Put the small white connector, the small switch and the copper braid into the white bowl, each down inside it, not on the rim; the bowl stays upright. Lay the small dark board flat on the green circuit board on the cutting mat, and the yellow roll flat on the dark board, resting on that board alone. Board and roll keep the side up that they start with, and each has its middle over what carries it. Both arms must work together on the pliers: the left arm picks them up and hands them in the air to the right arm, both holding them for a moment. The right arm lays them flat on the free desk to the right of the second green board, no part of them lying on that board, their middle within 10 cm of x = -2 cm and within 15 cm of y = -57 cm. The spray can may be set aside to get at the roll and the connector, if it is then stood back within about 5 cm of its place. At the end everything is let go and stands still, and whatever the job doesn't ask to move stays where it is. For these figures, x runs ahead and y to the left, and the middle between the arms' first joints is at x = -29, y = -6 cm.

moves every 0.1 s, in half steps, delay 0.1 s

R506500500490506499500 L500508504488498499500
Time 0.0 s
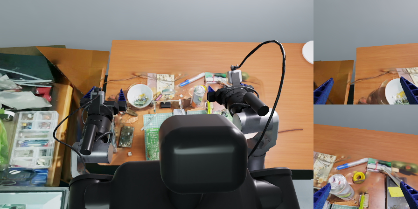C567 R562752374481558579598503521103e579747271 L452751367506527596600503493103e448746237

R514500499478510499500 L500514506476496498500
R516492503474512498500e534476586 L499508512472494498500e471508568
R520492503470516498500e544466591 L499510514468494498500e454502583
R516494501470516498489 L503510514466496500500
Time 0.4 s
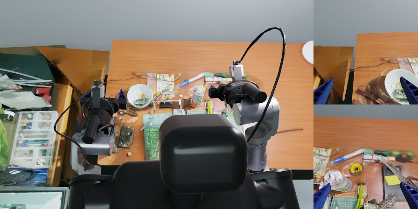C567 R565753373488571569599505512103e584743282 L451756368503545589600500497103e446747247

R514494501470516500489 L501512514466494500500
R516498499470518498495e643386581 L499512516466492500500e465482600
R526500498468520494500e597386573 L499514514466492498500e460474598
R518498497470518498500 L499516514466494500500
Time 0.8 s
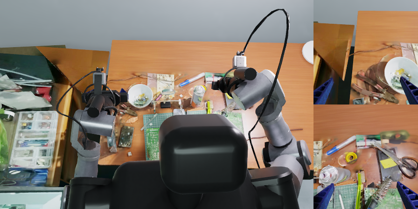C567 R568752372495585552600508496093e604726299 L451759370500567574600498502103e440745267

R516496497472520500500 L499518514466490498500
R512496495474524502487e519426543 L499518514468488496500
R512496495474524502487 L501520512468486496500e491460576
R510498495476524502493 L501522510468482494484e489456571
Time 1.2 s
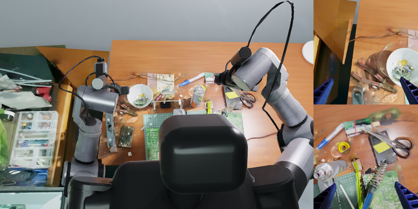C567 R570752371500594535598507480088e610711309 L451763372497582557600498509103e440740283

R507498492476528504500 L497522512470480496484
R507498490478528505491 L499524510472478496491
R507498490480528505491 L501526508472476494500
R503498488480530507486 L502526506476472494490
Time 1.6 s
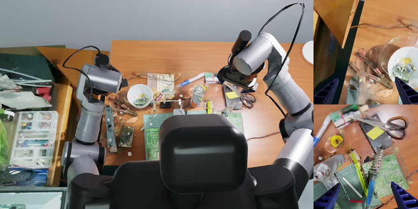C567 R571752369501599516591505458075e609702315 L451769374494594534596497527088e441731297

R503498488480530507490 L495524508482468499491
R501500486482530505485 L502524506486468497485
R499500484484532505489 L504524504488466495489
R497500486486528505486 L502522504492464495483e505482518
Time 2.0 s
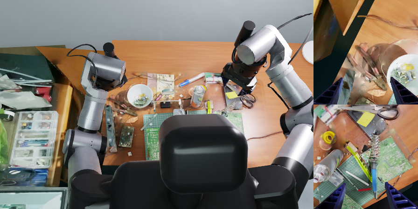C567 R571752365498600501579502438057e608697317 L451774375490597520587499549071e443726304

R499498488488526505490 L502522502494464498487e501484514
R500498494494514504495e512476499 L496524502496466502482
Re514470497 L502526502498466500487
L504530502498464498482
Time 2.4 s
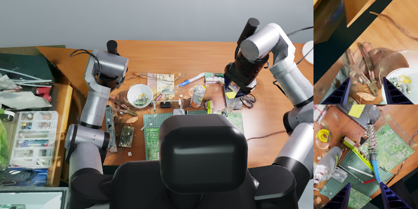C567 R570751363494600495569500428045e609695318 L451779375487598514573500569051e445724307

L504534504498464498488
L504542502498472498486e504492506
Re510470499 L502542500498480500491e496494504
Re512464499 L494536500498486502495
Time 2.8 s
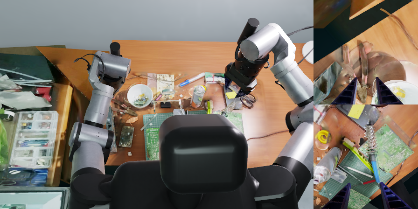C567 R570751363494600495569500428045e610692318 L452787376486599510552499586028e448723308

R506500500 L500524500500492500500
L500520500
L500520498
Re508466499 L500518496
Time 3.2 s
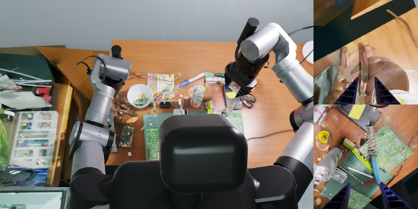C567 R570751364495600495569500428045e611689318 L452792376485598509547499588026e448723309

Re508462499 L500516498
R504500502 L500514500e492492503
L500512498e490492503
L494508502
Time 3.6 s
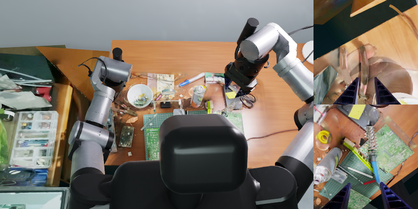C567 R570751364495600495569500428045e612685317 L452796376485599508547500588026e448723308

Re506474498 L498510502
Re506472498 L500506500
R504500500
hold
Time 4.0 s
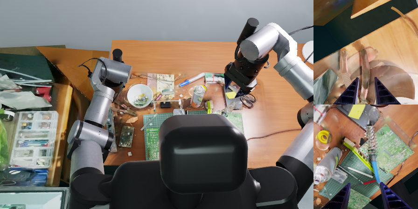C567 R570751364495600495569500428045e612683317 L452797376485598508547500588026e448723309

hold
hold
hold
hold
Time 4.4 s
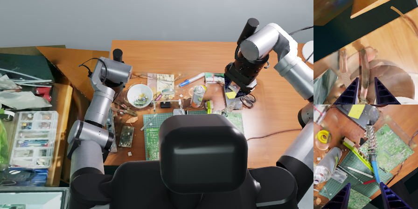C567 R570752363495600495569500428045e612682317 L452797376485598508547500588026e448723309

hold
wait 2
L502506498
L504512498
L502512498500498502500
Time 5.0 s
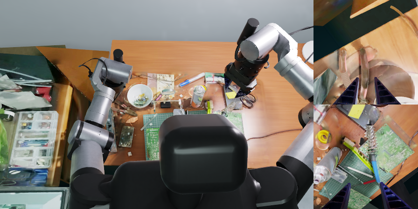C567 R570752363495600495569500428045e612682317 L452798376485598509547500588026e448723308

L500512496
L504514498
L502514498
L500514498
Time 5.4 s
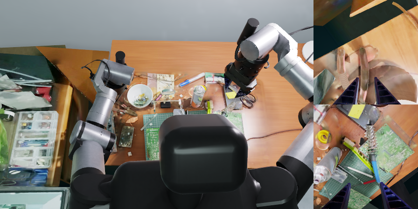C567 R570752363495600495569500428045e612682317 L453800376484598509547500588026e449723308

L500514500
L500510498
L500506500e490496501
L500506500e490494501
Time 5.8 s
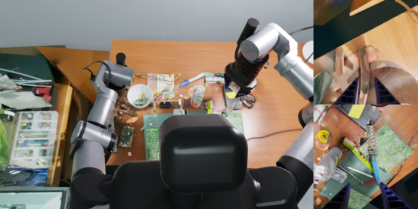C567 R570752363495600495569500428045e612682317 L453802375484598508546500589026e450723308

L494504502
L498504502
L498504502
L500504502
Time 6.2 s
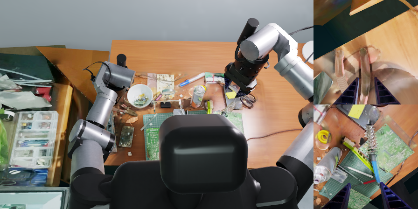C567 R570752363495600495569500428045e612682317 L453804375484598508546500589026e449723309

L500506502
L500506502
L500504502
L500504502
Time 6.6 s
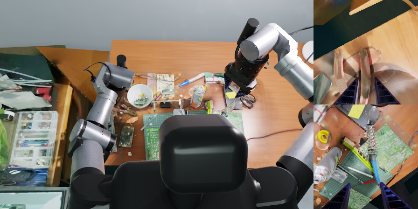C567 R570752363495600495569500428045e612682317 L453805375484598508546500589026e449723309

L500504502
L500506502
L500506502
L500500500
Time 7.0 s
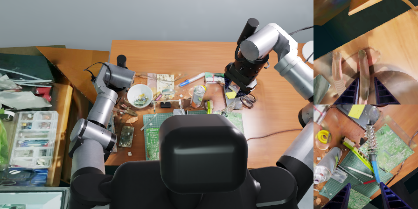C567 R570752363495600495569500428045e612682317 L453806376484598508546500589026e449723309

hold
hold
hold
hold
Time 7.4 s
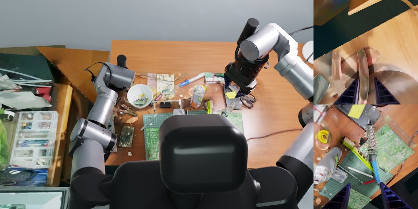C567 R570752363495600495569500428045e612682317 L453806376484598509547500588026e450723309

L500500500500500500475
L500500500500500500475
L500500500500500500487
L500500500500500500487
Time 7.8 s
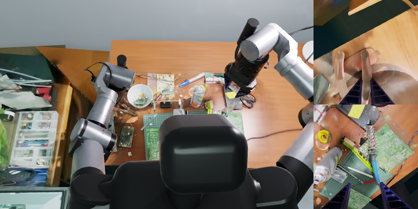C567 R570752363495600495569500428045e612682317 L453806376484598508547500588014e450723309

L500500500500500500487
L500500502
L500500502
L500500500
hold
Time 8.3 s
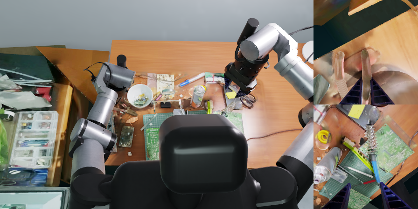C567 R570752363495600495569500428045e612682317 L453806376484598508547500589014e450722309

hold
R483500491500512502500 L496478500
R463502482500524506500 L494456502
R450504473497530510500 L491438507
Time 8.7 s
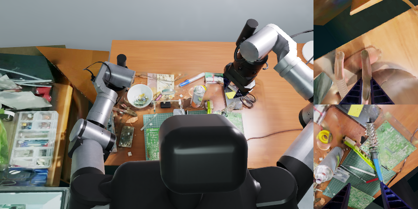C567 R567751362493600496564501423045e613682317 L453803375483598508547501588014e448722309

R444504470497534510500 L494430506
R442504470499532508500 L498426506
R442506468499532510500 L502426504
R442506468497534510500 L514430497
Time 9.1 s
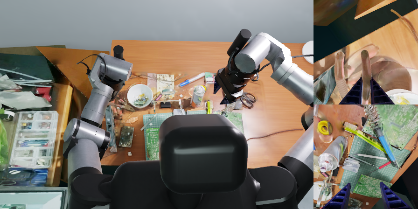C567 R557752357487599497544503410045e614683315 L452791375483598507547501588014e445721309

R444504468497534510500 L523434489
R442504468499532510500 L539452479502498498490e488494499
R442504468499532508500 L548468469e480492499
R442504468497532508500 L553482463502498502490
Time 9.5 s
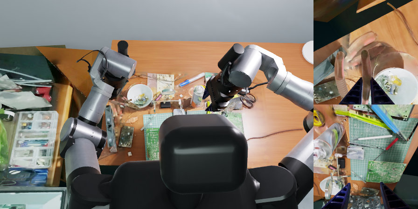C567 R543753351478598501514504401045e616685314 L458778371485599508545500589014e442719309

R440506466497532510500 L553490461
R442506466497534510500 L553492461502500502490
R440506464497532510500 L553490461502498502490
R438510466499530508500 L555490461
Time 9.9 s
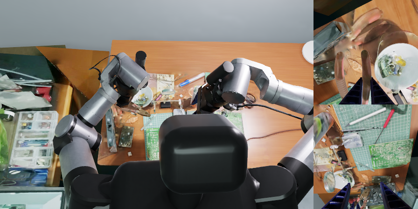C567 R531753345472596507487503401045e615688315 L470777362484598507542500591014e439717310

R436512468499528508500e469542516 L553490463500500500490
R433518476497522508500e459548519 L548490465
R435522484498516506500 L540490471502498502490
R463516490498508502500 L523494483
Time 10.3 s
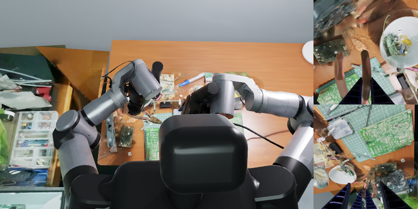C567 R517756340469594512467501406045e608694318 L480775354484598507540501592014e439715312

R472516496 L506496496
R468520504500504500500 Le487470511
R468520502 Le483462515
R478516503 L496496506
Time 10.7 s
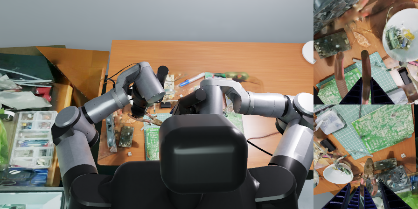C567 R510760339468594512464500407045e602699321 L482775352483598507540501592014e439712313

R482514503
R484512501
R486510501 Le487460513
R488508503 Le485452517
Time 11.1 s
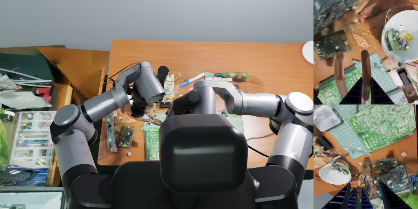C567 R506762339468594512463500407045e598701322 L483775352483598507540500592014e438710314

R490506503 L496498506
R490506501
R490506501e488516499 Le491464509
R490506501e488516499 Le489456511
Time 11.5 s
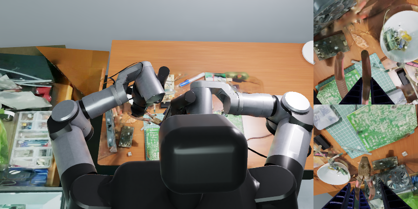C567 R504764340468594512463500407045e596702322 L482774353483598508541500591014e437706316

R494504502 L494498504
hold
hold
hold
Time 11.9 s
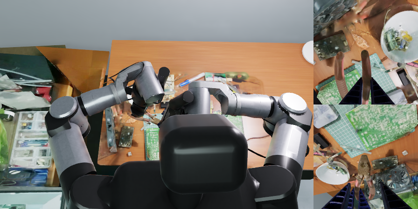C567 R503764340468594512463500407045e595703322 L482775353483598507540500592014e436701317

hold
hold
hold
hold
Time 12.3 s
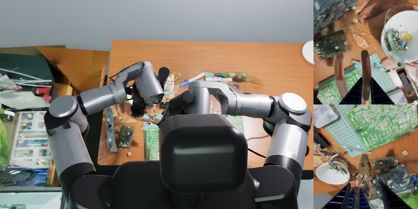C567 R503764340468594512463500407045e594704322 L482775353483598507540500592014e436700317

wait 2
R496514504
R491528507
R496522502
R496518502
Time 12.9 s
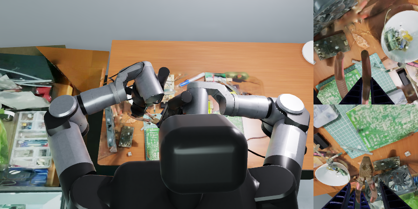C567 R502767341468594513463500407045e593705322 L482775353483598507540500592014e436700317

R494520504
R494520502
R496514502
R496512502
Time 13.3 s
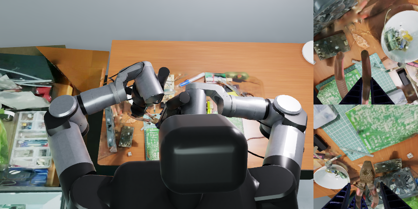C567 R501770342468594513463500407045e592707322 L482775353483598507540500592014e436700317

R496512500
R496512498
R496512500
R496512500
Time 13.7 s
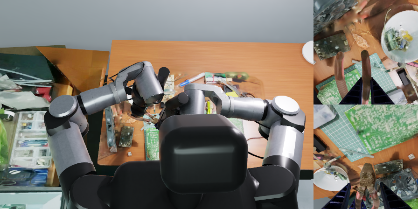C567 R500773342468594513463500407045e592708321 L482775353483598507540500592014e436700317

R498510500
R498506498500500500462
R498502498500500500462
R500500498500500500477
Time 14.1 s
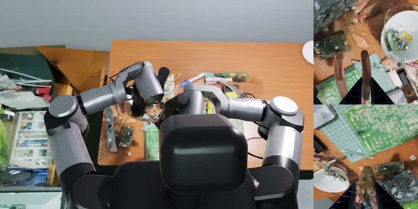C567 R500774342468594512463500407027e591708321 L482775353483598508540500592014e436700317

R502500502502500500484
R502500502500500500484
R500500502500500500484
hold
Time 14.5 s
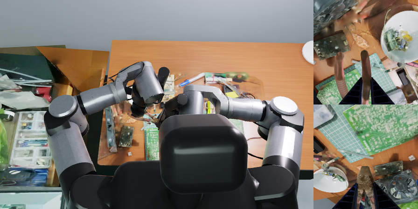C567 R499774342468594512464500407024e591709321 L482775353483598507540500592014e436700317

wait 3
L500500500500500500514
L500500500500500500513
L500500500500500500510
hold
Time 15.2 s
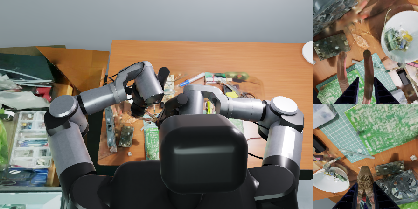C567 R500774343468594513463501407024e591708321 L482775353483598507540500592025e436700317

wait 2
L494478504
L488454503
L485442509
L486444507e484444505
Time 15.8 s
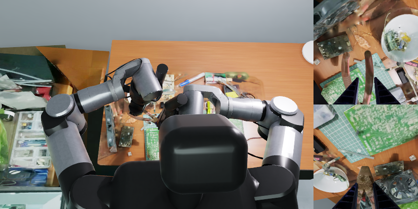C567 R500774342468594513463500407024e591708321 L481769353483598507540501592026e435697317

L492466505e488456505
L493488508
hold
hold
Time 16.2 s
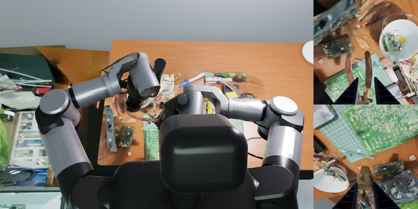C567 R500774342468594513464500407024e592708321 L479763354483598507540500592026e433691318

hold
R522496497
R547492493
R561490492
R565488490
R567488490
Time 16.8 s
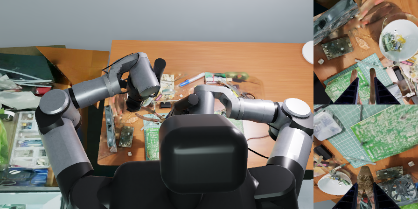C567 R510772341469594513464500407024e600706318 L479763354483598507540500592026e433691318

R567488488e563492462
R567490488e561492458
R569492488500498500490
R569492490
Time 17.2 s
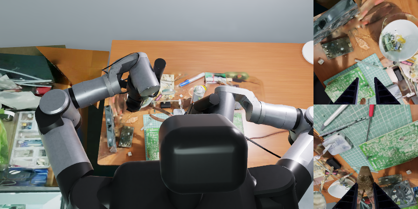C567 R524770339469594513464500407024e614702311 L479763354483598507540500592026e433691318

R569494490500498500490
R569496490500496500490
R569498490500494500490
R571500489500494500490e544468445
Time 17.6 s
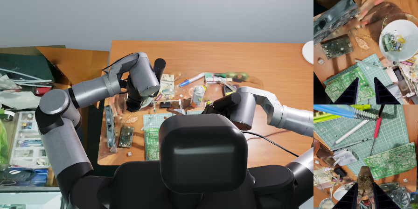C567 R538769337468594512468501405024e625695301 L479763354483598507540500592026e433691318

R571500489500496500490e540466444
R571502489498494500490
R571504491500492500490
R573504493500494500490
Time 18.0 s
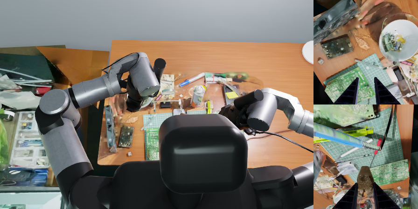C567 R553768334467594509474501403024e633686291 L479763354483598507540500592026e433691318

R573504491498494500490
R575504493500494500490
R575506493500494498490
R575506491500494498490
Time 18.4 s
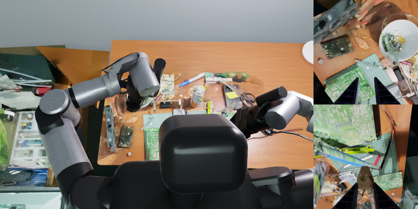C567 R567769332466594507480500402024e636675283 L479763354483598507540500592026e433691318

R575504491500494500490
R577506491500496498490
R575506493500496498490
R575504491498494498490
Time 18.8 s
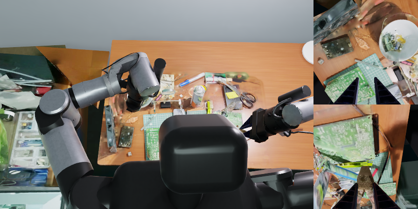C567 R580769330466594506486501401024e637668278 L479763354483598507540500592026e433691318

R577504491498494498490
R577506489500494498490
R577508487500494498490
R577508485498494498490
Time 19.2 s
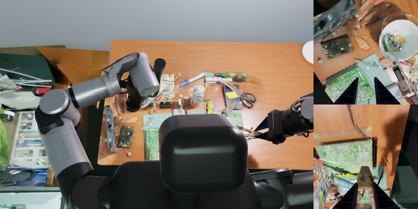C567 R596769328465594504493501400024e636663276 L479763354483598507540500592026e433691318

R577508487498494498490
R577512487498494498490
R575516487498496500490
R571524489498496500490
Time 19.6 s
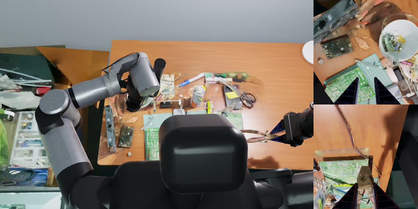C567 R610771326466594502499501400024e636663276 L479763354483598507540500592026e433691318

R571530489
R567536490498498500490
R563542490
R557546494
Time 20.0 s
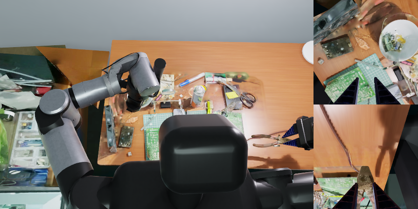C567 R625777324465594499503500400024e638672276 L479763354483598507540500592026e433691318

R554548496
R546552495e498570502
R538552496e494570504
R526550498
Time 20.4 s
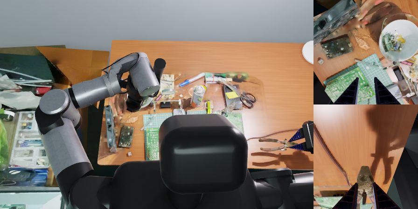C567 R635788323465594499503500400024e637685278 L479763354483598507540500592026e433691318

R520546501
R512528501
R508524499
R506526498
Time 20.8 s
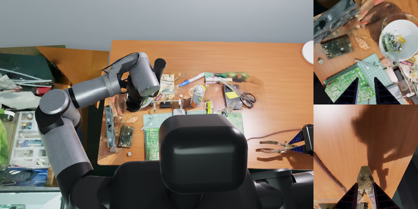C567 R638796323465594500502500400024e635695280 L479763354483598507540500592026e433691318

R502528496
R504518496
R502514496
R502512498
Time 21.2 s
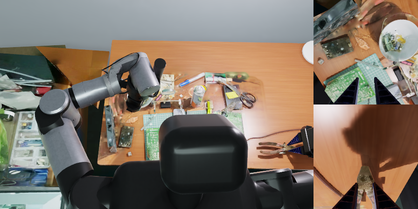C567 R638800323465594500502500400024e634699282 L479763354483598507540500592026e433691318

R500512498
R502512496
R502512496
R502512496
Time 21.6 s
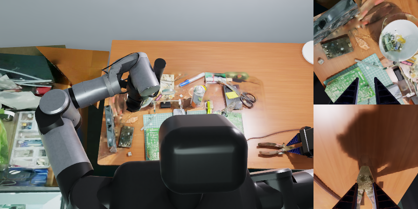C567 R638803323465594500502500400024e633701283 L479763354483598507540500592026e433691318

R500510498
R500506496
R502502496
R502502496
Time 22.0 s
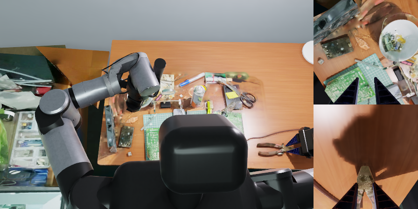C567 R638804323465594500502500400024e632703283 L479763354483598507540500592026e433691318

hold
hold
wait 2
R500500498500498500519
R500500500500498500518
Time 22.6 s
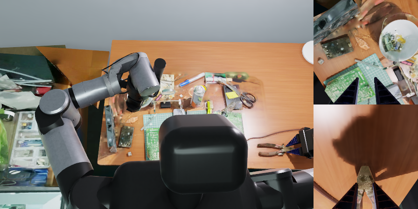C567 R638804322465594499502500400026e632703283 L479763354483598507540500592026e433691318

R500500500500500498513
hold
hold
hold
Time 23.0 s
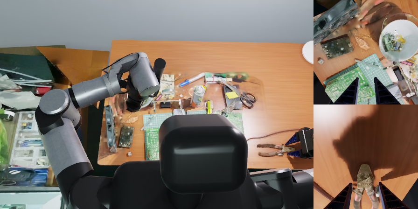C567 R638804322466594499503500400041e632702283 L479763354483598507540500592026e433691318

hold
R504480502
R510460501
R514436501
R512424499
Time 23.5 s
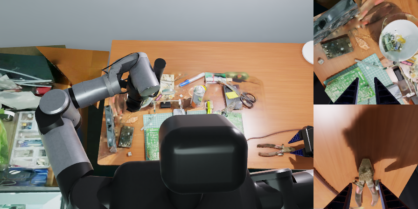C567 R640799323466594500502500400041e634698282 L479763354483598507540500592026e433691318

R512432501
R508448499
R502474498
R500492498
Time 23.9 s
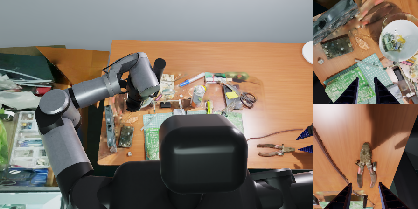C567 R642786323466594500502500400041e637689279 L479763354483598507540500592026e433691318

hold
hold
hold
L498506500498512500500
L496512500496524498500
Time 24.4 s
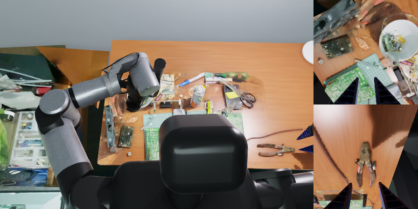C567 R642786323466594499503500400041e637688279 L479763354483598508542500591026e432691318

L494516500496532498500
L492518497496536500500e488488497
L494520498496536500500e490486497
L492516499496536500500
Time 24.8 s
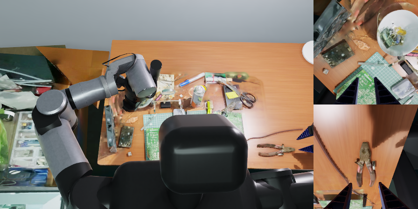C567 R642786323466594499503500400041e637688279 L478767354486599509563502578026e430690317

L492516497496536500500
L492518497496536500500
L494520498494536500513
L494520498494536500513
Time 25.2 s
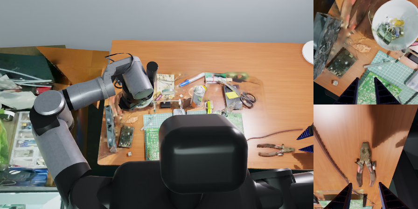C567 R642786323466594499503500400041e637688279 L477770354489599509582504557029e429690316

L492520497496534498507
L490520497496534498500
L492520497494536500500
L494520498494536500500
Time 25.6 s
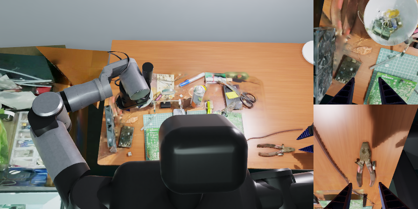C567 R642786323466594499503500400041e637688279 L475773354493599509595504532038e427691315

L494520498496536500500
L492520495496534500500
L492520497494534500500
L492522497494536500500
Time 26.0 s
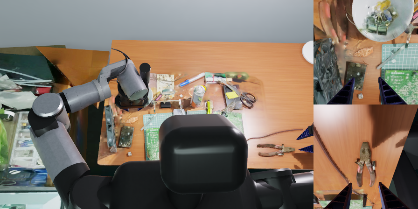C567 R642786323466594499503500400041e637688279 L474777354495600507600504504038e427692315

L494524498496536498500
L494524496496536498500
L492526497494534500500
L492528497494534500500e502524496
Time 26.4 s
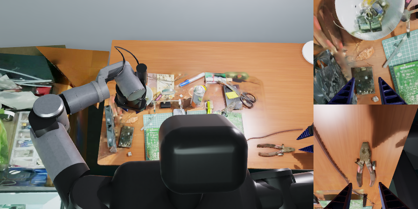C567 R642786323466594499503500400041e637688279 L473781354498600505597503476038e426694314

L494532498496536500500e502526494
L494534496494536498500
L494538496494532498500
L494540496496526500500
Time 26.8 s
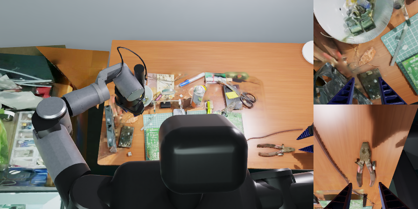C567 R642786323466594499502500400041e637688279 L471788354500600502587501450038e427697314

L496536496498522500500
L498520498498510500500
L498518498
L502520498498504500500
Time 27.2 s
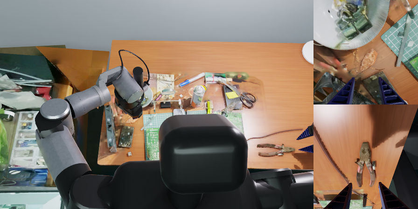C567 R642786323466594499502500400041e637688279 L471793354500600501580500440038e428700314

L500520496
L500516498
L500516498500502500500
L500518496
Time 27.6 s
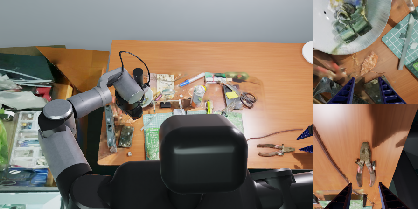C567 R642786323466594499502500400041e637688279 L471796354500600500579500439038e430702314

L500518496500504500500
L500512496
L502504496
hold
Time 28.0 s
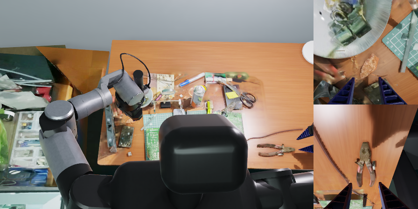C567 R642786323466594499502500400041e637688279 L470799354500600500578500437038e430703313

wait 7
L500508498
L500512498
L500512498
L500512500
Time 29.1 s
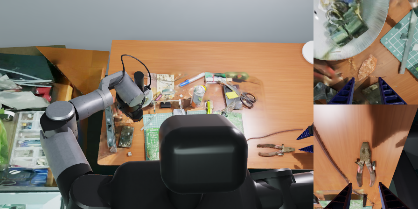C567 R642786323466594499502500400041e637688279 L471800353500600500578500437038e430704313

L500514500
L500514500
L500514500
L500514500
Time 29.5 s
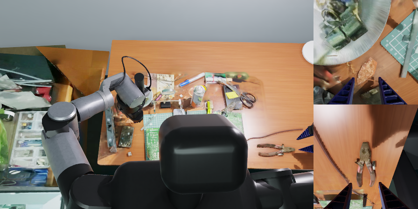C567 R642786323466594499502500400041e637688279 L471803353500600500578500437038e431705313

L498512502
L498510502
L500508502
L500506500
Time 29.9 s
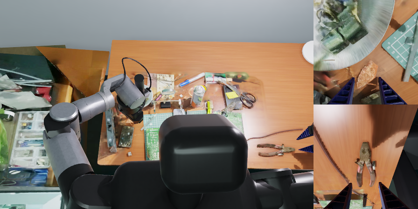C567 R642786323466594499502500400041e637688279 L471805353500600500578500437038e432706313

L500506502
L498506502
L498506502
L500500500
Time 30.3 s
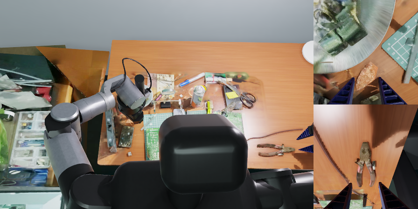C567 R642786323466594499502500400041e637688279 L471806353500600500578500437038e432707313

hold
L500498500
hold
hold
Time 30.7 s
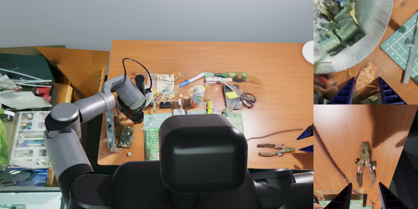C567 R642786323466594499502500400041e637688279 L471806353500600500578500437038e432707313

hold
L498500502500500500476
L498500502500500500476
L498500502500500500488
L500500500500500500489
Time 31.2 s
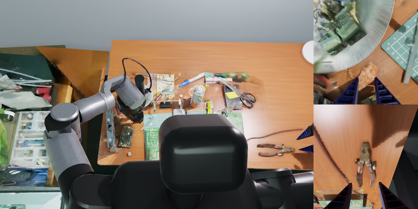C567 R642786323466594499502500400041e637688279 L471806353500600500578500437026e432707313

L500500500500500500489
L500500500500500500489
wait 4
L502478506
L503456512
L507440518
L509436519
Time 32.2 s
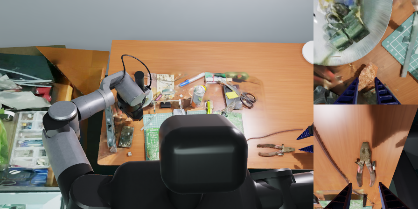C567 R642786323466594499502500400041e637688279 L471800354500600500578500437026e432704314

L510440531504504496490
L511444541506508494490
L513460551509510491490
L514476563513514487490
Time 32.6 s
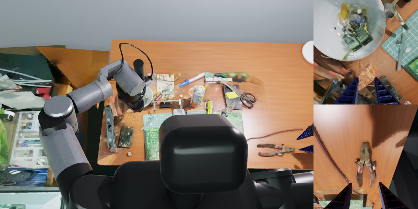C567 R642786323466594499502500400041e637688279 L473789361503600503575499434026e431698316

L514490565513514487490
L518496567513516487490
L516508563513514487490
L510516555511510489490e520526499
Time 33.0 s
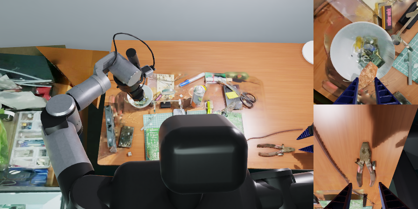C567 R642786323466594499502500400041e637688279 L476787375514598511566500425026e434699317

L506516528507506492490e514524497
L505522512502502494490
L503528510
L503530508500502498490
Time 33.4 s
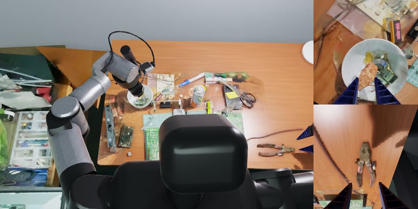C567 R642786323466594499502500400041e637688279 L477790381519597515562500421026e437702317

L502522504
L500518500
L502516498
L502518498
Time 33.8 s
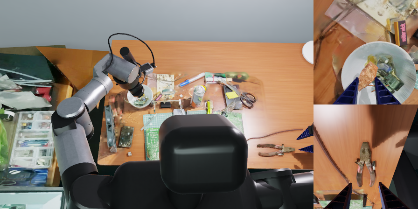C567 R642786323466594499502500400041e637688279 L477794382520597516561500421026e440705317

L502518498
L502518496
L500516496
L500510498
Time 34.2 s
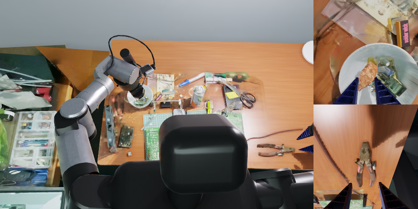C567 R642786323466594499502500400041e637688279 L478797382520597515561500421026e441706317

L500504498
L502502498
L502502498
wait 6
L502500500502500498514
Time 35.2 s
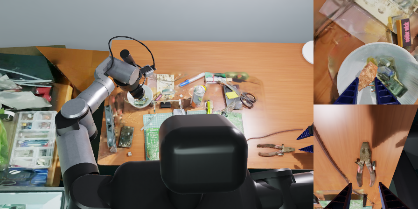C567 R642786323466594499502500400041e637688279 L478798382520597515561500421026e442707317

L502500500502500498510
L498500500500500500506
hold
hold
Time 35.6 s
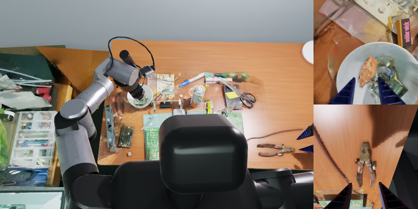C567 R642786323466594499502500400041e637688279 L478799382520597516561500421036e441707316

hold
L502480498
L500464496
L499446488
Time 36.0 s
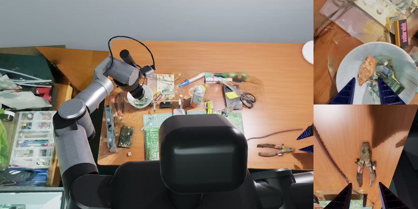C567 R642786323466594499502500400041e637688279 L478796382521597516561500421036e439705316

L500438476
L498452470
L500472464
L500490476
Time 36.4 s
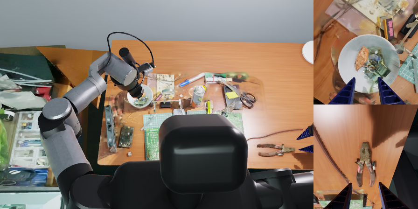C567 R642786323466594499502500400041e637688279 L477786378521597516562500421036e431701315

L499500490
L496504498
L496504498
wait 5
L495500482498510504508
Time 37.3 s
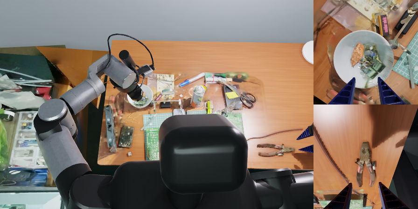C567 R642786323466594499502500400041e637688279 L477785375521597516561500421036e428700313

L490500463497520508508
L487502447497528510515
L486502441497532510511
L486502439497532510516
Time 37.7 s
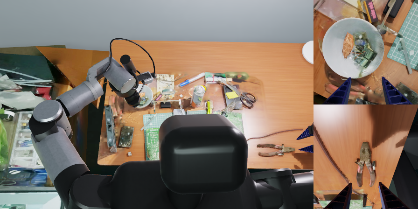C567 R642786323466594499502500400041e637688279 L475785368518598512550502414048e425699312

L486502439497532510512
L486502437495532510516
L484502437495532510511
L484502439497532512517
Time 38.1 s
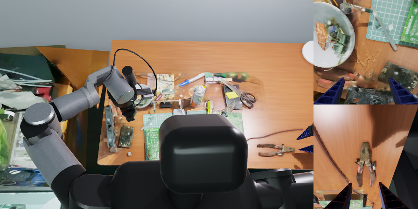C567 R642786323466594499502500400041e637688279 L471785354512599506526503403071e420697309

L484502439497532512512
L488506439495532510524e485508485
L486512441495530510519e487512485
L494508464498518504510
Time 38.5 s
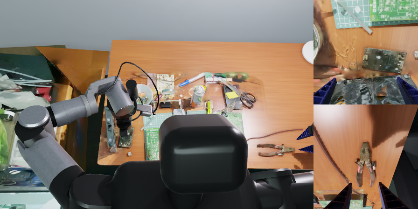C567 R642786323466594499502500400041e637688279 L468786343505600502505502400094e416696307

L496516476500512504500
L495526480500512504500
L498528476498510502500
L499520484498508502500
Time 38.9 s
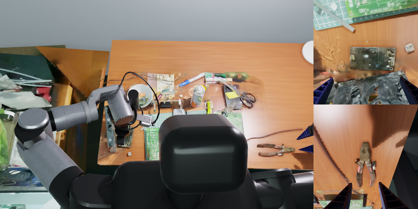C567 R642786323466594499502500400041e637688279 L466790337501600501493501400103e415698305

L501518490
L502516496
L500516498
L502514498
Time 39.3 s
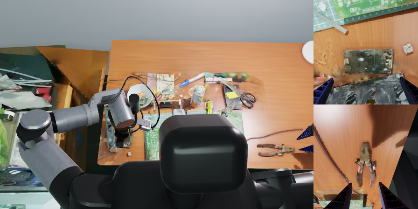C567 R642786323466594499502500400041e637688279 L466794335500600500489500401103e416700305

L502514496
L502516498
L502512498
L502504498
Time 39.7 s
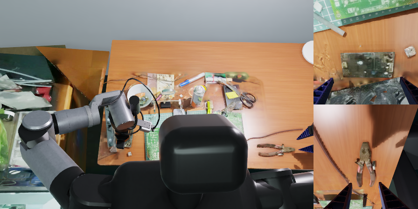C567 R642786323466594499502500400041e637688279 L466797334500600500489500401103e416701304

hold
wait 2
L504510498
L504522496
L500516496
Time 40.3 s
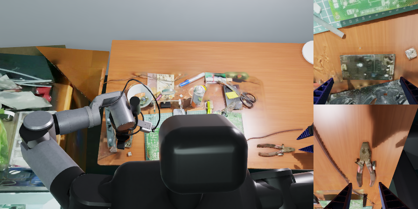C567 R642786323466594499502500400041e637688279 L466798334500600500489500401103e417702304

L500514498
L502516500
L500516498
L500510500
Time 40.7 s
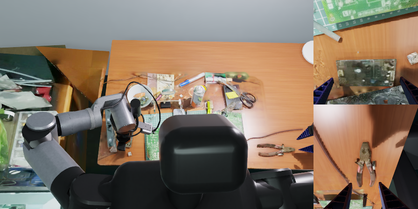C567 R642786323466594499502500400041e637688279 L466802334500600500489500401103e417704304

L500510500
L500514500
L500516500
L500512500
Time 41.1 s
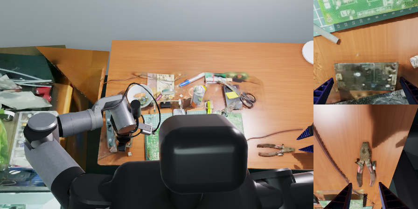C567 R642786323466594499502500400041e637688279 L466804334500600500489500401103e418705304

L500504500500500500477
L500500500500500500478
L500500500500500500488
L500500500500500500489
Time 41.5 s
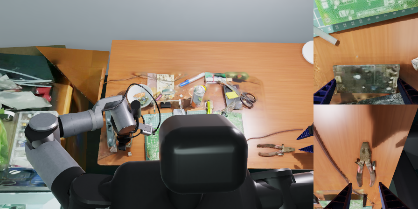C567 R642786323466594499502500400041e637688279 L466805334500600500490500401092e418706304

L500500500500500500489
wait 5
L504480500
L508458501
L518442505
L526438502
L544456495
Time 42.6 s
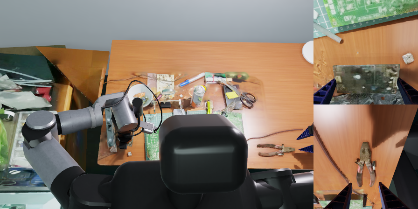C567 R642786323466594499502500400041e637688279 L469797333500600499490499401092e418703305

L557476490
L565490482
L563496482
L563498480
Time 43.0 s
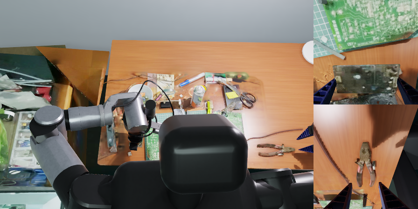C567 R642786323466594499502500400041e637688279 L479792331500600500490500400092e423703309

L563498482e549530515
L563498484e551530513
L563500480
L557504484
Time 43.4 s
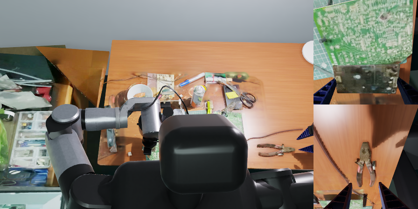C567 R642786323466594499502500400041e637688279 L492792326500600500490500401092e433708312

L547508489
L530506494
L516514497
L510522499
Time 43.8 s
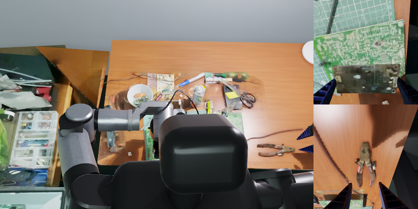C567 R642786323466594499502500400041e637688279 L503794323501600500489500401092e442712314

L508522497
L506516496
L504514498
L502514500
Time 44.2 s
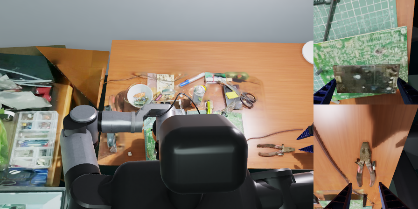C567 R642786323466594499502500400041e637688279 L504798323500600500489500401092e444714314

L500514500
L500514500
L500514498
L500508500
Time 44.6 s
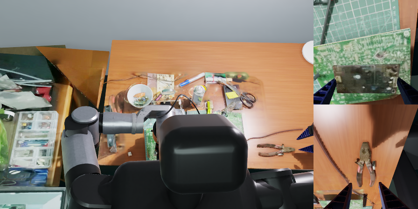C567 R642786323466594499502500400041e637688279 L504800323500600500490500401092e445715313

hold
hold
hold
L500500500500500500514
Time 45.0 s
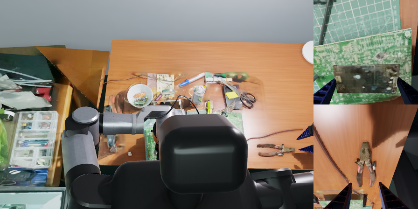C567 R642786323466594499502500400041e637688279 L504801323500600500490500401092e445715313

L500500500500500500512
L500500500500500500509
hold
hold
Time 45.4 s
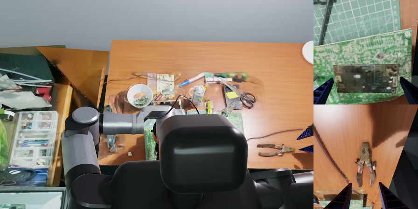C567 R642786323466594499502500400041e637688279 L504801323500600500490500401103e445715313

hold
L500486500
L500472500
L492454503
L482444503
L482462503
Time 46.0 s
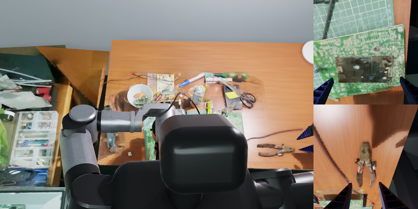C567 R642786323466594499502500400041e637688279 L503795322500600499490499401103e443713314

L488484501
L486492499
L486492499
L486494499
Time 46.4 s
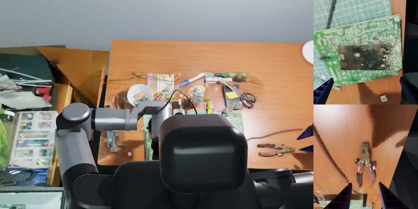C567 R642786323466594499502500400041e637688279 L500791322500600500489500401103e440710314

L492496499
hold
hold
hold
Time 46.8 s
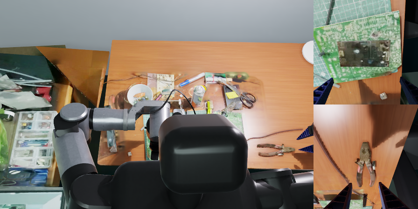C567 R642786323466594499502500400041e637688279 L499790322500600500490500401103e438710314

L480500495500492502489
L462502492500486502489
L451504489500482500478
L447504485500480500483
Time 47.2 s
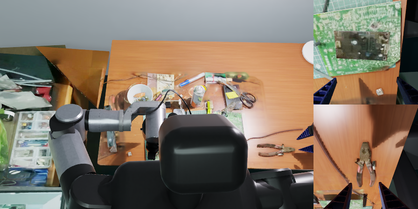C567 R642786323466594499502500400041e637688279 L494790321500600500497500400089e434709312

L443502482500480500475
L445502484500480498483
L445506486500478500476
L447506485500480500483
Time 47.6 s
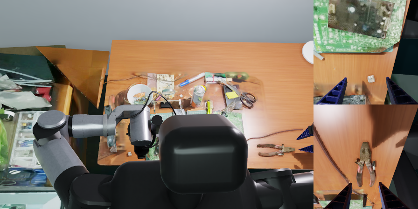C567 R642786323466594499502500400041e637688279 L482791318500600500512500401057e423708307

L469504490500488500491
L476510492500490500483
L476516494502490498484
L472518492500492500491
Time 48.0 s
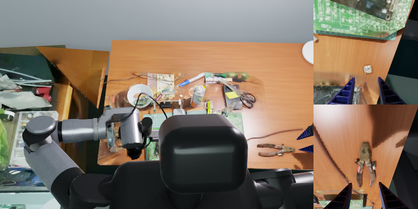C567 R642786323466594499502500400041e637688279 L475792317500600500521500402037e417707302

L481514491498494500500
L488514497
L492516499
L494516498500498500500
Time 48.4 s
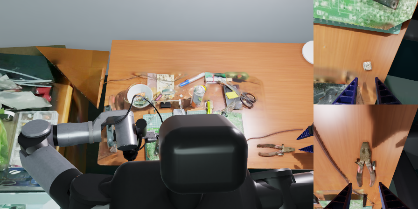C567 R642786323466594499502500400041e637688279 L471796316500600500525500403029e414707299

L496516498
L496516498
L498516498500498502500
L500510498
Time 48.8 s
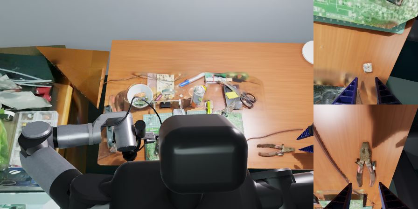C567 R642786323466594499502500400041e637688279 L470799315500600500526500404029e414708298

hold
hold
hold
L500506500500494500500
L500512498500486498500
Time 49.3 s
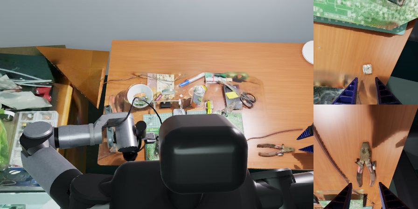C567 R642786323466594499502500400041e637688279 L470800315499600500528500404029e415709298

L502512498500488498500
L502510500500492500500
L502512502500492500500
L500512500500494500500
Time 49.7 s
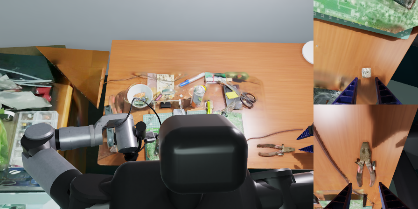C567 R642786323466594499502500400041e637688279 L470802315500600500535500406029e415711297

L502512500
L502514500500498500500
L502510500
L502506498
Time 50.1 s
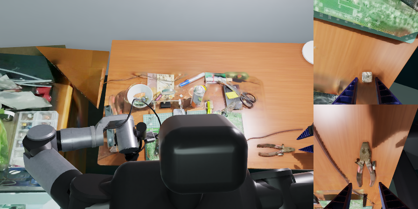C567 R642786323466594499502500400041e637688279 L470805315499600500537500407029e416712297

L502504500
L500504500
L500504500
L500506500
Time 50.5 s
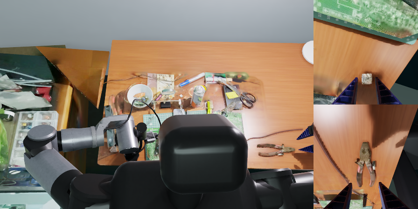C567 R642786323466594499502500400041e637688279 L470806315499600500538500407029e416713297

L502506500
L500500500
hold
L500498500
L500496500
hold
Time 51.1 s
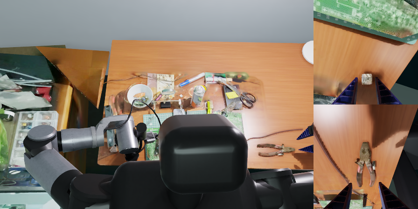C567 R642786323466594499502500400041e637688279 L470806315499600500538500407029e416713297

hold
hold
hold
L500498502500500500480
L500500502500500500480
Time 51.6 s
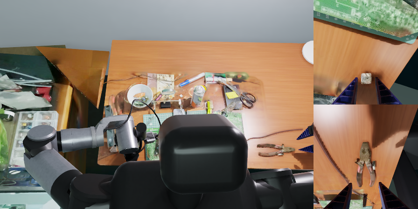C567 R642786323466594499502500400041e637688279 L470806315499600500538500407023e416713297

L500500502500500500490
hold
hold
hold
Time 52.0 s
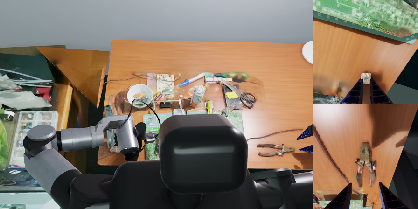C567 R642786323466594499502500400041e637688279 L470805315499600500538500407012e416712297

L500500500500500500504
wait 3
L502480504
L501458510
L503442518
L503436520
L506440532502498498500
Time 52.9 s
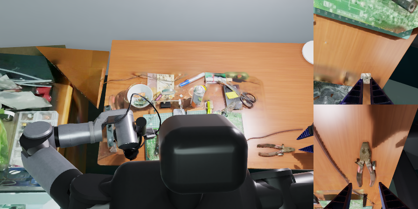C567 R642786323466594499502500400041e637688279 L470798316499600499538500407012e415709299

L505446542504494498500
L504462554506490496500
L506476563506488494500
L504490568505486492500
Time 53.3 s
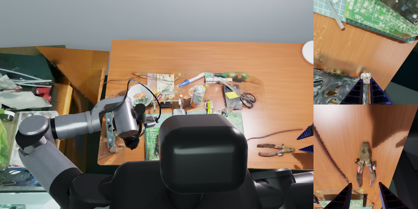C567 R642786323466594499502500400041e637688279 L472787326502600502542501409012e415704302

L505498571505486492500e512510505
L506500569505486492500e514514505
L506502565505484492500
L506502567505484492500
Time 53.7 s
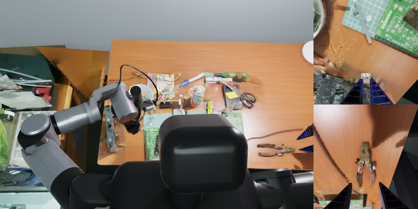C567 R642786323466594499502500400041e637688279 L473786339507600505550501413012e417704303

L508500567507486492500
L506500569506484494500
L506500569504484494500
L508500569505486492500
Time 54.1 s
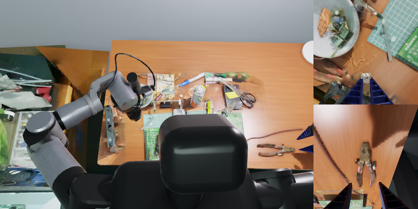C567 R642786323466594499502500400041e637688279 L474786355511599511561502420012e421705306

L506500569505486492500
L506500567505484492500
L506500569507484492500
L506508565505486492500
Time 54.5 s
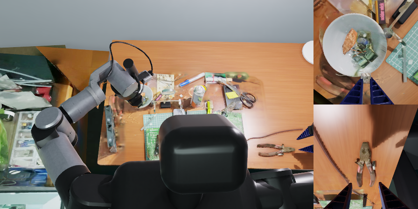C567 R642786323466594499502500400041e637688279 L476786369515597516569501427012e427706310

L504514556504488494500
L502510532502492498500e524514506
L501518518500496498500e518518501
L501530510500496498500
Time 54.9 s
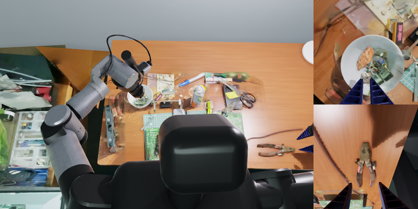C567 R642786323466594499502500400041e637688279 L477788379518596520573501432012e433708312

L497532508
L500524504500498498500
L500520502
L498518498
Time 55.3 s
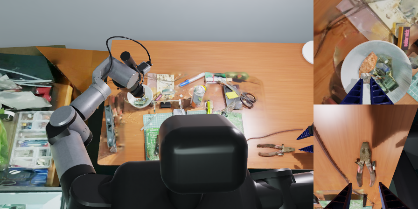C567 R642786323466594499502500400041e637688279 L477793381518596521575500433012e435710313

L500518498
L498520496
L500520496
L500518496
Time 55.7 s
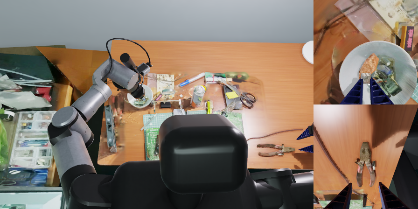C567 R642786323466594499502500400041e637688279 L477796381519596521575500434012e436711312

L500510496
L498506496
L500504498
L500504498
L500504498
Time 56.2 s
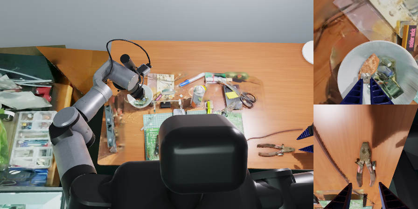C567 R642786323466594499502500400041e637688279 L477797381519596521575500434012e437712312

hold
hold
L500502498500500502514
L500500498500500502510
L502500498500500500505
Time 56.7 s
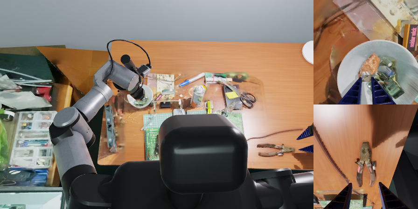C567 R642786323466594499502500400041e637688279 L477798381518596521575501434019e437712312

hold
hold
hold
L500482498
L498464496
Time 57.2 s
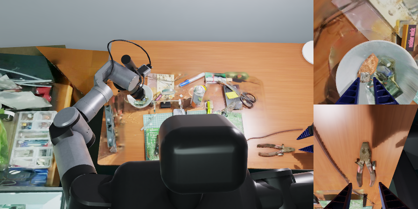C567 R642786323466594499502500400041e637688279 L477797381518596521575500434022e436712312

L499446488
L501434480
L502450472
L500468468
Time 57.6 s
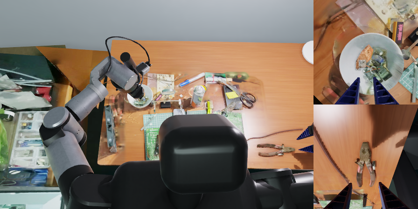C567 R642786323466594499502500400041e637688279 L476787377518596521575500434022e431708311

L497488478
L500496494
hold
hold
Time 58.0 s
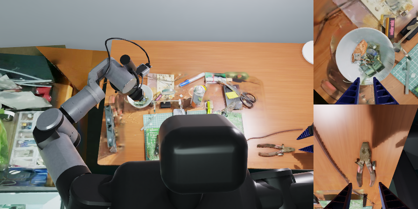C567 R642786323466594499502500400041e637688279 L477784374518596521575500434022e426708309

hold
L511492487506494496500
L526484474513488491500
L541480463517486487500
L547476459519486487500
L553476457519488487500
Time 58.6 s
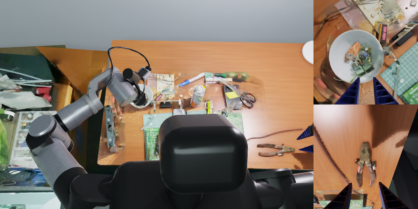C567 R642786323466594499502500400041e637688279 L481781370520593531581502441022e422709305

L557476462519486487500
L558476466517488487515
L562480468515490489515
L562482476515490491508
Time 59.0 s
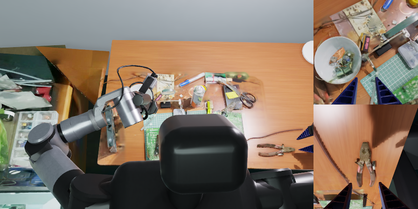C567 R642786323466594499502500400041e637688279 L493775362524584548588502453032e420715300

L566484478513492491500
L567486484513492491509
L567486488511494493509e554542500
L567488494508496495514
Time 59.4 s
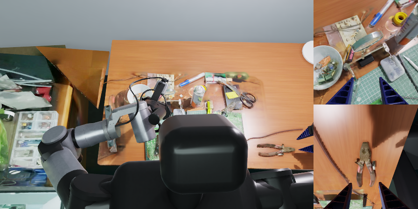C567 R642786323466594499502500400041e637688279 L506771359525577558591501459043e428722300

L566488500510494495510
L564490502510494497515
L566490500508496497510
L564494508508496497517
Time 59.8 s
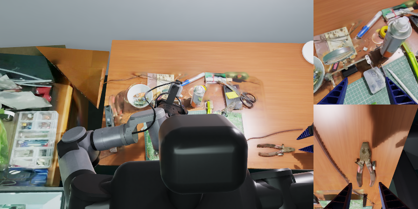C567 R642786323466594499502500400041e637688279 L520769359525572565593500464061e441728301

L561498510508496499513
L536500506504498500507
L529504510
L531508516502498500500
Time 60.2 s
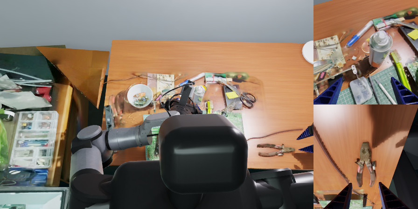C567 R642786323466594499502500400041e637688279 L530768361525569568594500466076e451730303

L533506514
L523506510502500500500
L519504511
L515506509
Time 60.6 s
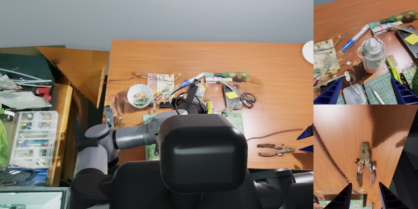C567 R642786323466594499502500400041e637688279 L535770364525568569594500467076e456729304

L513504509e507486514
L513504509e507482516
L511504511
L509506509
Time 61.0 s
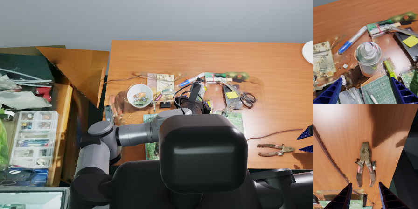C567 R642786323466594499502500400041e637688279 L538771365525568570594500467076e458728306

L510502505
L506500502
L504500500e499490510
Le497490508
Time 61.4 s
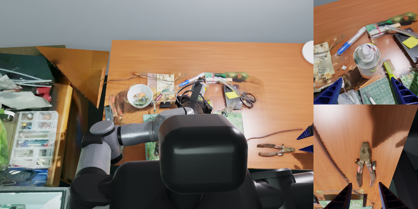C567 R642786323466594499502500400041e637688279 L539771366525568569594500467076e460727306

hold
hold
hold
hold
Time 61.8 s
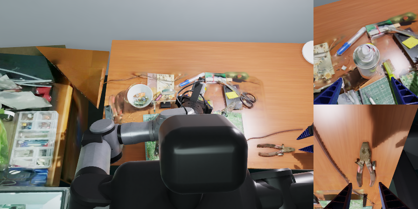C567 R642786323466594499502500400041e637688279 L539771366525567570594500466076e460726307

L503510510
L507520520
L508524525
L508524525
L506522524502500500500
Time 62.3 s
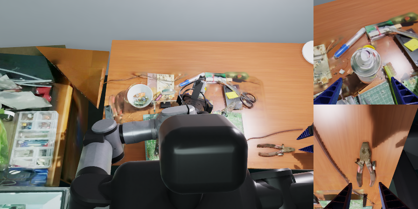C567 R642786323466594499502500400041e637688279 L541775370525568569594500466076e461726307

L506522524e509484513
L505514514e507480516
L501508516
L503512516
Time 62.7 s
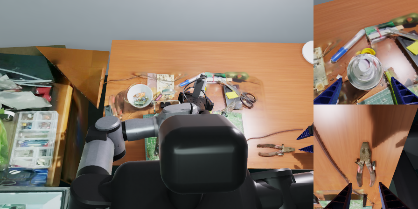C567 R642786323466594499502500400041e637688279 L543779374525567570594500466076e463724309

L503514514
L503508508
L501506508
L505506508e507484512
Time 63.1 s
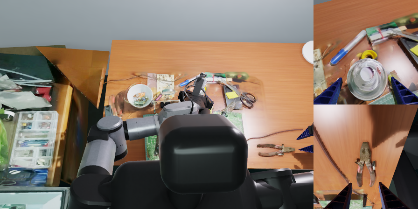C567 R642786323466594499502500400041e637688279 L543781376525567570594500467076e465723309

L503508510e507482514
L501508514
L499508510
L502502504500500500460
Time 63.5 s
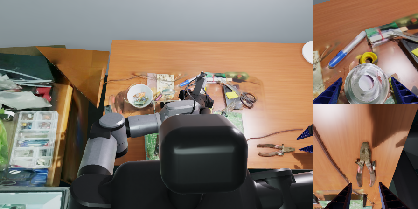C567 R642786323466594499502500400041e637688279 L544783378525567570594500466076e466722311

L502498502500500500460
L502498500500500500469
L500498500500500500486
L500498500500500500485
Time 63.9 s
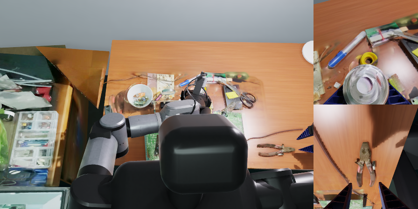C567 R642786323466594499502500400041e637688279 L544784379525567570594500467046e466721311

L500498500500500500485
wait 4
R487494515502490496510 L500478500
R472490528507478492510 L500456498
R459484541509470491505 L504438498
R455482543509468491500 L504432496
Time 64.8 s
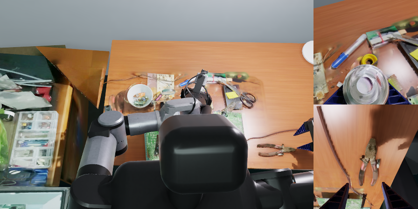C567 R639784326470596498513502401050e637685280 L543778378524567570594500467046e465719312

R451480549509466491500 L499430490
R451482547509466489500 L491434483
R451480549511466489500 L478454468
R453480547509466489500 L467468458
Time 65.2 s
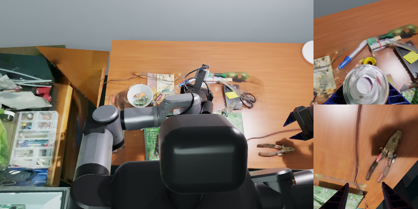C567 R630781336479598498537506407050e636682283 L542765375524567570594501467046e461715315

R451480547509468489500 L459488449e450498499
R447482545509466491500 L455496449e450502493
R449482545509466491509 L451500453
R451480547509466489509 L449498457
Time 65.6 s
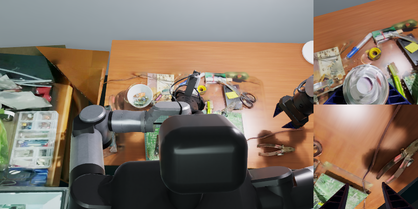C567 R621777345488599501559507419052e634683288 L532761366524567570594500467046e451715314

R451480547509466489505 L442496464
R449482547509466491500 L440496470
R449484545509466491500 L437494478
R447486545509468491500 L437492484
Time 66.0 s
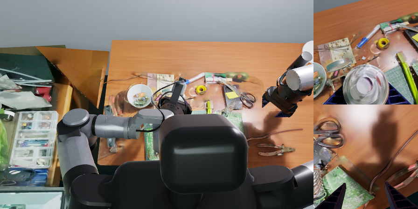C567 R611773355497600505577506437059e631685295 L520760360524567570594501467046e439715311

R445488545509468491500 L435492490e434498468
R443490544507468492500 L436492492e434496464
R443492542507468492500e469526538 L434492492
R445494543509470493500e468526534 L434492494
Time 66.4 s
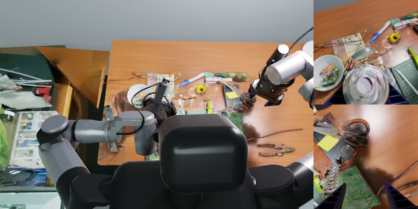C567 R602771363501600510589504454059e627688302 L507758358524567570594501467046e427714306

R441496540508472497500 L434492494
R441496540506472496500 L434490494
R444502536504472496500 L434490494
R442504536504474498500 L434492494e443468446
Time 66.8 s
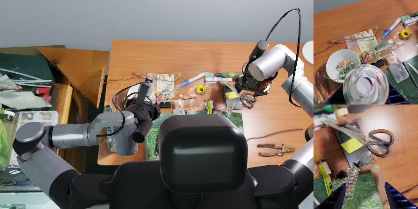C567 R589771372502599516597501478059e619692310 L491756357525567570594500466046e411706296

R442508534504476498500 L434494494e448466442
R442508534506476498500 L434494494
R440508534506476500500 L432496494
R440508534504476500500 L432496494
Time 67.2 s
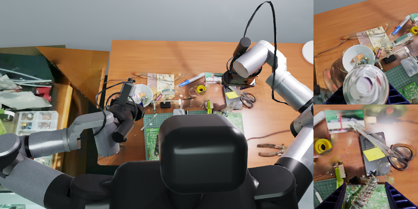C567 R576772380500598520600501496059e611695316 L478754356525567570594500466046e400696285

R442512534504476500500 L430498493
R442514534504478500500 L430498493
R446524531504480500500 L430502491
R446530529504482500500 L430502491
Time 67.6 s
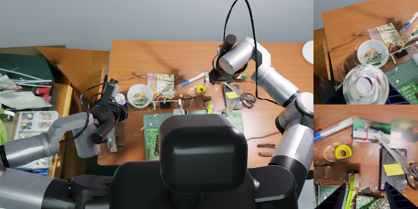C567 R564775386496597522599501514059e601698321 L464753354525567570594500466046e394682274

R455542521502488498500 L428502493
R459546517502492498500e451532509 L430502493
R477530509e470524502 L456504495
R484530501 L468504496
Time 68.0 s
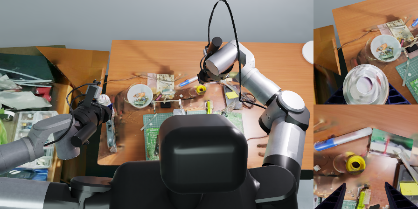C567 R555783391495597524597499522059e591702324 L451753353525567570594500466046e393669266

R488534503500498500500 L470502496
R484536499 L466502498
R492526501 L476502498
R492522499 L486504499
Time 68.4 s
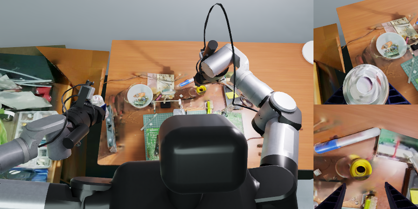C567 R552789391495597524597500523059e587705324 L446753353525567570594500466046e393665264

R494520500 L494504498
R494518500 L498502498
R496514500
R496512500
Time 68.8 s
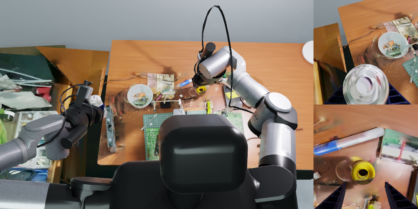C567 R551793391495597524597500523059e584707324 L444753353525567570594500467046e393664264

R496512500
R496514498
R496512498
R498508498
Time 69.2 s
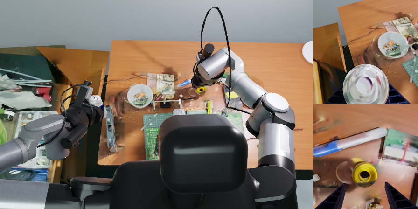C567 R550795391495597524597500523059e583707324 L444753353525567570594500467046e393664264

hold
hold
hold
R498514500
R500526500
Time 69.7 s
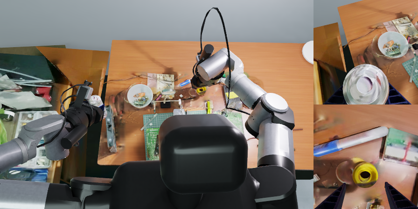C567 R550796391495597524597500523059e582708324 L444753352525567570594500467046e393664264

R502518498
R502514500
R500516502
R500518500
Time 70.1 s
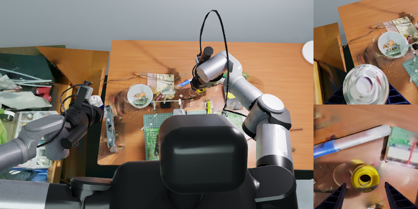C567 R550799391495597524597500523059e581709324 L444753352525567570594500467046e393664264

R502512498
R500510498
R500510500
R500512500
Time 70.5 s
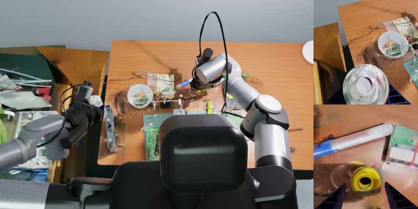C567 R550802391495597524597500523059e579710323 L444753352525567570594500467046e393664264

R502512500
R500510500
R500506500500500502473
R500502500500500502473
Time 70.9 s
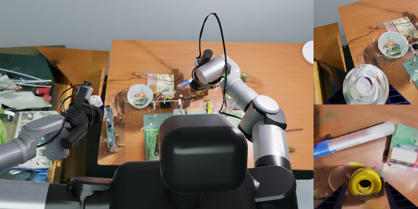C567 R550804392494597524597500524053e577711323 L444753352525567570594500467046e393664264

R502500500500500500485
R502500500500500500487
R502500500500500500487
R500500500500500500487
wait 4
R502478498
R504456496
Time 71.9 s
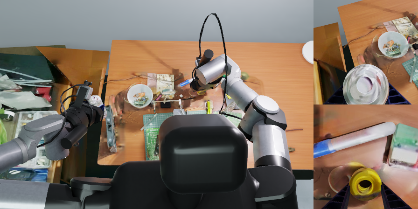C567 R550804391494597523597500524045e579711323 L444753352525567570594500467046e393664264

R504440496
R502434494
R497434486
R491436477
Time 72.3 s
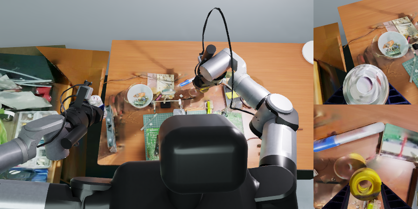C567 R552792389495597523597500523045e587707323 L444753352525567570594500467046e393664264

R481452461
R477468448
R472486440
R472496438e519520483
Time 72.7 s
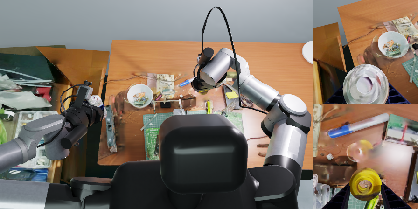C567 R548783381494597524597500523045e594705321 L444753352525567570594500467046e393664264

R472500436e513524483
R468498438
R468498440
R470502440500496500490
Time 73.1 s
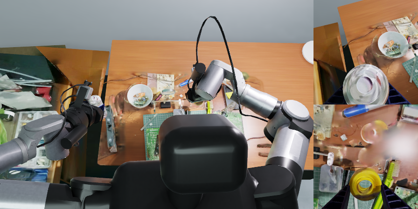C567 R542783368494597524597500523045e597709319 L444753352525567570594500467046e393664264

R466502440500494500490
R462502441500492500490
R458502441500490500490
R460502443500490500490
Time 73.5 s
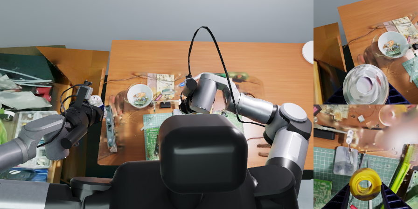C567 R535783356493597524596500527045e597712317 L444753352525567570594500467046e393664264

R457502445500488500490
R455504447500488500490
R453504449498486500490
R453502451498486500490
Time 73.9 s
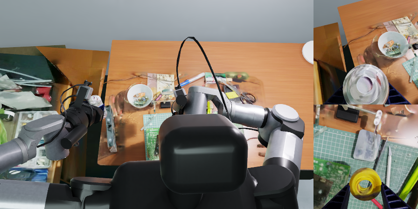C567 R527784346491597523594500533045e593714317 L444753352525567570594500467046e393664264

R451500455502486500490
R451502453502484500490
R451502451500484498490e461496513
R451502453500486498490e457492515
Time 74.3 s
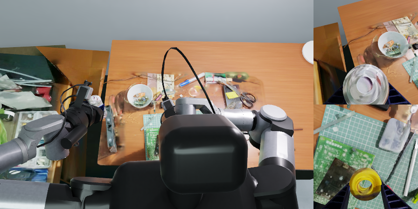C567 R516785334489597522590500544045e585717318 L444753352525567570594500467046e393664264

R453506457502486500490
R459510459500486500490
R477506476500492500490
R487518489502494500490
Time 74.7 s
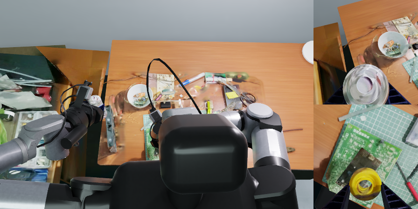C567 R507786326487597520585501552045e577718319 L444753352525567570594500467046e393664264

R485528487e486496503
R489524485e486492507
R496518498500496498490
R498522498
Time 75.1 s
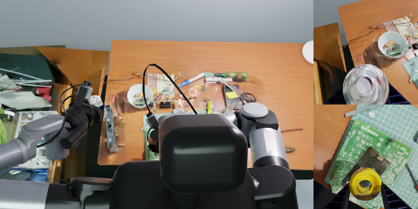C567 R504791323486597520584500554045e575718319 L444753352525567570594500467046e393664264

R496522498
R498514498
R500512500
R500512500
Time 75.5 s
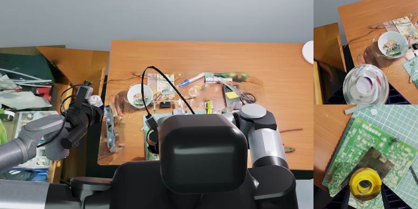C567 R504794323487597520584500555045e574719319 L444753352525567570594500467046e393664264

R500512498
R498512498
R500512500
R500512500
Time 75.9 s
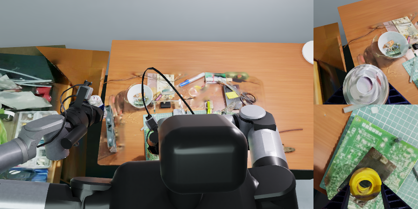C567 R504796323487597520584500555045e574719318 L444753352525567570594500467046e393664264

R500508500
hold
hold
hold
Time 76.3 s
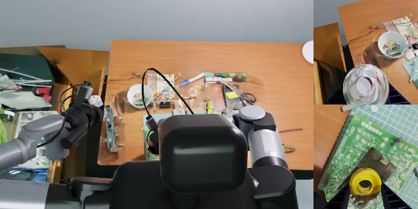C567 R504798323487597520584500555045e574720318 L444753352525567570594500467046e393664264

R498500500500500500515
R498500500500500500515
R500500500500500500511
hold
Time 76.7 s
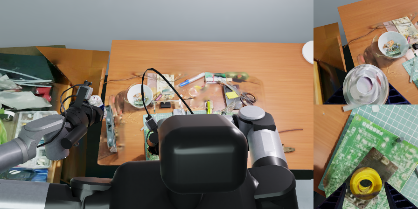C567 R504798323487597520584500555058e574720318 L444753352525567570594500467046e393664264

hold
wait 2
R500484500
R500470500
R504452506
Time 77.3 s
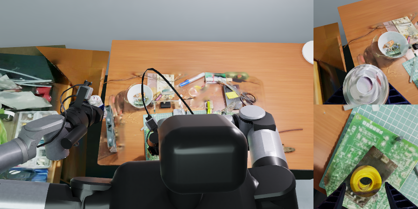C567 R504797323487597520583500555059e574720318 L444753352525567570594500467046e393664264

R509442509
R513452515
R517466517
R511482511
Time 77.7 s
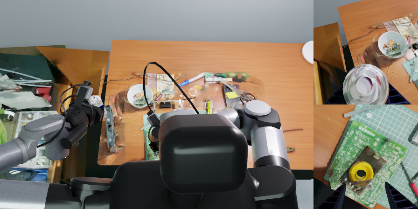C567 R507787324487597520584500555059e576715321 L444753352525567570594500467046e393664264

R502494504
hold
hold
R515494515506492506500
R530490532511486511500
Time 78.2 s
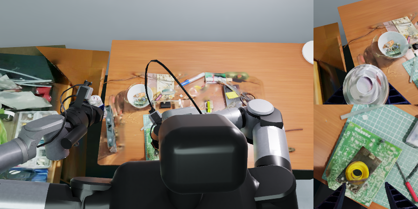C567 R508785326485597521583500556059e580714321 L444753352525567570594500467046e393664264

R543488541515484513500
R543486543517480515500
R547488545515480515500
R547490545515480517500
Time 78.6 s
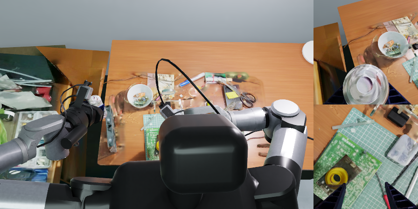C567 R516782335472592529574501567059e597709318 L444753352525567570594500467046e393664264

R545490551515482517500
R545492549513484515500
R543496555513486513490
R544500557511488513490e549478463
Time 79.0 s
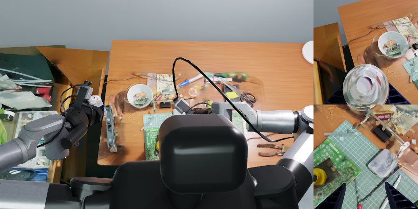C567 R525780346457584533563501578057e614702311 L444753352525567570594500467046e393664264

R542502559511490513494e538482468
R542506563509492513500
R538508563507494511485
R540510567507496509486
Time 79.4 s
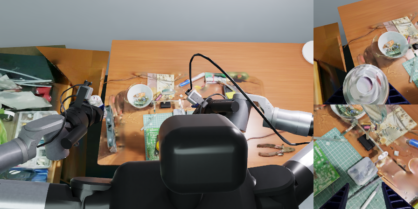C567 R532781358446576535555501583046e621697306 L444753352525567570594500467046e393664264

R536510566507494509493
R538512569507496509500
R532516566507496509488
R519514543504498504488
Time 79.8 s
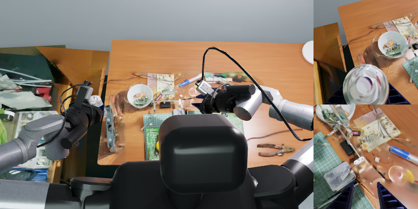C567 R538783370438570535550501587033e620695307 L444753352525567570594500467046e393664264

R517514545504498506494
R503530548504498506500
R495544550504502506500
R490528525
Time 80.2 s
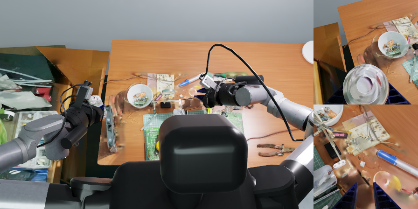C567 R540788380434566536547499588025e617702308 L444753352525567570594500467046e393664264

R491524515
R479528511e470540500
R476530506e470544498
R486520507
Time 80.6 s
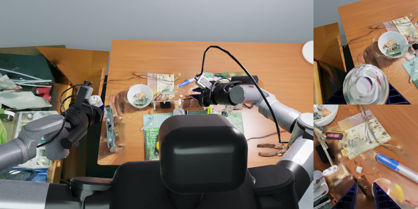C567 R536793383434566536547499588025e611711308 L444753352525567570594500467046e393664264

R488516507
R490516503
R490512503
R492510503
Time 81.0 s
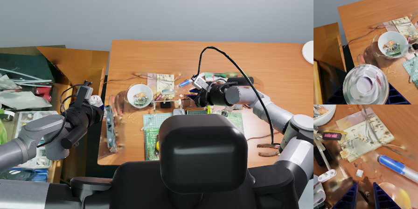C567 R533797384434565536548500588025e607715309 L444753352525567570594500467046e393664264

R492508503e486520495
R492506505e486520493
R494508502
R496508502
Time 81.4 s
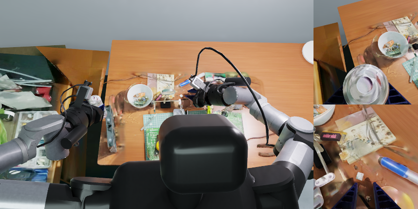C567 R532799384434565536548499588025e605717308 L444753352525567570594500467046e393664264

R496506500
hold
hold
hold
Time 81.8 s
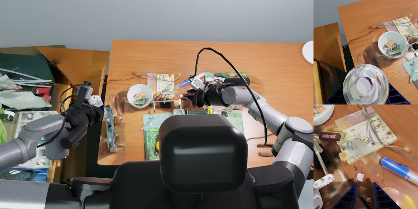C567 R531799385434565537548500588025e604718308 L444753352525567570594500467046e393664264

hold
R498504500
R494508500
R492508499
R496506500
R496506500
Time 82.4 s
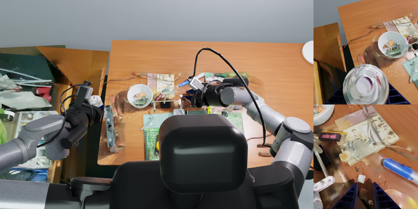C567 R530801385434565536548500588025e603719308 L444753352525567570594500467046e393664264

R494508500
R492508497e486516495
R494506500e488516493
R494506500
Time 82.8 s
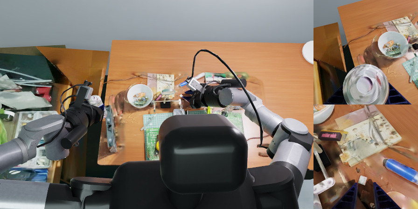C567 R528802384434566536548499588025e601721308 L444753352525567570594500467046e393664264

R496508500
R494510498
R496506500
R498504500
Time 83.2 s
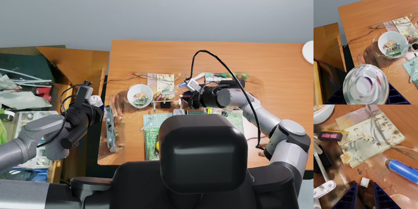C567 R527804384434565536548500588025e600722307 L444753352525567570594500467046e393664264

R500506500
R498506500
R500504500
R500504500
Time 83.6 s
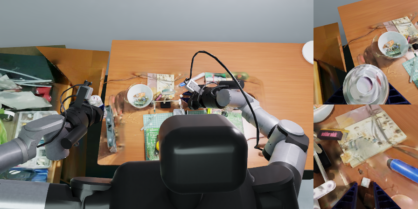C567 R527805384434566536548500588025e599723307 L444753352525567570594500467046e393664264

R500504500e490512493
R500504500e490514493
R502506500
R502506500
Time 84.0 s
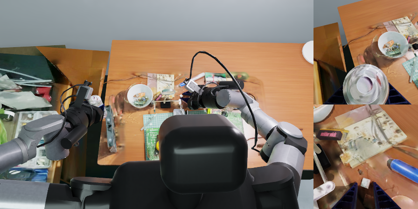C567 R527805384434565537548500588025e598724306 L444753352525567570594500467046e393664264

R500500500
R500500500
hold
hold
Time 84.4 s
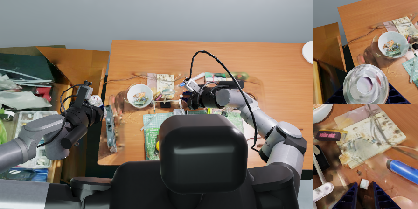C567 R526805385434565537548500588025e597725307 L444753352525567570594500467046e393664264

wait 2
R500500500500500500482
R500500500500500500482
R500500500500500500493
hold
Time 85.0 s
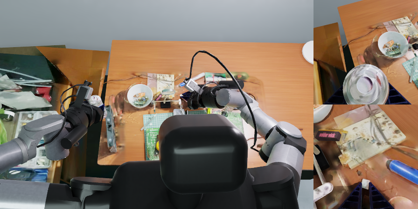C567 R527805385434565537548500588012e597725307 L444753352525567570594500467046e393664264

hold
R500500500500500500495
hold
hold
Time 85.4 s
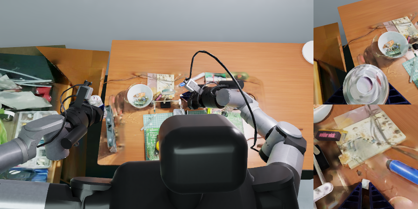C567 R527805385434565537548500588012e598724307 L444753352525567570594500467046e393664264

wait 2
R508478497
R514458495
R518442495
R515434491
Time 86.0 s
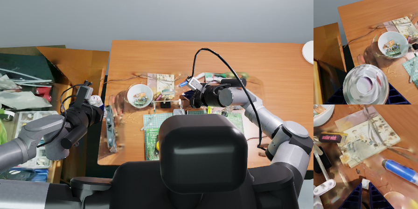C567 R529800384434566537549500587012e603721306 L444753352525567570594500467046e393664264

R511434481507494490490
R504436468509490481490
R491448455512486475504
R485462449514484471500e518480497
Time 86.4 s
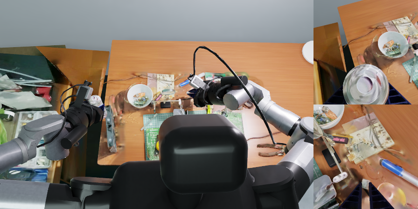C567 R532787380440571537546492589012e612712306 L444753352525567570594500467046e393664264

R480474445512484471490e504498498
R479476449512486471490
R471478450512486469504
R461480447512484469500
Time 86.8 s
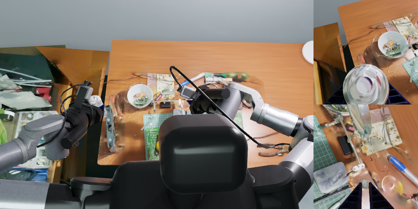C567 R530783369455580539532474591012e612710307 L444753352525567570594500467046e393664264

R449482453510486475490
R438484460509488479490
R430488473507492488504
R427494483502496496500
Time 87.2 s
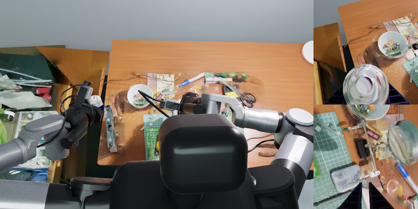C567 R520780360467585541519463591012e602713313 L444753352525567570594500467046e393664264

R430498493500500498490
R430498497
R430500501502500500504e431522508
R430500503e432522504
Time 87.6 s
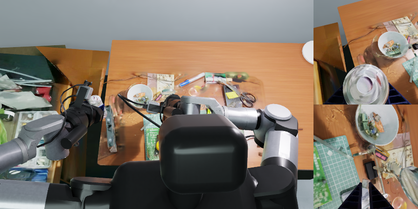C567 R505780359468585542517462591012e588716318 L444753352525567570594500467046e393664264

R431502512500500500490
R436502526
R443502540500500502504
R449504549
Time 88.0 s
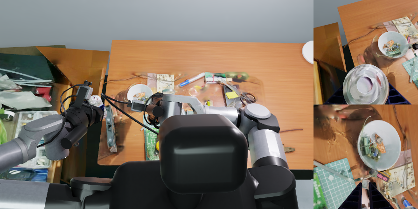C567 R491781362468585541516462591012e573718319 L444753352525567570594500467046e393664264

R462506560500502500490
R468508562
R480520559502502502504
R487530545
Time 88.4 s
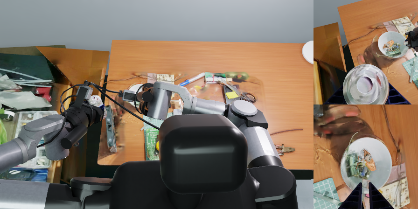C567 R483783373468585541516462591012e563715321 L444753352525567570594500467046e393664264

R494522526
R495522514
R497526512e486492501
R501528510e488492503
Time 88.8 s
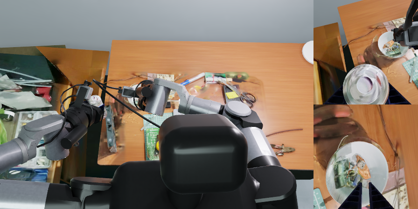C567 R482789378468585542517462591012e559715320 L444753352525567570594500467046e393664264

R501516512
R498514506
R496512504
R500512504
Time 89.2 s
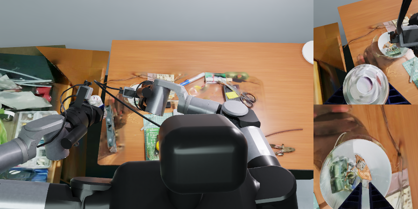C567 R482792380468585542517462591012e558715320 L444753352525567570594500467046e393664264

R500512502
R498514500
R498512500e492490503
R498512502e492488505
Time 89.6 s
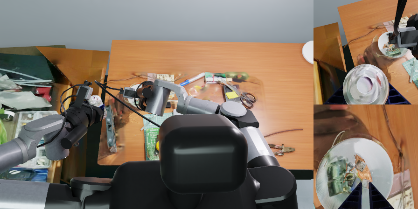C567 R482795381468585542517461591012e557715319 L444753352525567570594500467046e393664264

R501504508
hold
R496498500
R496498500
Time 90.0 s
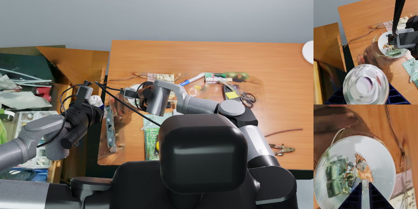C567 R483796381468585542517462591012e556714320 L444753352525567570594500467046e393664264

R496498500
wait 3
R498500500500500500514
R500500500500500500510
R500500500500500500505
hold
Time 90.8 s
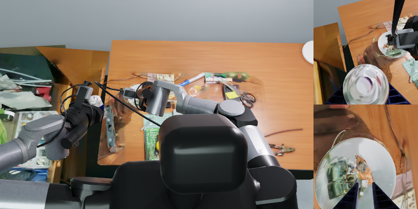C567 R482796381468585542517462591022e556714320 L444753352525567570594500467046e393664264

hold
hold
R501476492
R501452486
R495440486
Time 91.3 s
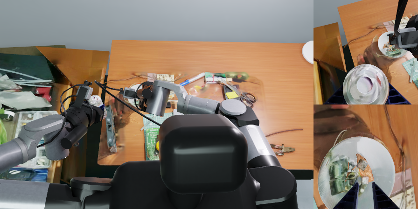C567 R483793380468585542517462591022e557713321 L444753352525567570594500467046e393664264

R495440484
R497464490
R496488496
hold
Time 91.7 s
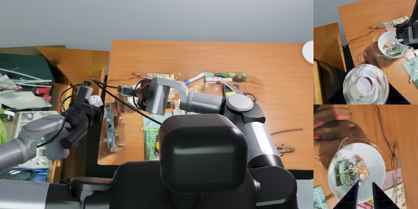C567 R482784377467585542517462591022e561710323 L444753352525567570594500467046e393664264

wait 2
R509496481
R517490461
R524490445
R526488440
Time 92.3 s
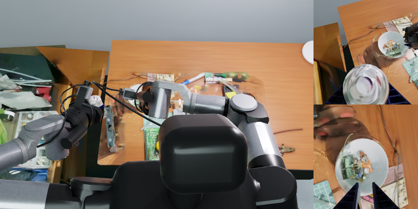C567 R484783374468585542517461591022e564710324 L444753352525567570594500467046e393664264

R534486442
R540486446
R551488457
R556488466
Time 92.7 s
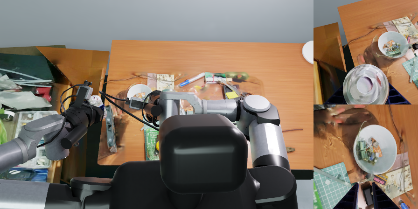C567 R492779362468585542517461591022e575711323 L444753352525567570594500467046e393665264

R563490480 L522502501
R565492488 L544502505
R565492494 L568496506
R562492496 L572496509
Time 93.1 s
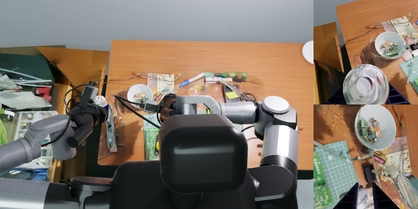C567 R506777358468585542517461591022e589709321 L449754353524568570594501467046e393670266

R564492498498502500500e562496476 L576496509
R566492498e560496474 L574498507
R566490500498506502509 L574498507
R564490502496508502509 L574500507
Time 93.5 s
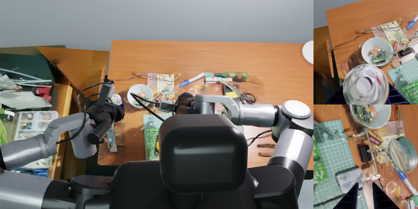C567 R518775358469585542518462591022e600708318 L462754354524567570595501467046e393682273

R564488502494510502505 L572500507
R566486506496514502500 L572502505
R564486508494518504500 L572502505e545576547
R564486506490520505500 L572504505e553574546
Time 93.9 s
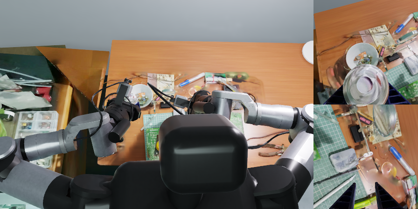C567 R534772359472587541527466590030e612702312 L478755356524567570594500467046e401698285

R563484510490524503512 L570506507
R563484512490528503512e530486476 L570508507
R565486512490528503506e528488476 L570508505
R567486512490528503500 L570508505
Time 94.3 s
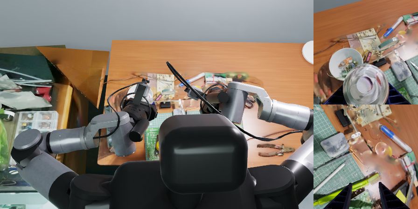C567 R547769361476589539544474586041e619697308 L492757357524567570594500467046e413711295

R567484512490528503512 L570508505
R567484512490530503512 L568508506
R567484514490530503506 L568508506e571536523
R569484515488528503500 L568508504e571534519
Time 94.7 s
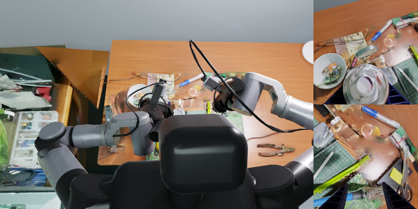C567 R561766363482591536562482576052e624692304 L507758358525567570594500467046e427718302

R569484513488528503512 L568510506
R569484515490528503512 L567508512
R567486512490530503506 L565508520
R569486513490530503500 L562508526
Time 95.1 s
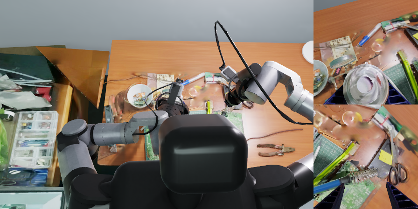C567 R575762366486594531577491563063e627687301 L521761359525567570594500466046e441723306

R567484512488528503511e509496489 L560506534
R569484513488528503511e505498492 L558506538
R557486512490526505506 L551506545
R555488510492524503500 L547504549
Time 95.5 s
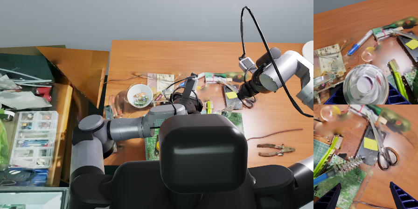C567 R588759368489596525588498547074e628685299 L533762366525567570594500466046e453722310

R532492506496512502500 L543508551
R510496505 L539512549
L528526538
L520538527
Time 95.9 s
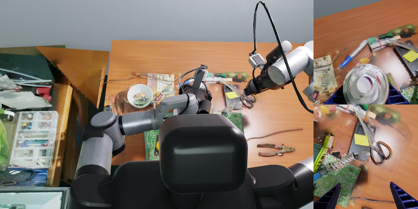C567 R594758369490597524592500540074e629684299 L542765376525567570594500466046e462720312

L511546513
L504546502e506498500
L500530498e500492506
L500520502
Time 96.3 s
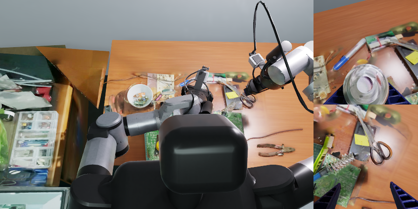C567 R593758369490597524592500540074e629684299 L544774378525567570594500467046e465721311

L502522502
L502528498
L502520498
L502514498e502492506
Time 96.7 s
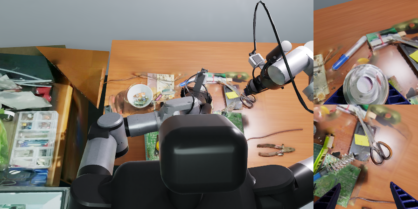C567 R593758369490597524592500540074e629684299 L543778379525567570594500467046e465721311

L502512498e501488508
L500510502
L502510502
L502510500
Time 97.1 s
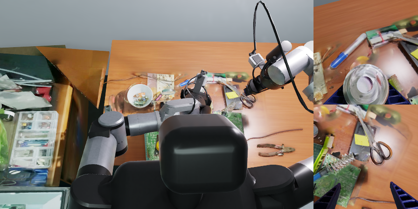C567 R593758369490597524592500540074e629684299 L543781379525567570594500467046e466720311

L504512498
L502512498
L502506498e502492506
L502502498e499490508
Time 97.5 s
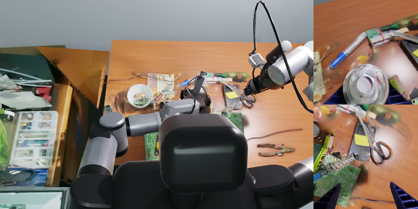C567 R593758369490597524592500540074e629684299 L544783379525567570594500467046e466721311

hold
hold
hold
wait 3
L500500500500500500529
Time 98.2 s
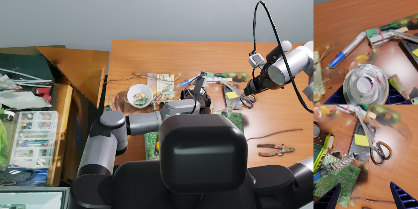C567 R593758369490597524592500540074e629684299 L544783379525567570594500467046e466720312

L500500500500500500529
L500500500500500500520
hold
hold
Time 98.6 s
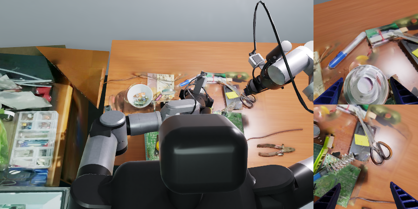C567 R593758369490597524592500540074e629684299 L544783379525567570594500467073e466720312

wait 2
L495486484
L490472469
L487458451
L484448441
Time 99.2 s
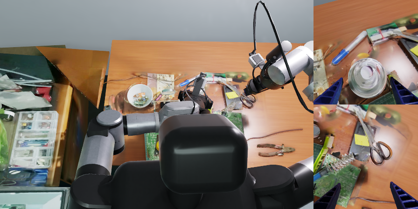C567 R593758369490597524592500540074e629684299 L542779375524567570594501467073e463719312

L489452447
L493462457
L495480478
L501496492
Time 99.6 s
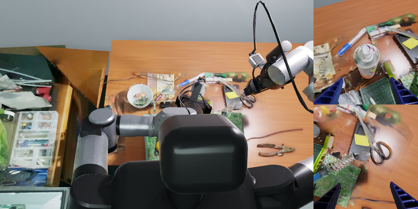C567 R593758369490597524592500540074e629684299 L539770366525567570594500467073e458718313

hold
hold
hold
hold
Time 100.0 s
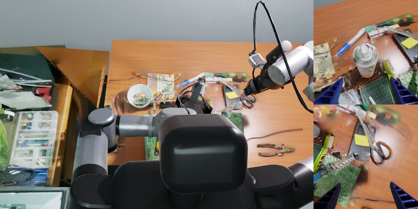C567 R593758369490597524592500540074e629684299 L539770365525567570594500466073e458718313

hold
hold
hold
hold
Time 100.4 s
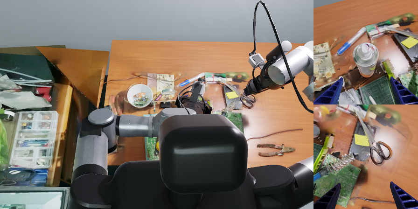C567 R593758369490597524592500540074e629684299 L539770365525567570594500466073e458719313

hold
hold
hold
hold
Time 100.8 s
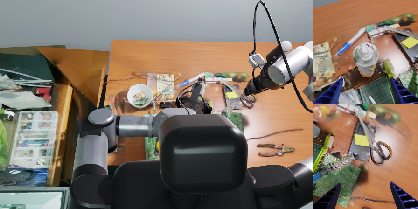C567 R593758369490597524592500540074e629684299 L539770365525567570594500467073e458719313

done
